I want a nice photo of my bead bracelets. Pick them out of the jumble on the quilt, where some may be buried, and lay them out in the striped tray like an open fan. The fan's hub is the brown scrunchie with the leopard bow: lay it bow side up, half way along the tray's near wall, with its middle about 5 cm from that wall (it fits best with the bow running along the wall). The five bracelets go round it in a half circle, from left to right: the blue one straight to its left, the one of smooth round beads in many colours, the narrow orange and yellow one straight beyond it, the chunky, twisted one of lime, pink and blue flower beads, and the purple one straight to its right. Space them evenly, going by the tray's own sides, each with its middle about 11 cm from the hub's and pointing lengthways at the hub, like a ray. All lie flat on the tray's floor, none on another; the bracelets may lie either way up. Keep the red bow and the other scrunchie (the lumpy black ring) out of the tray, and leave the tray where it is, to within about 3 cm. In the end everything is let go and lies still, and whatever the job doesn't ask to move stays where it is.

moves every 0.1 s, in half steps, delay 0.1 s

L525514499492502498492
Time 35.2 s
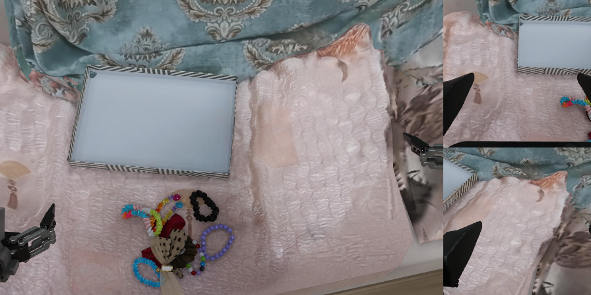C567 R582698354463557573589500546099e646655215 L420702319504556582600500495099e415659170

L548528498486506497492
L586544499477510493477e446482549
L609560498469512491481e423474579
L622564494465516492470
L620564494465516492480
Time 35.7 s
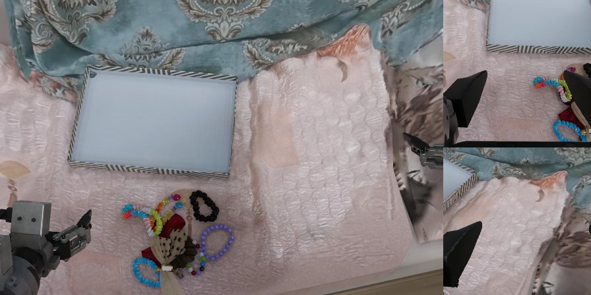C567 R582698354463557573589500546099e646655215 L442715318515573567599490488070e405656184

L615564497466516495470e426468647
L612568496466514495480e449482655
L611568498466514495470
L615570499464514494480e494508665
L615568501464514494486e511508664
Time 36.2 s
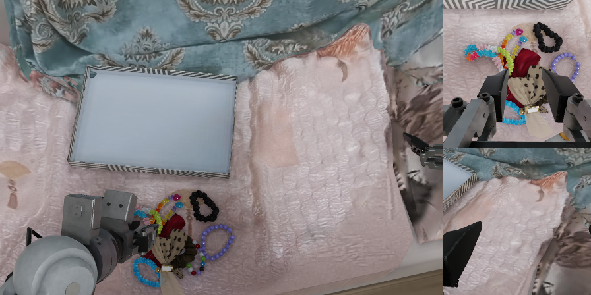C567 R582698354463557573589500546099e646655215 L473732315529588538596477481026e394654219

L604568503466514495495
L591562504470512495500
L580558501474510496500
L554542504482506498500
L534530503488504499500e523490562
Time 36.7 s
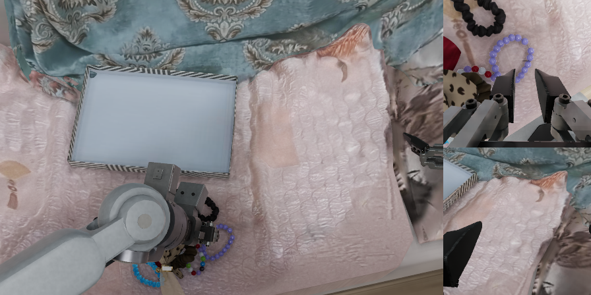C567 R582698354463557573589500546099e646655215 L497746315536592512592467479022e401656250

L511516505494502501500e509486535
L501504504
hold
hold
hold
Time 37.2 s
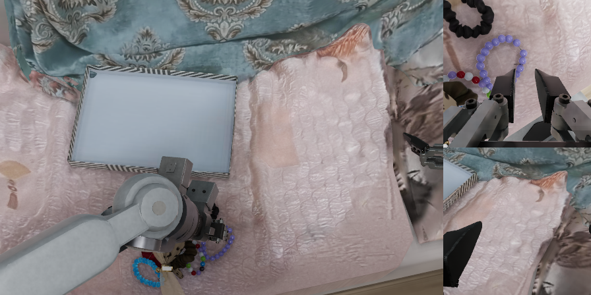C567 R582698354463557573589500546099e646655215 L499747315536593509592466479022e403656256

L510528502
L519554508
L520558502
L512544503e513492532
L507530504e506476536
L503520505
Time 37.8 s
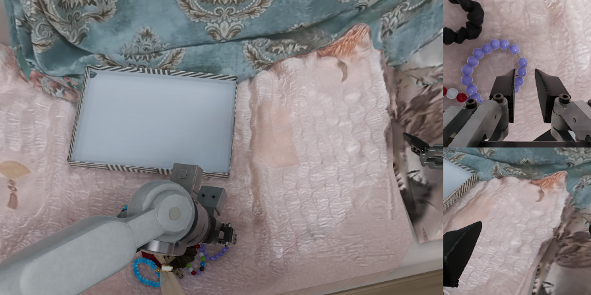C567 R582698354463557573589500546099e646655215 L503758316536593509592466479022e407657261

L502514502
L504512501e503480523
L504510501e502470529
L499506504
L500502502500500500478
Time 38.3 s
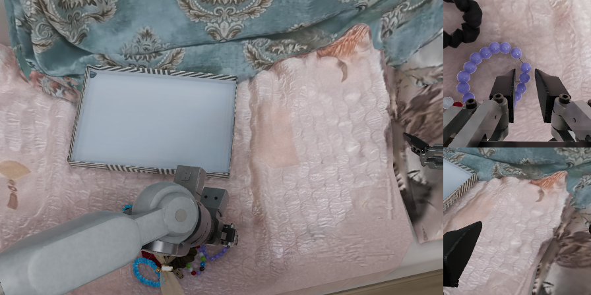C567 R582698354463557573589500546099e646655215 L503760317536593509592466479022e408653266

L500502500500500500479
L502500500500500500487
L502500500500500500494
L502500500500500500494
L500500500500500500494
L500492500
L500484502
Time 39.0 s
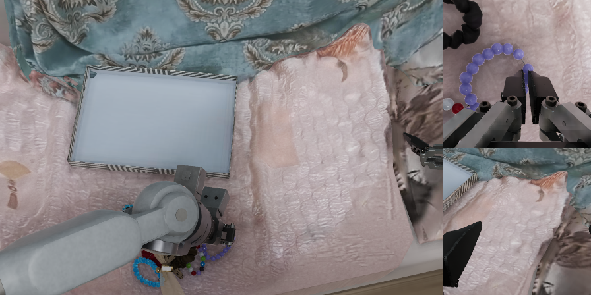C567 R582698354463557573589500546099e646655215 L504760317536593509592466479007e408651267

L500464502e490458518
L499450504e485448519
L497430503
L498422498
L502446500
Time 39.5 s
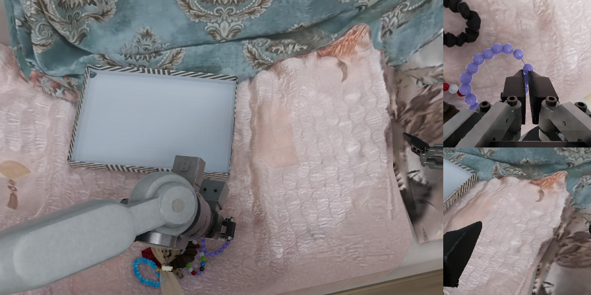C567 R582698354463557573589500546099e646655215 L503747316536593508592467479007e406644269

L503478503e495482505
Le499490504
hold
hold
hold
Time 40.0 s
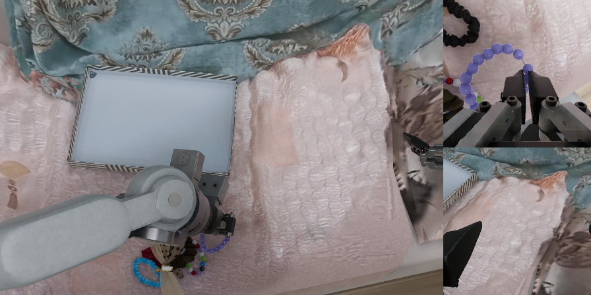C567 R582698354463557573589500546099e646655215 L503745317536593509592467479007e405640271

L498498516500512500494
L495498534500524500494
L483498566503538503494
L476500581503546505494e564392600
L469500592503548507494e592364619
L455498601504550511494
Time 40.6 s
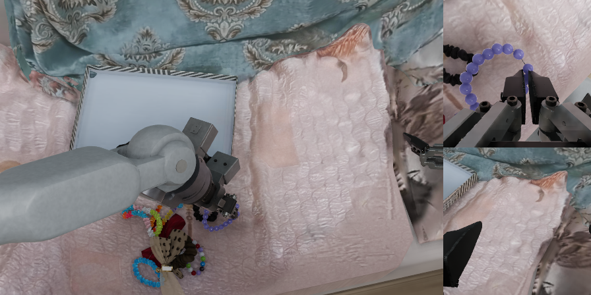C567 R582698354463557573589500546099e646655215 L504744327539592497580465451007e414630283

L456500597502550509494
L465500595503548507494
L467500595503548507494e611480553
L469498593503548507494e616496548
L469512583505538507494
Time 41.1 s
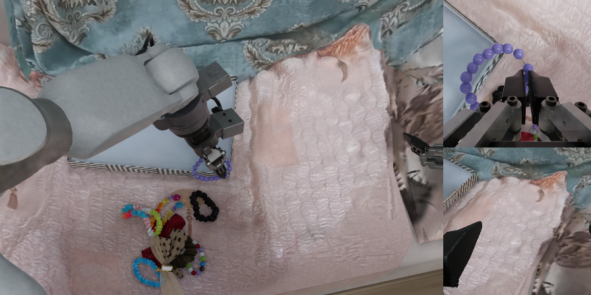C567 R582698354463557573589500546099e646655215 L499743346529594480548468419007e439617301

L473530566505524505494
L483556531502512502494
L490566516
L492556507e506566491
L501536504
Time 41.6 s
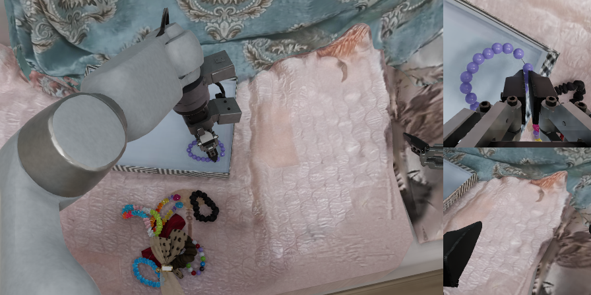C567 R582698354463557573589500546099e646655215 L495755356523595477534470411007e454629304

L501516504
L500512502
L500508500500500500515
L500504500500500500515
L500502500500500500512
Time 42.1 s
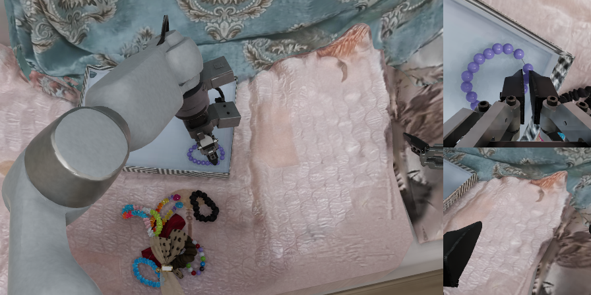C567 R582698354463557573589500546099e646655215 L495757357523595478535471411018e454634303

hold
hold
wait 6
L497482503
L492466508
L486430509502494500500
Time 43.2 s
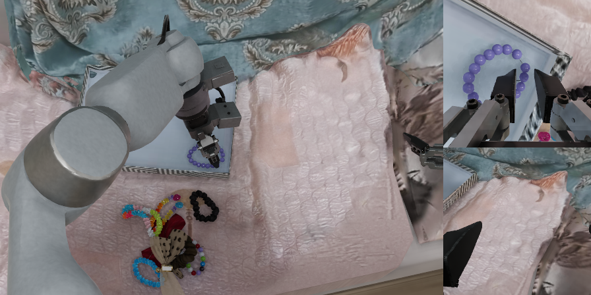C567 R582698354463557573589500546099e646655215 L495756357523595477535470411020e452633303

L483406502502490500500
L482430471506474499511
L485472439508458500511e364462449
L482496404504452499518e374462441
L499492405507452495512
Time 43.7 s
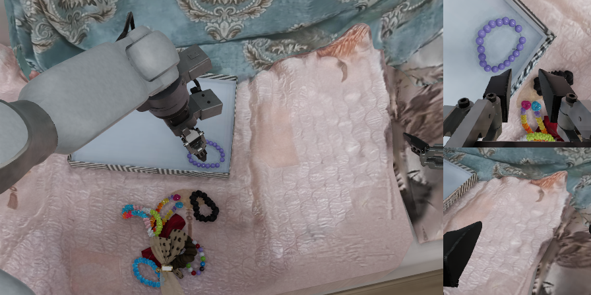C567 R582698354463557573589500546099e646655215 L488742351528596492561476425033e429619295

L485490411508452500517
L482494408506452499512e411488431
L491492410509452498518e428486435
L485492413508450500512
L481494410506450499517
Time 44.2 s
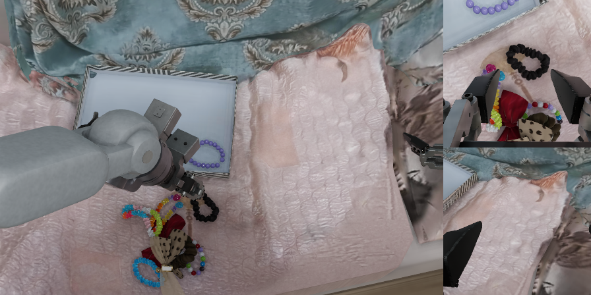C567 R582698354463557573589500546099e646655215 L481741333526596515590482459059e407616278

L487494411508450500512
L487494411508450500517
L487494409507450497512
L487496419507454497514
L488498424504460499509
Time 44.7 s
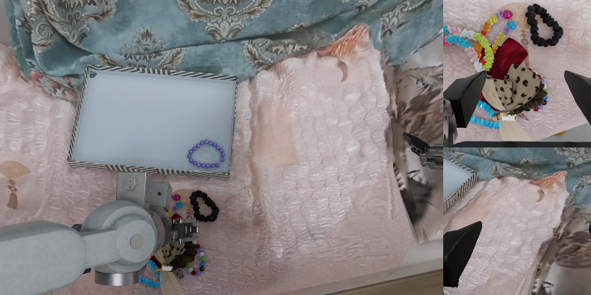C567 R582698354463557573589500546099e646655215 L476739315514593533599484503081e396620264

L494498443502472498509e484530464
L495498460502482498505e488524471
L498498483502490500500
L500498492
hold
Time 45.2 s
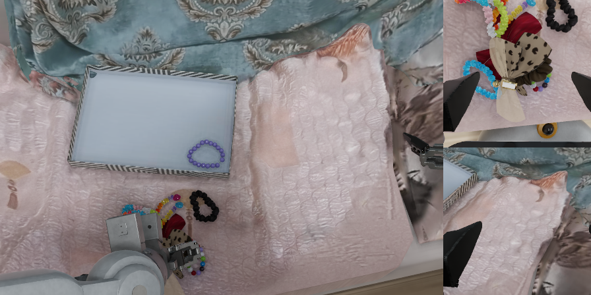C567 R582698354463557573589500546099e646655215 L475739307509592537597483517090e393625258

hold
hold
L502528509499500496500
L505556522500502492500
L500554520
L495542515
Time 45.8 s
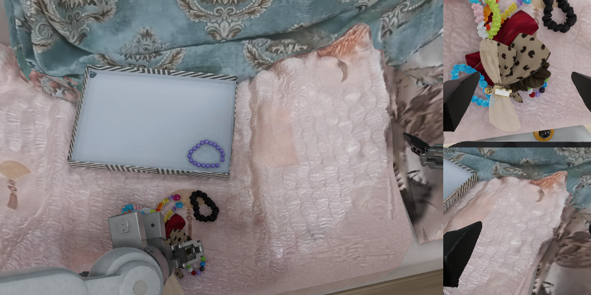C567 R582698354463557573589500546099e646655215 L476746310513592537597480516090e394628259

L501536515e510528508
L501532513e507528504
L502526509
L501516506
L499510504
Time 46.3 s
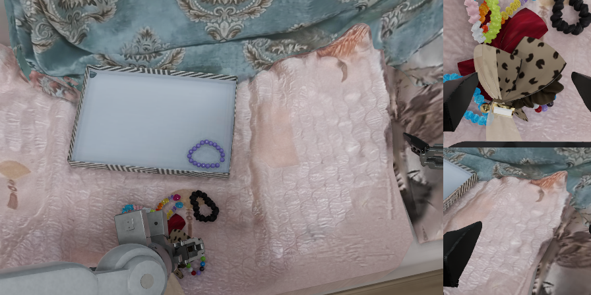C567 R582698354463557573589500546099e646655215 L476753312513592537597480516090e396633261

L499504504502500500460
L502502502500500500460
L500502500500500500460
L500502500500500500460
L498500500500500500460
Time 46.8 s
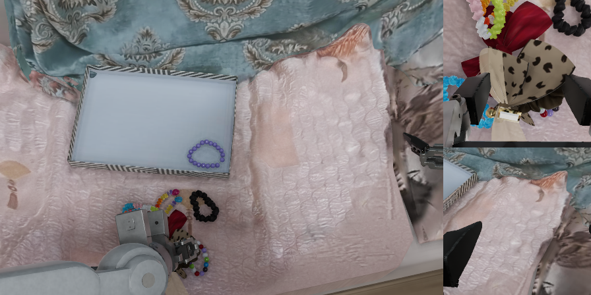C567 R582698354463557573589500546099e646655215 L476753312513592537597480516064e397634262

L498500500500500500460
hold
L500494500
L498486500
L498466500
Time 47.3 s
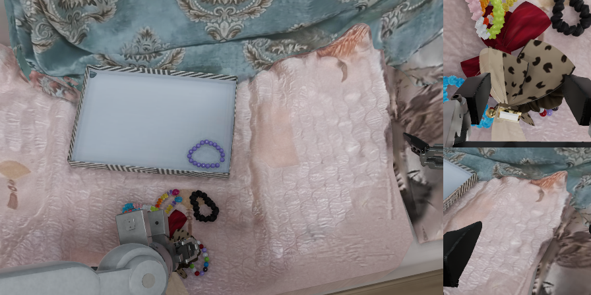C567 R582698354463557573589500546099e646655215 L477752312513592537597480516064e396632261

L498452502
L502434502
L500426500
L502452500e487488477
L504482501e493504484
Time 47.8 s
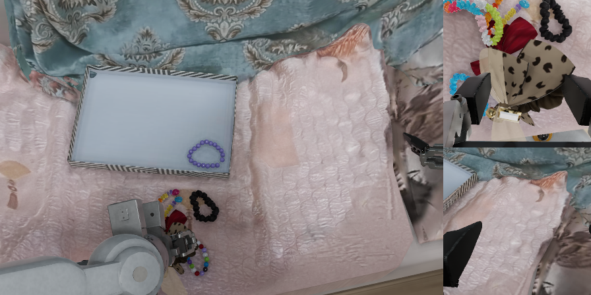C567 R582698354463557573589500546099e646655215 L476738313513592537597480516064e394627258

hold
hold
hold
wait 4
L492502517498488500490
L486504534494476501490
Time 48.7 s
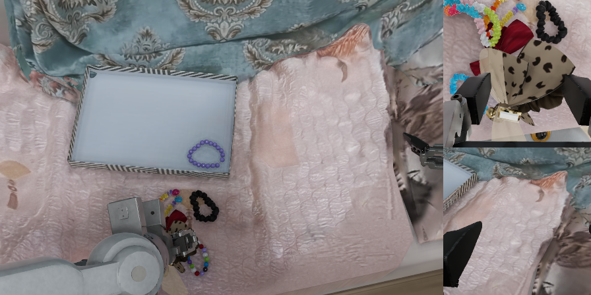C567 R582698354463557573589500546099e646655215 L476739313512592536596480520064e394629258

L478504563491464502490
L472504578491454502490
L466504587491448502490e530532539
L467506585489448502490e533538538
L469508585489448502490
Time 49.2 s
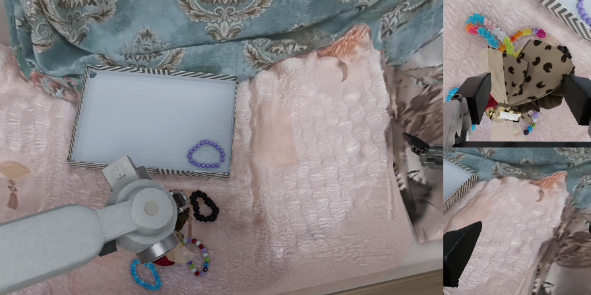C567 R582698354463557573589500546099e646655215 L470740329497596529581485557064e400633267

L469506585491448502490
L465506584491448504490
L463508584489448504490e551540540
L465508584489448502490e557546539
L465510582489446502490
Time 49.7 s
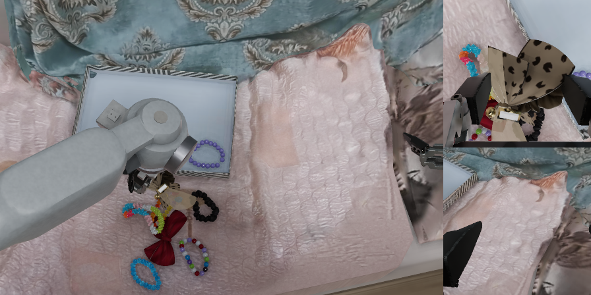C567 R582698354463557573589500546099e646655215 L463741347486598517552493585064e411640277

L466508580489448502490
L464508580489448502490
L465520566491458502490e572534536
L470532551495468503490e568540525
L484560517496482501490
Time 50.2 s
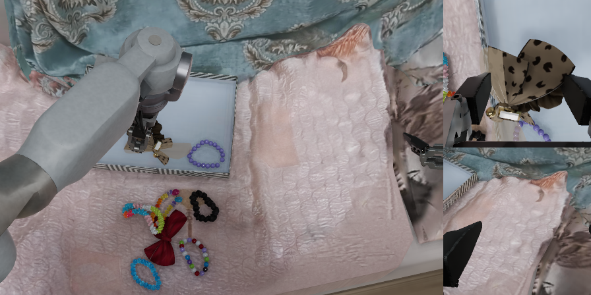C567 R582698354463557573589500546099e646655215 L457745366481598501513501599063e428647288

L491568504498492502490
L496552501
L498534500e520528494
L497518503e512522492
L505516497
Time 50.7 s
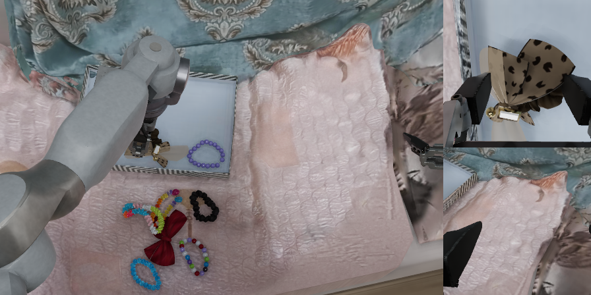C567 R582698354463557573589500546099e646655215 L455756367480598500510502599063e436654289

L507512497498500498516
L507510497500500498516
L505510497500500500515
L504502499500500500505
hold
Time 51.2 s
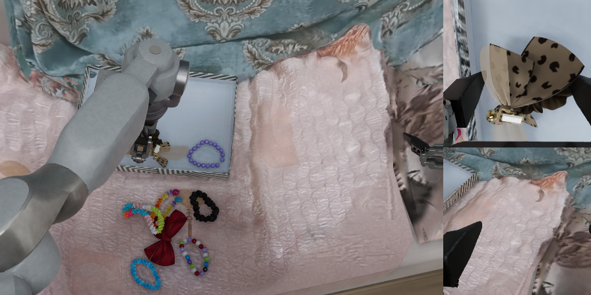C567 R582698354463557573589500546099e646655215 L455757366481598499510503600079e436655288

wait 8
L504482501
L506462501
L507430489502506498500
L508412475504510499500
L514440427513530497481
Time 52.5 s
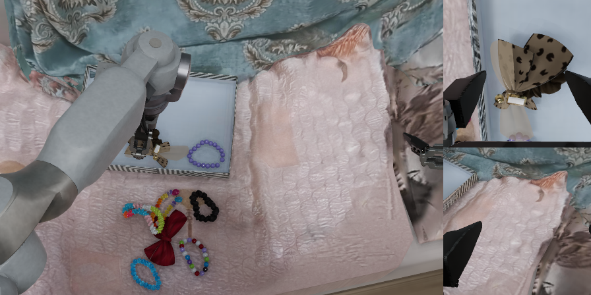C567 R582698354463557573589500546099e646655215 L456746364481598501512501599079e427652283

L525476389519548496481
L527504350519556496470
L541500353520558492481
L535496354520556492473
L531498353520554494481
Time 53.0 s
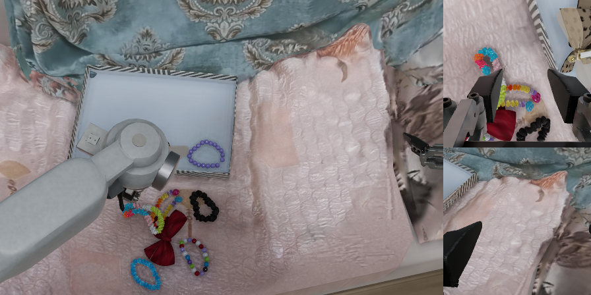C567 R582698354463557573589500546099e646655215 L459743334490596527552482584041e402648258

L531504351520554494481
L529510351518554494490
L526516364516548493494e461470372
L523518380513540495500e474472388
L514516411507528495500
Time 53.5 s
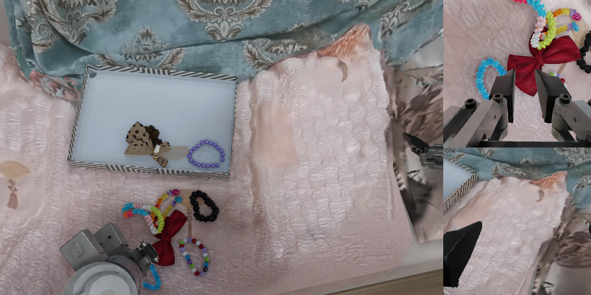C567 R582698354463557573589500546099e646655215 L464745303509589544581467549022e389641230

L508512436505518497500
L502504474504508501500
L499504485
hold
hold
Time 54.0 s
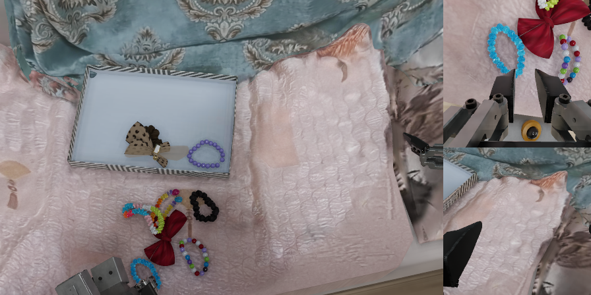C567 R582698354463557573589500546099e646655215 L465746295514588545584466542022e387639222

hold
L503530507500506500500
L508558512500510500500
L503554507498506502500
L499540506
L502532511
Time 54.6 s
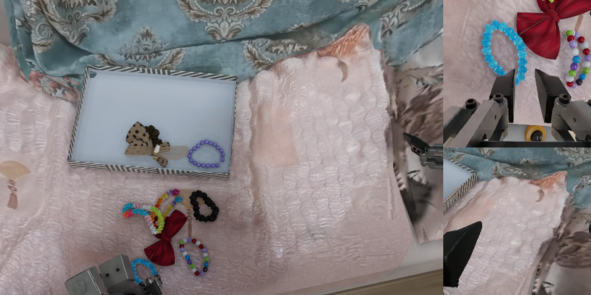C567 R582698354463557573589500546099e646655215 L467755297516588545586466538022e389643225

L502530509
L499524506
L499516504
L500514502
L500510500
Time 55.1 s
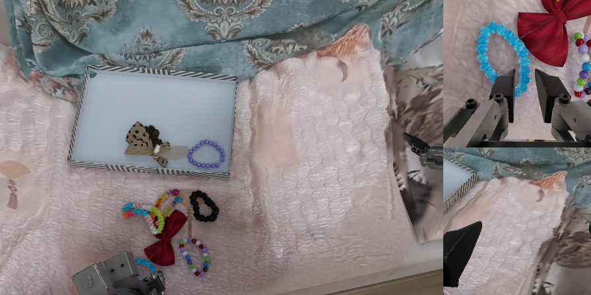C567 R582698354463557573589500546099e646655215 L467759300515588545586466538022e390646228

L500508500
L500506498500500500478
L500504498500500500478
L501504496500500500487
L501504496498500500494
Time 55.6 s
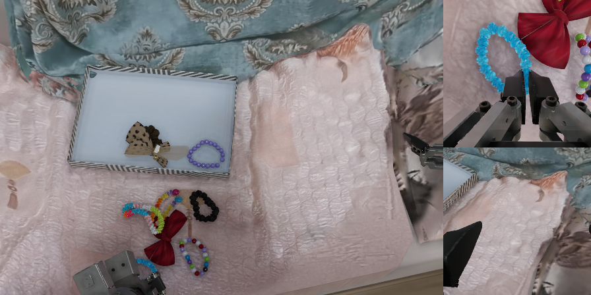C567 R582698354463557573589500546099e646655215 L467760300515588545586466538007e390646228

L501504496498500500494
L501504496498500500494
L499494496
L499486496
L498462500e492488480
L498444502e491480475
L502422500
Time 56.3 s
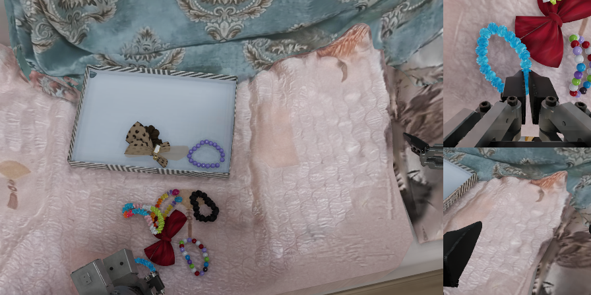C567 R582698354463557573589500546099e646655215 L467754300515588544586466538007e389644226

L505410497
L505436505
L504476501
hold
hold
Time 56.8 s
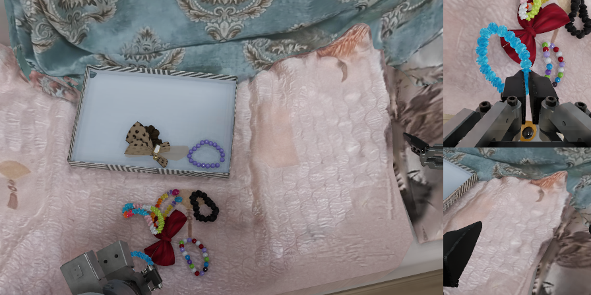C567 R582698354463557573589500546099e646655215 L468742300515588544586466538007e388640224

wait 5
L490502526496492501494
L478502552491484502494
L461496600491472504494
L449498620487464505494
L443498635487462505494
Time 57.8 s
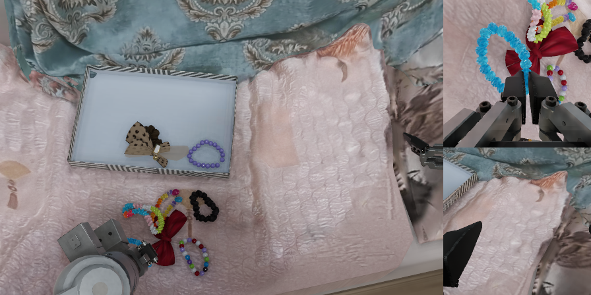C567 R582698354463557573589500546099e646655215 L463743310509592538580471553007e390643232

L439500634486460507494e543550583
L438502632484460507494e550550587
L443504627483460504494
L437502627482458506494
L436500629484458507494
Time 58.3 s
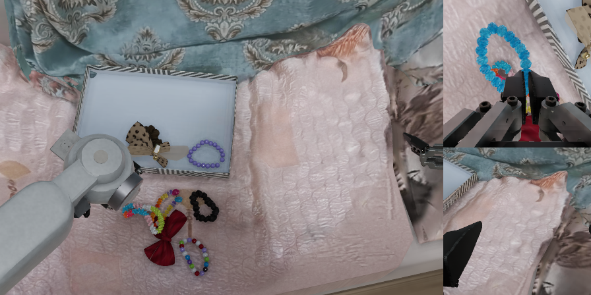C567 R582698354463557573589500546099e646655215 L451743341494597523559484580007e402653255

L435502627484458507494
L434504623482458506494
L443516598485466505494
L451530573489472504494
L464556531493482503494
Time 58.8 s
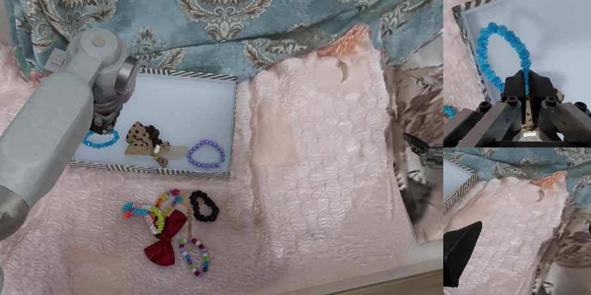C567 R582698354463557573589500546099e646655215 L440745369486599507533498594007e422653280

L481568510498492502494
L489558495
L497540493
L498520502
L500516500
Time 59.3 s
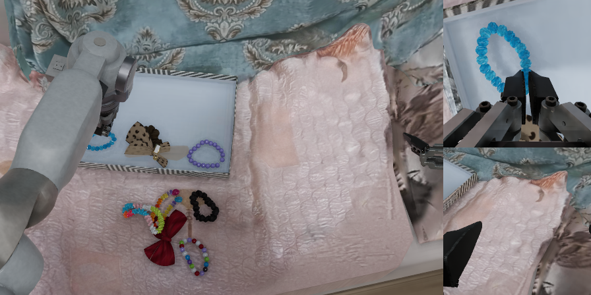C567 R582698354463557573589500546099e646655215 L437757372485599504527500596007e431656286

L502508500500500502515
L502504498500500500515
L502502500500500500512
hold
hold
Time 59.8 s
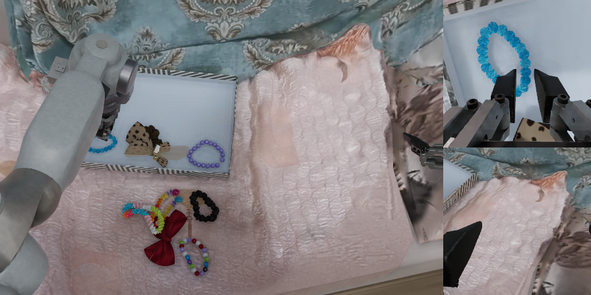C567 R582698354463557573589500546099e646655215 L436758372484599504527500596020e432656286

hold
hold
hold
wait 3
L502482498
L507462497
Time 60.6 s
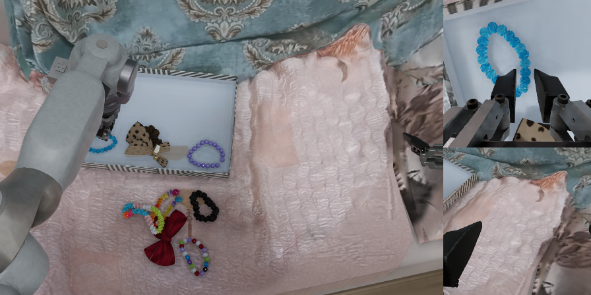C567 R582698354463557573589500546099e646655215 L437757372484599504527501596020e430655285

L512426490502504500500
L520400486502506500500
L546430449506520499500
L572468414513534499500
L582500379510542500500
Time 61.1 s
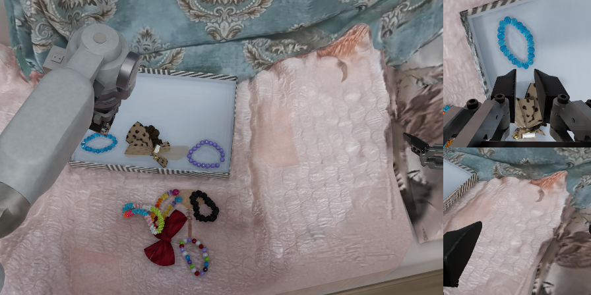C567 R582698354463557573589500546099e646655215 L442743362483598510537497593020e418652277

L592498379510544500500e434494430
L592494383510542500500e446486441
L584496379510542500500
L585498377510542500500
L585500376510540500500
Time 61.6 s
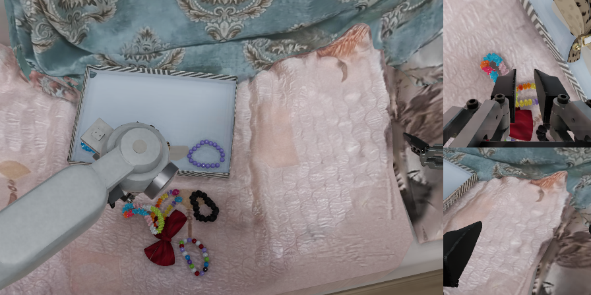C567 R582698354463557573589500546099e646655215 L461743334487596524567490573020e404653260

L587506376510540500500
L581512375508540500500
L573518385506534499500
L563516399506530499500
L546512424504522499500
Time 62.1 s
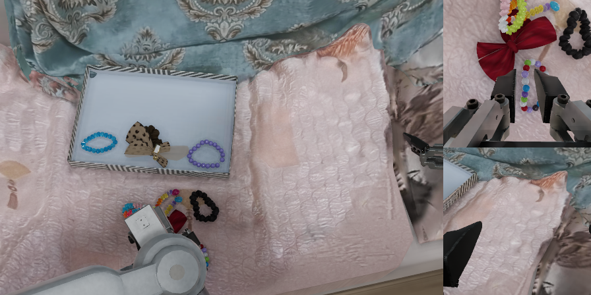C567 R582698354463557573589500546099e646655215 L478745309495593535585486550020e400655252

L531508445502514498500
L512504476502506500500
L503502488
hold
hold
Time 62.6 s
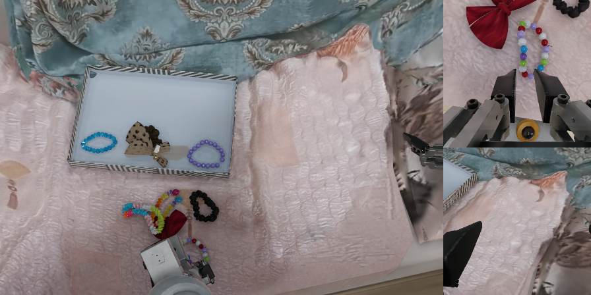C567 R582698354463557573589500546099e646655215 L483747301499593538590485542020e401657250

L498524508
L498550518
L496556520
L493546515
L495532511
L496526507
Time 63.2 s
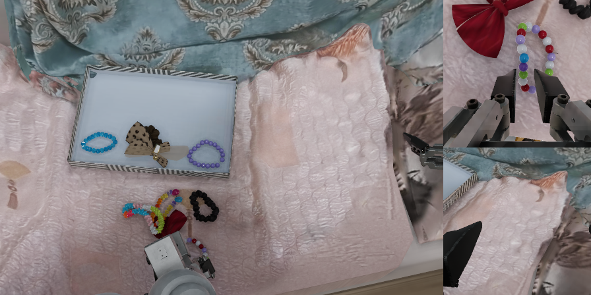C567 R582698354463557573589500546099e646655215 L483756304498593538589484542020e403659251

L497516503
L498512502
L500506500498502500480
L500504498498502500480
L500502500500500500488
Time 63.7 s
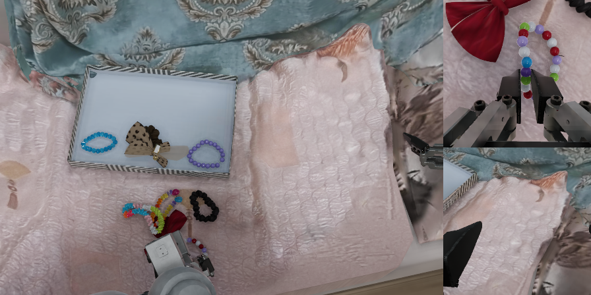C567 R582698354463557573589500546099e646655215 L483759305499593537590485541007e404660251

L498500502500498500494
L498500502500500500494
L500500500500500500494
L498492500
L498484500
L498464502
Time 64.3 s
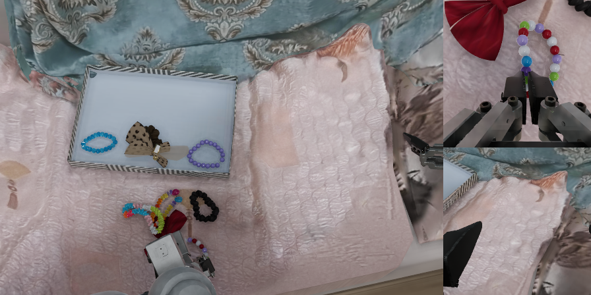C567 R582698354463557573589500546099e646655215 L483758305499593537590485541006e403659251

L497450503
L501430504
L502420500
L503446503
L502480502
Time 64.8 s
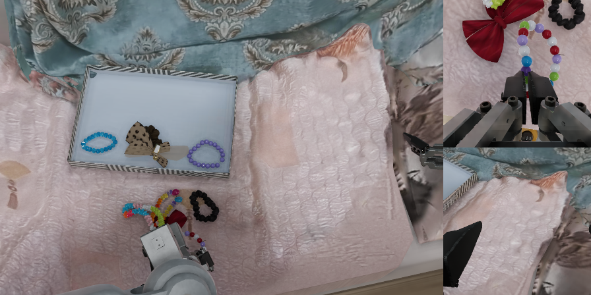C567 R582698354463557573589500546099e646655215 L484744306499593537590484541006e401655252

L497498497
L496500499
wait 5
L485498523502498498494
L473498549503496495494
L454498586506494493494
L444498606508492492494
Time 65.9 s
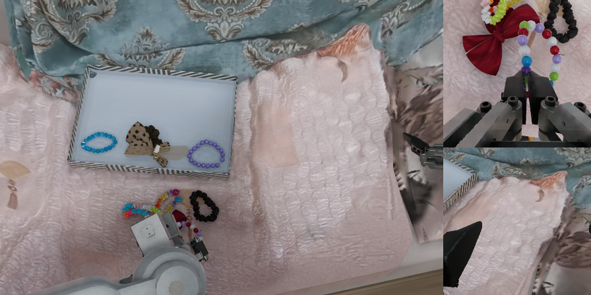C567 R582698354463557573589500546099e646655215 L480743311501593538589482542006e399653251

L433496616508490490494
L434498614508490490494e493498486
L431498618508490492494e500506492
L436502611507490489494
L436502613507490489494
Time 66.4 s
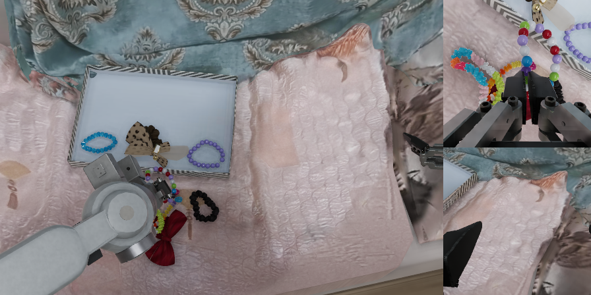C567 R582698354463557573589500546099e646655215 L465743342508589544583469547006e397650250

L436500615508490492494
L435498617508490492494
L436498613507490489495e523522526
L434498614507490489494e528526529
L432504610507490489494
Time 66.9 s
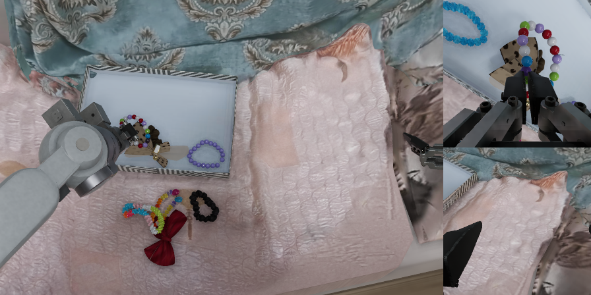C567 R582698354463557573589500546099e646655215 L451742370514585551576458549006e401652256

L444522584506492493495
L455532564503492495495
L477556528
L490566508
L497560495
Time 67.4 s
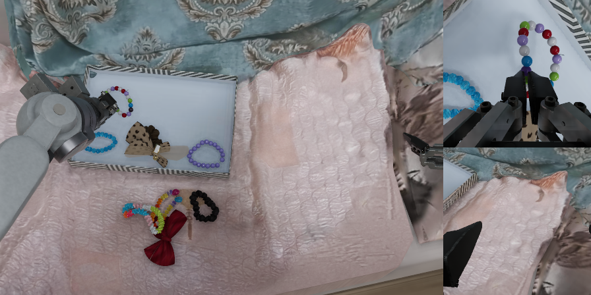C567 R582698354463557573589500546099e646655215 L443749383515583554572453551006e407656262

L501542494e516526500
L500520502e511518496
L504516499
L504508501502500500516
L504504501502500500516
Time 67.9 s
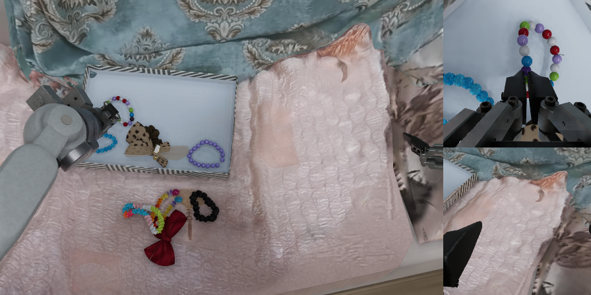C567 R582698354463557573589500546099e646655215 L442756383515583553572454552007e410660263

L506502499500502500513
L506500499
L504500501
hold
L504500501
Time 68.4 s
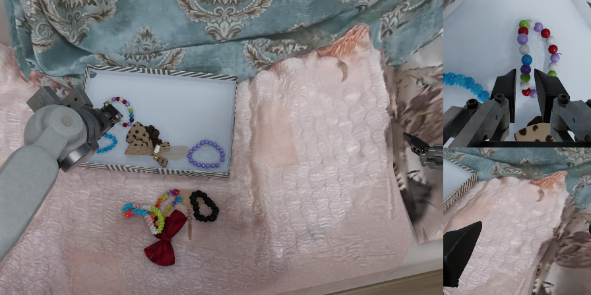C567 R582698354463557573589500546099e646655215 L442757383515583553572454552020e410660263

L506500501
L506500501
L506500501
L506500501
L506500501
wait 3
L498484489
L494470480
L492436470500498500500
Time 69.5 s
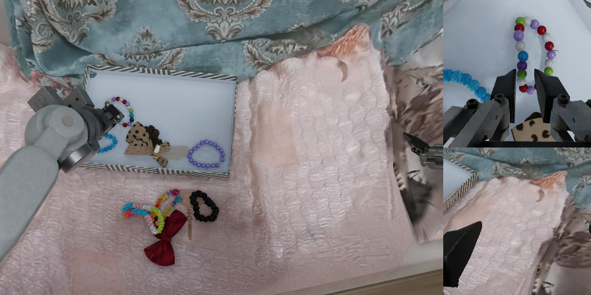C567 R582698354463557573589500546099e646655215 L442754381515583553573454551020e408659260

L498410465498496500500
L525430432495488505500
L548464402490478510500e485514449
L576496371483476511500e500534455
L571496372485474511500
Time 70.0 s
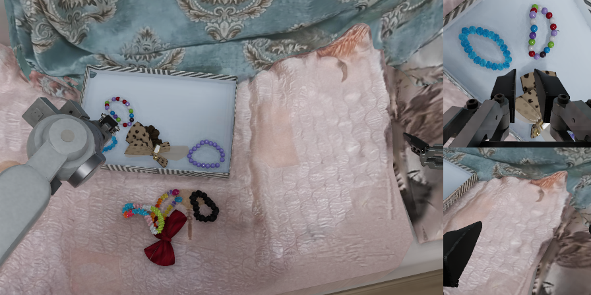C567 R582698354463557573589500546099e646655215 L446743361500588547566464566020e402658251

L563494373485474511500
L562500370483474511500
L561504384486476509500
L556508398488480508500
L537508424490486506500
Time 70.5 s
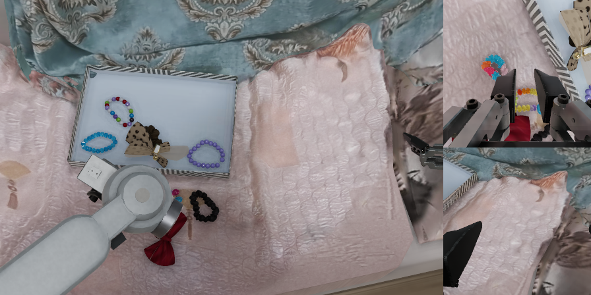C567 R582698354463557573589500546099e646655215 L457743334482592535552478583020e405663249

L526506448493490505500
L510502475498494502500
L505502489
L499502496e497494503
hold
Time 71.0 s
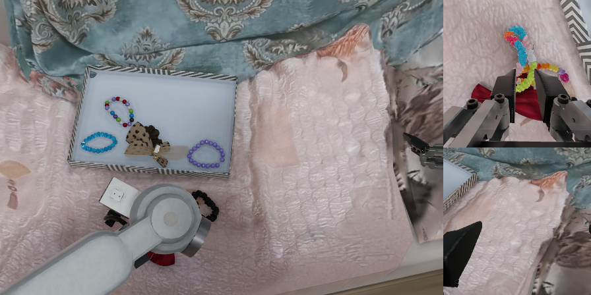C567 R582698354463557573589500546099e646655215 L462744326478592531547483587020e407666250

hold
L496500499
hold
hold
hold
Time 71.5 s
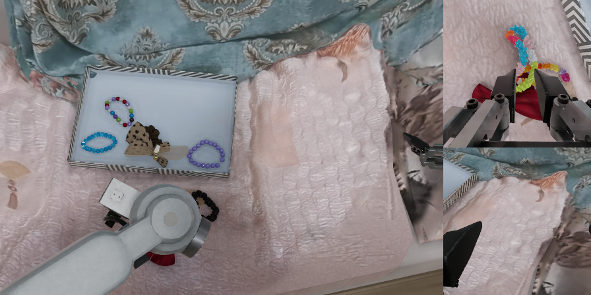C567 R582698354463557573589500546099e646655215 L462744325477592531547483587020e407666250

hold
L492524508498498500508
L486550517498496502508
L484556517498496502506
L487548511
L490534506
L495526503e500496508
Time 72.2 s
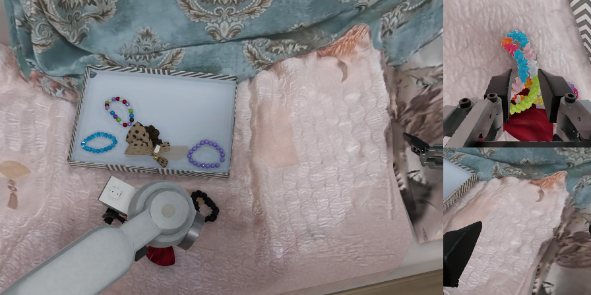C567 R582698354463557573589500546099e646655215 L459753329476593530545483588028e409667251

L500516502e497490512
L497508503
L499504504502500500472
L502504500500500500472
L500502498500500500482
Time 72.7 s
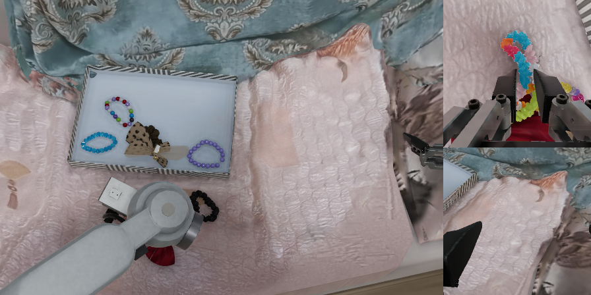C567 R582698354463557573589500546099e646655215 L458756330477593530545483588008e409667252

L502502498500500500493
L502502498500502500493
L500502498500502500494
L501494496
L501486496
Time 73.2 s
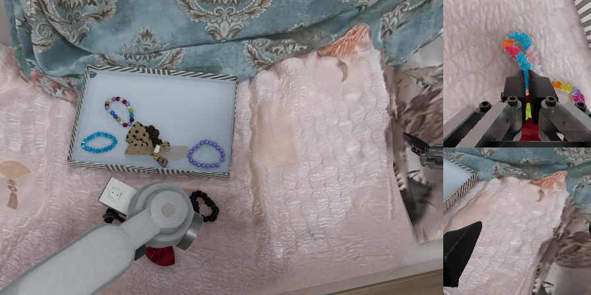C567 R582698354463557573589500546099e646655215 L458756330477592530545483587007e409666252

L502466498
L500450502
L501430504e482466516
L503420503e481458520
L503446505
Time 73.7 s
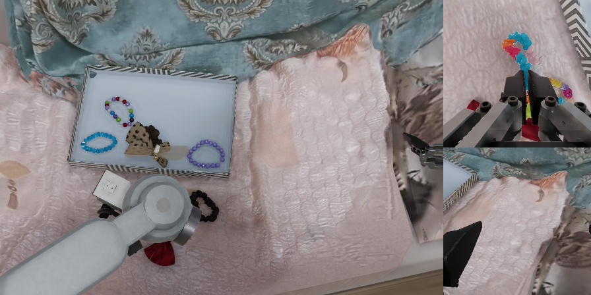C567 R582698354463557573589500546099e646655215 L458743330477593530545483588007e406662253

L504482501
L501502496
L499502496
L499502496
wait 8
L506500512500510500494
L511500525502522498494
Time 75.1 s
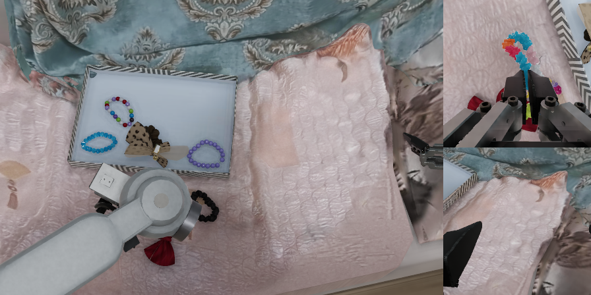C567 R582698354463557573589500546099e646655215 L459741330478593530548483586006e404659254

L517498545506538499494
L518496555508546500494e486470509
L520498558509550498494e486468509
L518496559509550498494
L516498557508548500494
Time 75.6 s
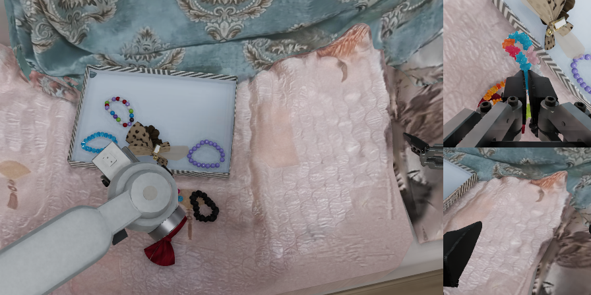C567 R582698354463557573589500546099e646655215 L465741341493591541575478562006e402655255

L518498559508548500494
L516498559508550500494
L514498558509550498494
L514498558509548498495e503492515
L511500560508548500495e509492523
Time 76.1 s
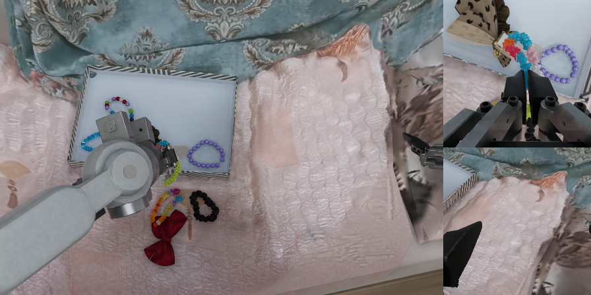C567 R582698354463557573589500546099e646655215 L471740354515588546594473520006e401650258

L519498562508548500495
L517498561506548499495
L516500559506548499495
L511500560508548500495e526456565
L511500560508548500495e535450573
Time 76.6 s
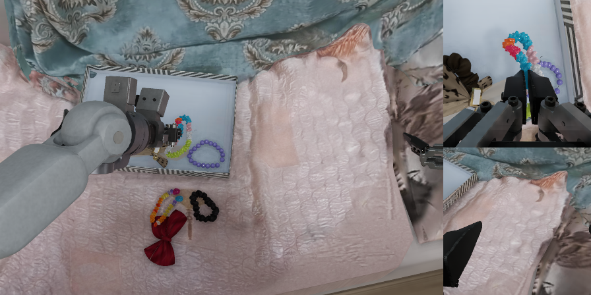C567 R582698354463557573589500546099e646655215 L478740367537584539592471474006e406646268

L506498563508548500495
L506500563508546500495
L505504562508546502495
L500516553506534501495
L492530543504522501495
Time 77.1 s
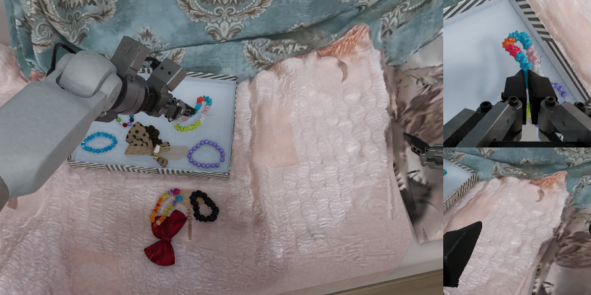C567 R582698354463557573589500546099e646655215 L486741381555581523569473432006e420640286

L485554523502510502495
L488568510
L489554502
L493534503
L497516505
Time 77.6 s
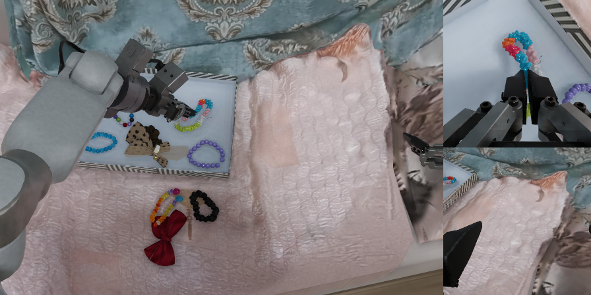C567 R582698354463557573589500546099e646655215 L483753384555581521566474429006e432646291

L500512500
L500506498500502500516
L502504500500502500516
L500504500500500502513
hold
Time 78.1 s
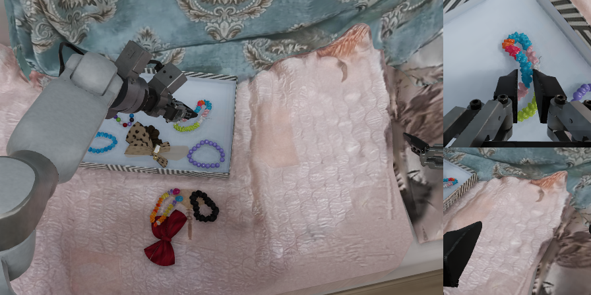C567 R582698354463557573589500546099e646655215 L483755384555581521566474429020e433647292

hold
hold
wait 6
L493486496
L483472492
L474444488
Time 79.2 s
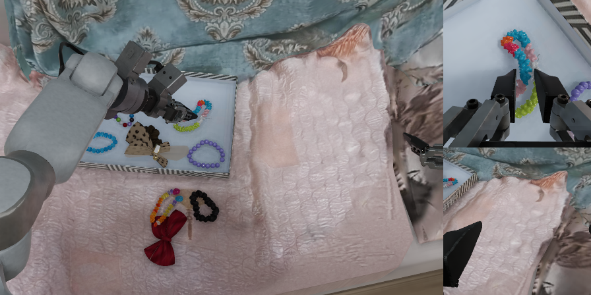C567 R582698354463557573589500546099e646655215 L482753383554581521566475429020e430645290

L478424481
L480442442500496508500
L483474402500492516500
L497494366498496518500
L503494366498496518500
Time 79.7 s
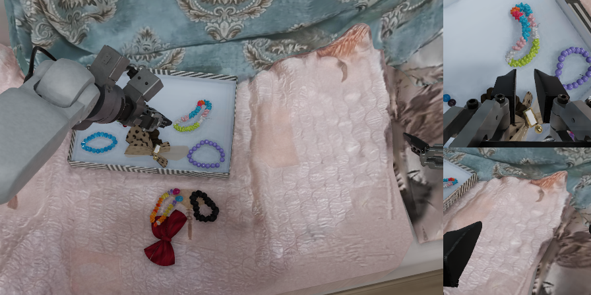C567 R582698354463557573589500546099e646655215 L469743368542587525574484435020e409634277

L498498370500494518500
L494504370500492518500
L497518383498494516500
L501528396497496514500e480488469
L500526426498496510500e492482492
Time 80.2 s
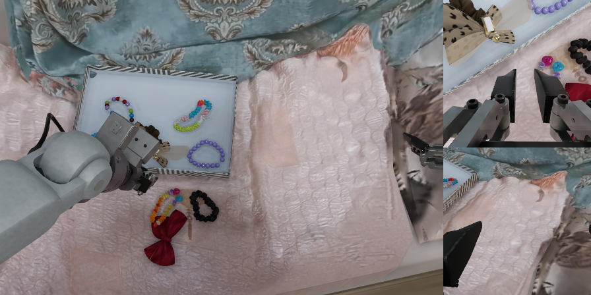C567 R582698354463557573589500546099e646655215 L464745342524593529581497441020e396632262

L497516450498498508500
L500504480
L504502491
L503502497
L501502496
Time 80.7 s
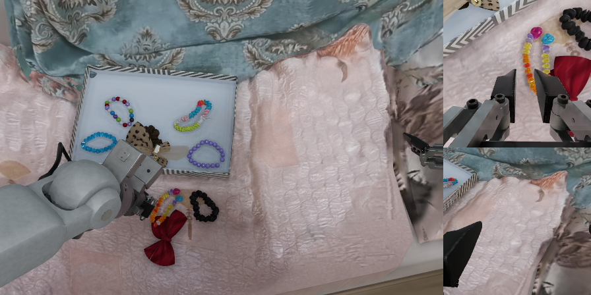C567 R582698354463557573589500546099e646655215 L464748334520594528582500442020e396631261

L501502496
L501502496
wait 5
L507528508
L513554515
L511554515
L505540515e522500538
L501526513e519488535
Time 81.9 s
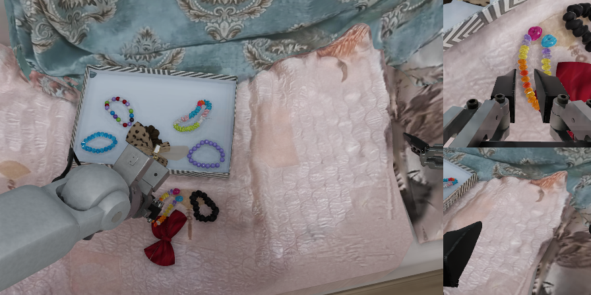C567 R582698354463557573589500546099e646655215 L466758336520594528582499443020e399634265

L499518512
L497512512
L502508509
L503508503e512486521
L503506503e511480523
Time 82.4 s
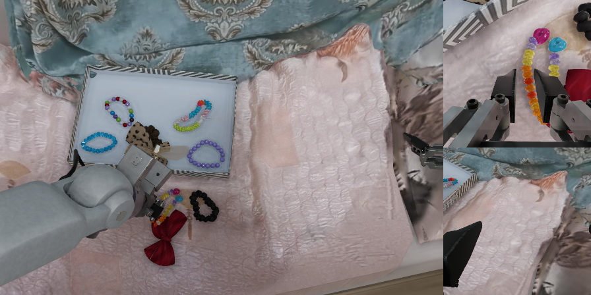C567 R582698354463557573589500546099e646655215 L467761337520594528582500443020e401633269

L501500506502502500480
L499500504500502500480
L499500504500500500488
L499498504500500500493
L499498504502500500494
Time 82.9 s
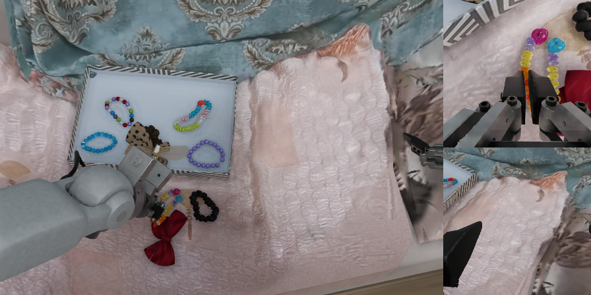C567 R582698354463557573589500546099e646655215 L467762337520594528582499442007e402631271

L499498504502500502494
L499490504
L502482502
L501462504
L501448506
L504428509e488444497
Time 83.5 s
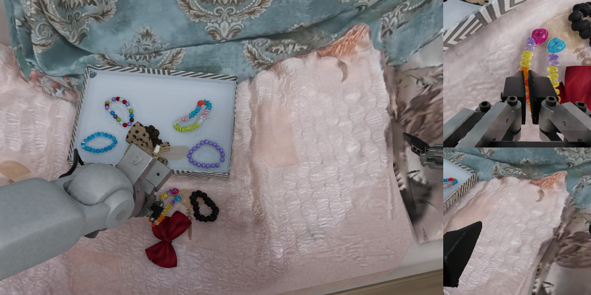C567 R582698354463557573589500546099e646655215 L466757337519594527582500442007e401628271

L505416507e488434497
L501444506
L502480502
hold
hold
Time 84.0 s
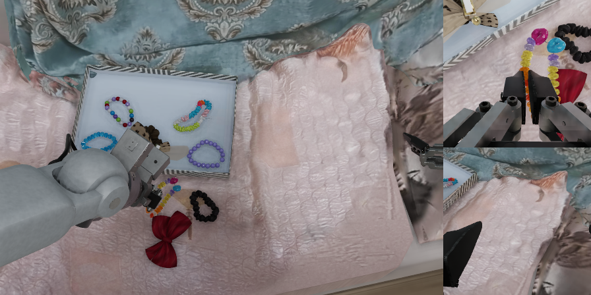C567 R582698354463557573589500546099e646655215 L467746337520594528582500442007e400620271

hold
L497498532502492502494
L492496564505486505494
L488494608508476508494
L481496629510468510494
L480492645512466511494e567514568
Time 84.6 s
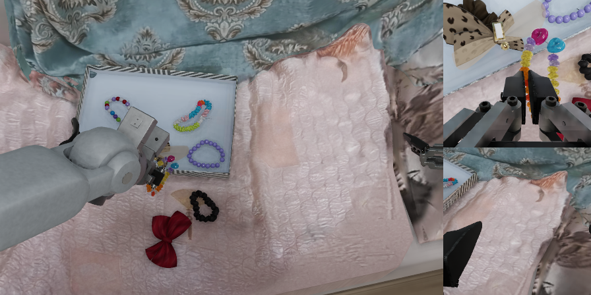C567 R582698354463557573589500546099e646655215 L465745352512594533588505453007e405622276

L476494644511466513494e575514568
L472492645513466513494
L474492644511464513494
L475510620510470510494
L480520598508476508494
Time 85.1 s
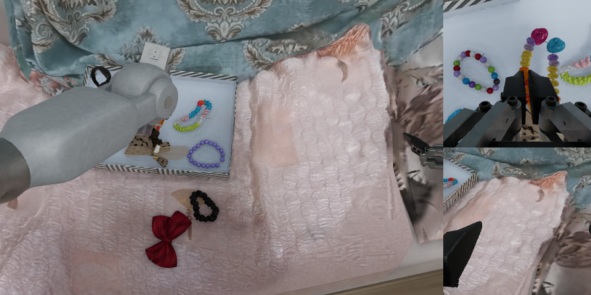C567 R582698354463557573589500546099e646655215 L462744386491590542597518481007e424628292

L477552548503484505494
L487568520502494502494
L489560502
L494538501
L497516505
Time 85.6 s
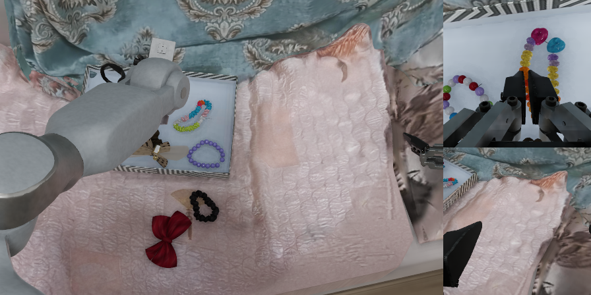C567 R582698354463557573589500546099e646655215 L460755395485589543597521490007e437638296

L500514502
L502508500500500500515
L504504501500500498515
L502502500500500498512
hold
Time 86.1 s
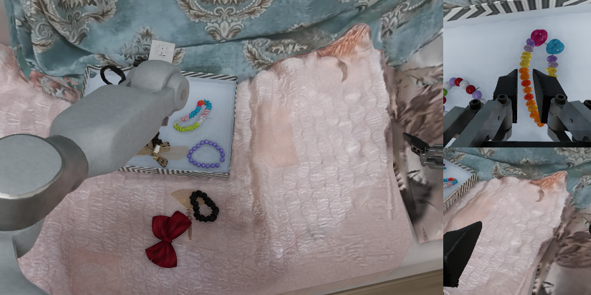C567 R582698354463557573589500546099e646655215 L459757395485589543597521490019e438640296

hold
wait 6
L501484494
L505470487
L508436483
L513414478
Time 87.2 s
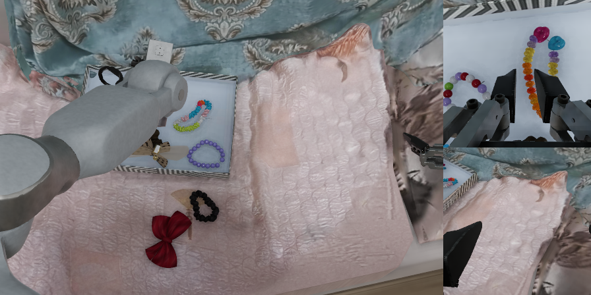C567 R582698354463557573589500546099e646655215 L459752392485589543597521491020e431635293

L485414466508514492514
L460428448514526485514
L427448424514532483526
L437452423516536481519
L431454421517534479528
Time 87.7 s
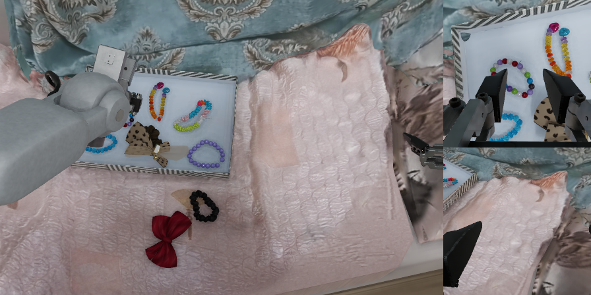C567 R582698354463557573589500546099e646655215 L447735383502584554596513476043e408623279

L429454423517534479519
L424452428517534479528
L420452429517532479519
L423456440516528483524e461504397
L425464449515524487515e473512418
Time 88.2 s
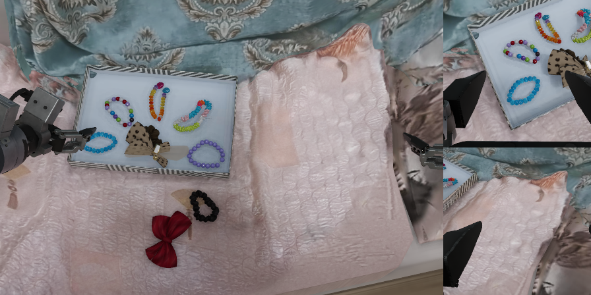C567 R582698354463557573589500546099e646655215 L427722363538570560584501446084e389615249

L450474466511516488514
L458484476506510493507
L484490490503506497500
L490498500
hold
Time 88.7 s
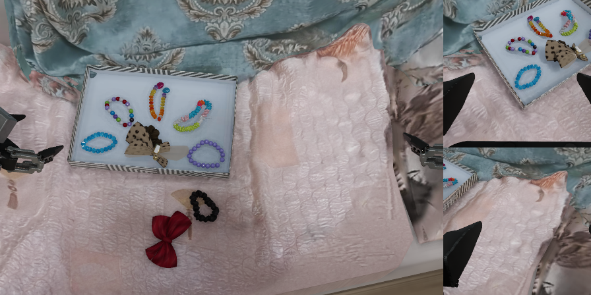C567 R582698354463557573589500546099e646655215 L419718357547564560579500438098e386617239

hold
L504498501
L504498501
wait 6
L505508505498506508495
L510518508497514516495
L517528516494524527485
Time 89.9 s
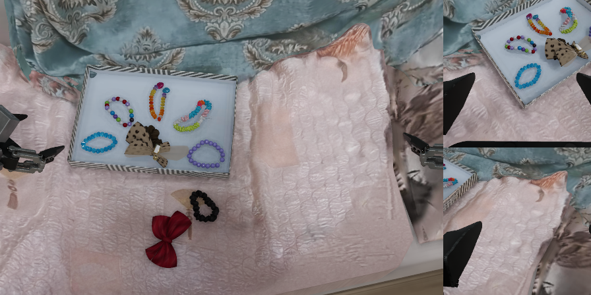C567 R582698354463557573589500546099e646655215 L421720358547567557575503434094e387616243

L515538518490530535488
L518538522492532537481
L513538523492532537487
L514542521489532539480
L515540524489532539486e539500572
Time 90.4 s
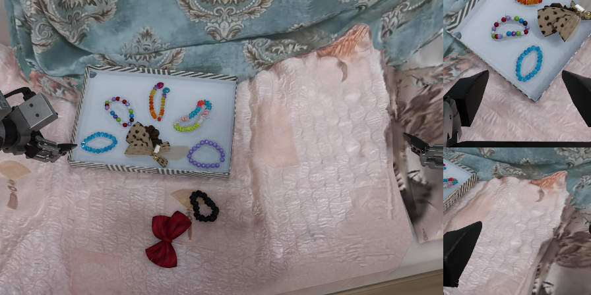C567 R582698354463557573589500546099e646655215 L426729362538584540553516417071e393614259

L514538521490532537481e542504569
L516540522490532535487
L516542522492532537481
L512542521491532539487
L511538517490528535483
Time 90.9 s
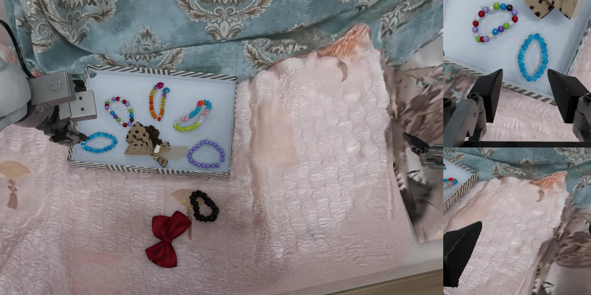C567 R582698354463557573589500546099e646655215 L431739368514596523516520403041e407614279

L509532516492526529489
L502526511493518521490
L499520506497512516495
L493510503498504508500
L496506499
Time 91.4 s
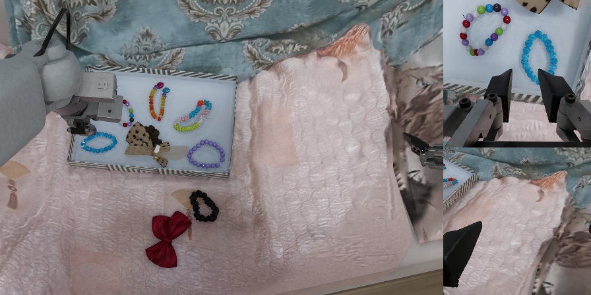C567 R582698354463557573589500546099e646655215 L434744371501599517498517401028e417615289

L494504499
L497504497
L498504498
L498504498
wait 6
L499524506
L500546508
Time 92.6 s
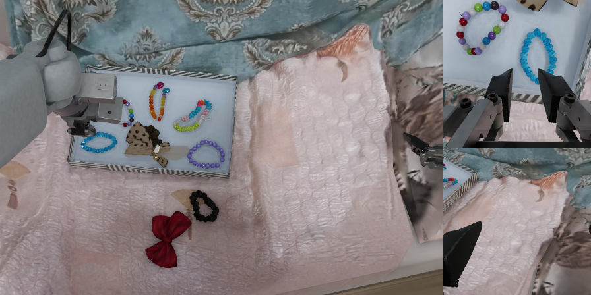C567 R582698354463557573589500546099e646655215 L433746372501599517498517401028e418617289

L501540504
L498528508
L497524512
L503520507
L503512505
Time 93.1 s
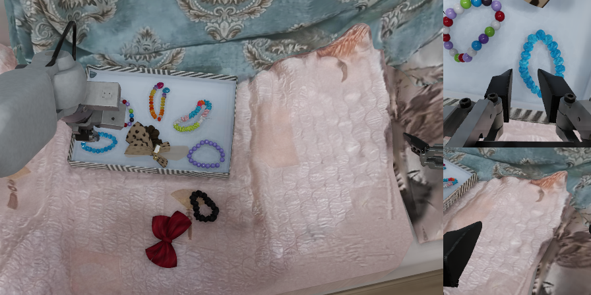C567 R582698354463557573589500546099e646655215 L433755372500599516498516401028e422623291

L502510509
L503512505
L503512505
L503506505
L503504505
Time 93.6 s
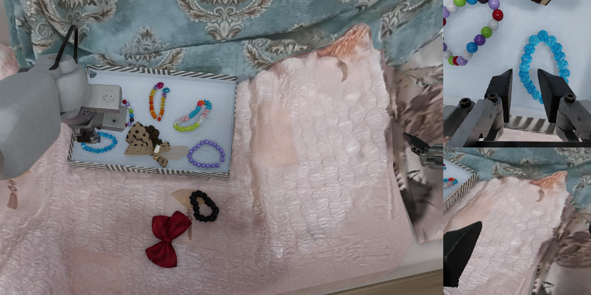C567 R582698354463557573589500546099e646655215 L433758373500599516498516401028e423625292

L503500505502502500473
L503500503502502500473
L504500501500502500482
hold
hold
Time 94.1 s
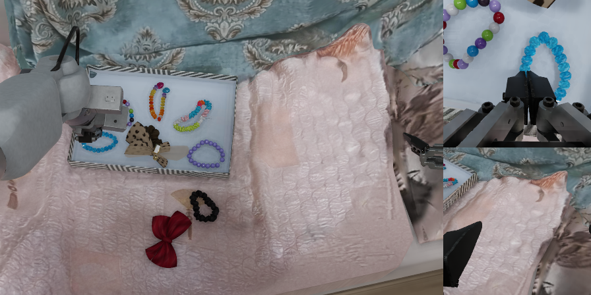C567 R582698354463557573589500546099e646655215 L433758373500599517498517401004e423626292

hold
L502496498
L502492500
L500484500
L498478502e485490493
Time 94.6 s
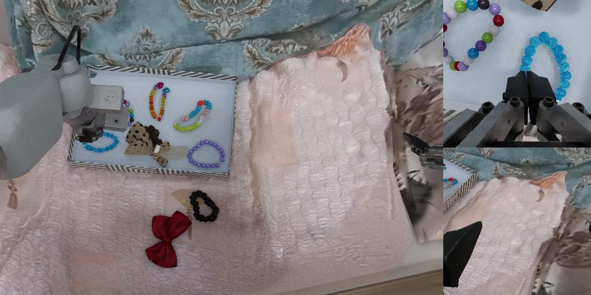C567 R582698354463557573589500546099e646655215 L434757373501599517497517401004e423625292

L496484501e487496493
L502492502
hold
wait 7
L503500497500516500497
L505500495500532500497
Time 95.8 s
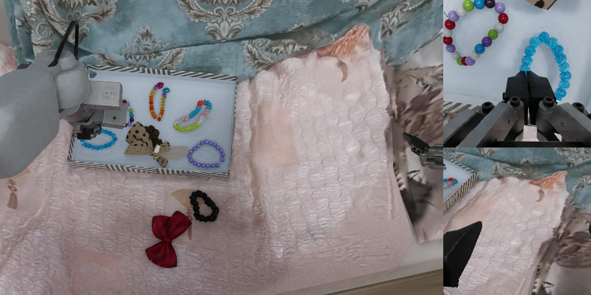C567 R582698354463557573589500546099e646655215 L434755373501599517493517402004e422624291

L505506495500538500497
L505510495500538500497
L503514497500524500496
L502516498500512500497
L502514498
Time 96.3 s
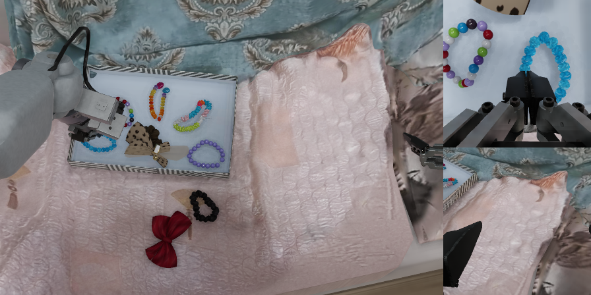C567 R582698354463557573589500546099e646655215 L435756372505599516469517406004e422624291

L502508500500502500516
L502504500500502500516
L502502500500502500514
L502504498
L502504498
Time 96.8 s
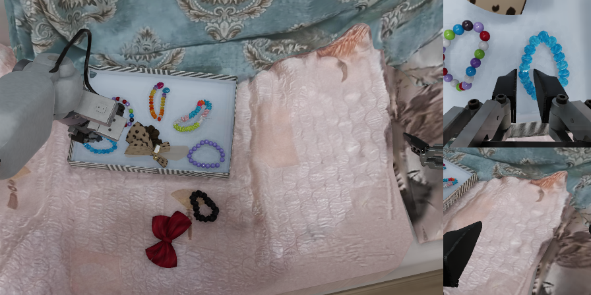C567 R582698354463557573589500546099e646655215 L435757372506599516467517407020e423625292

L502504498
L502504498
L502504498
L504502499
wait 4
L498482498
L497462495
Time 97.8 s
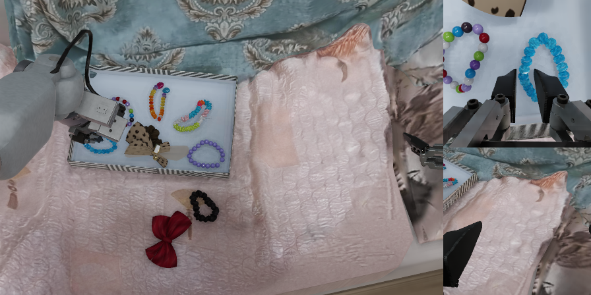C567 R582698354463557573589500546099e646655215 L435757372506599515467516407020e420622290

L486418489501494496508
L482388482502490492508
L463378463502476480540
L454388447503464468536
L440408439503464468540e400476379
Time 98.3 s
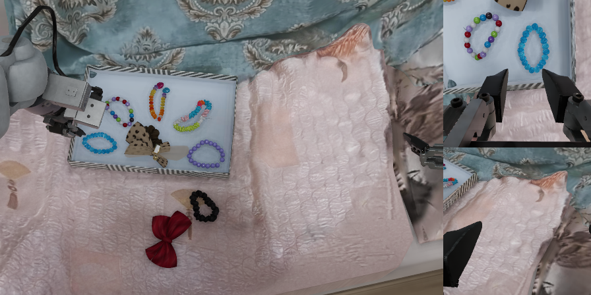C567 R582698354463557573589500546099e646655215 L429735367513597518481521404045e409610281

L454418449503468470534e419492386
L474440468503478478534
L480456481503484486521
L494478490502494492510
L497490495
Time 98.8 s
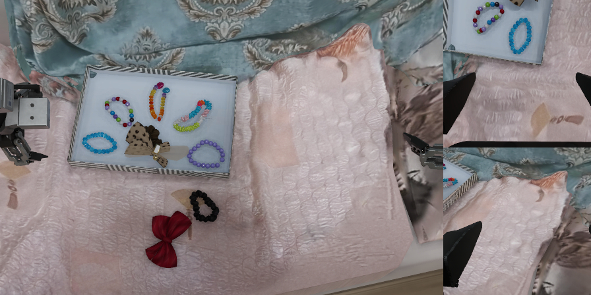C567 R582698354463557573589500546099e646655215 L419719357527593525507524403098e394606260

L502496500
hold
hold
hold
hold
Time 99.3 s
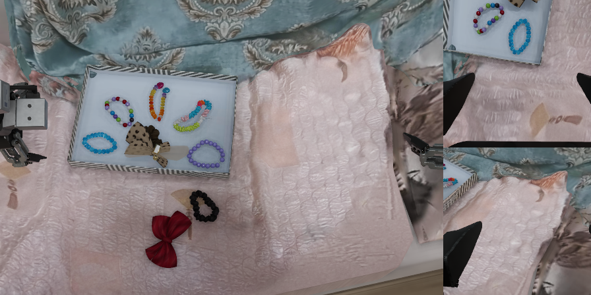C567 R582698354463557573589500546099e646655215 L419719357528593525507524403098e393606259

hold
hold
hold
hold
hold
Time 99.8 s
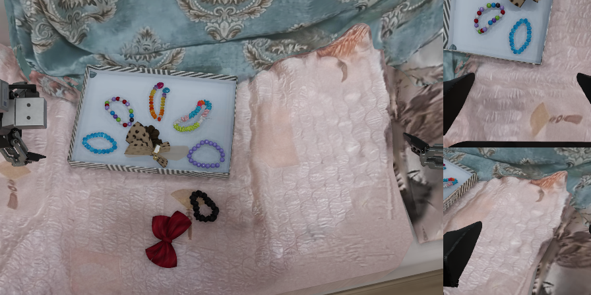C567 R582698354463557573589500546099e646655215 L419719357528593525507524403098e393606259

hold
hold
hold
hold
hold
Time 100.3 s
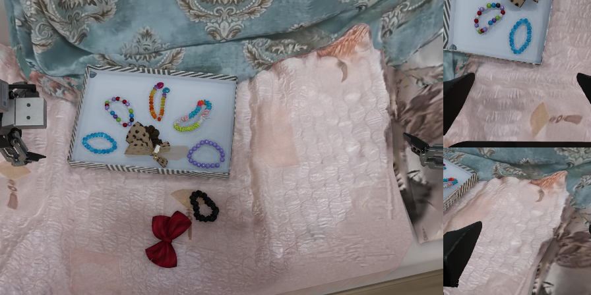C567 R582698354463557573589500546099e646655215 L419719357528593525507524403098e393606259

done
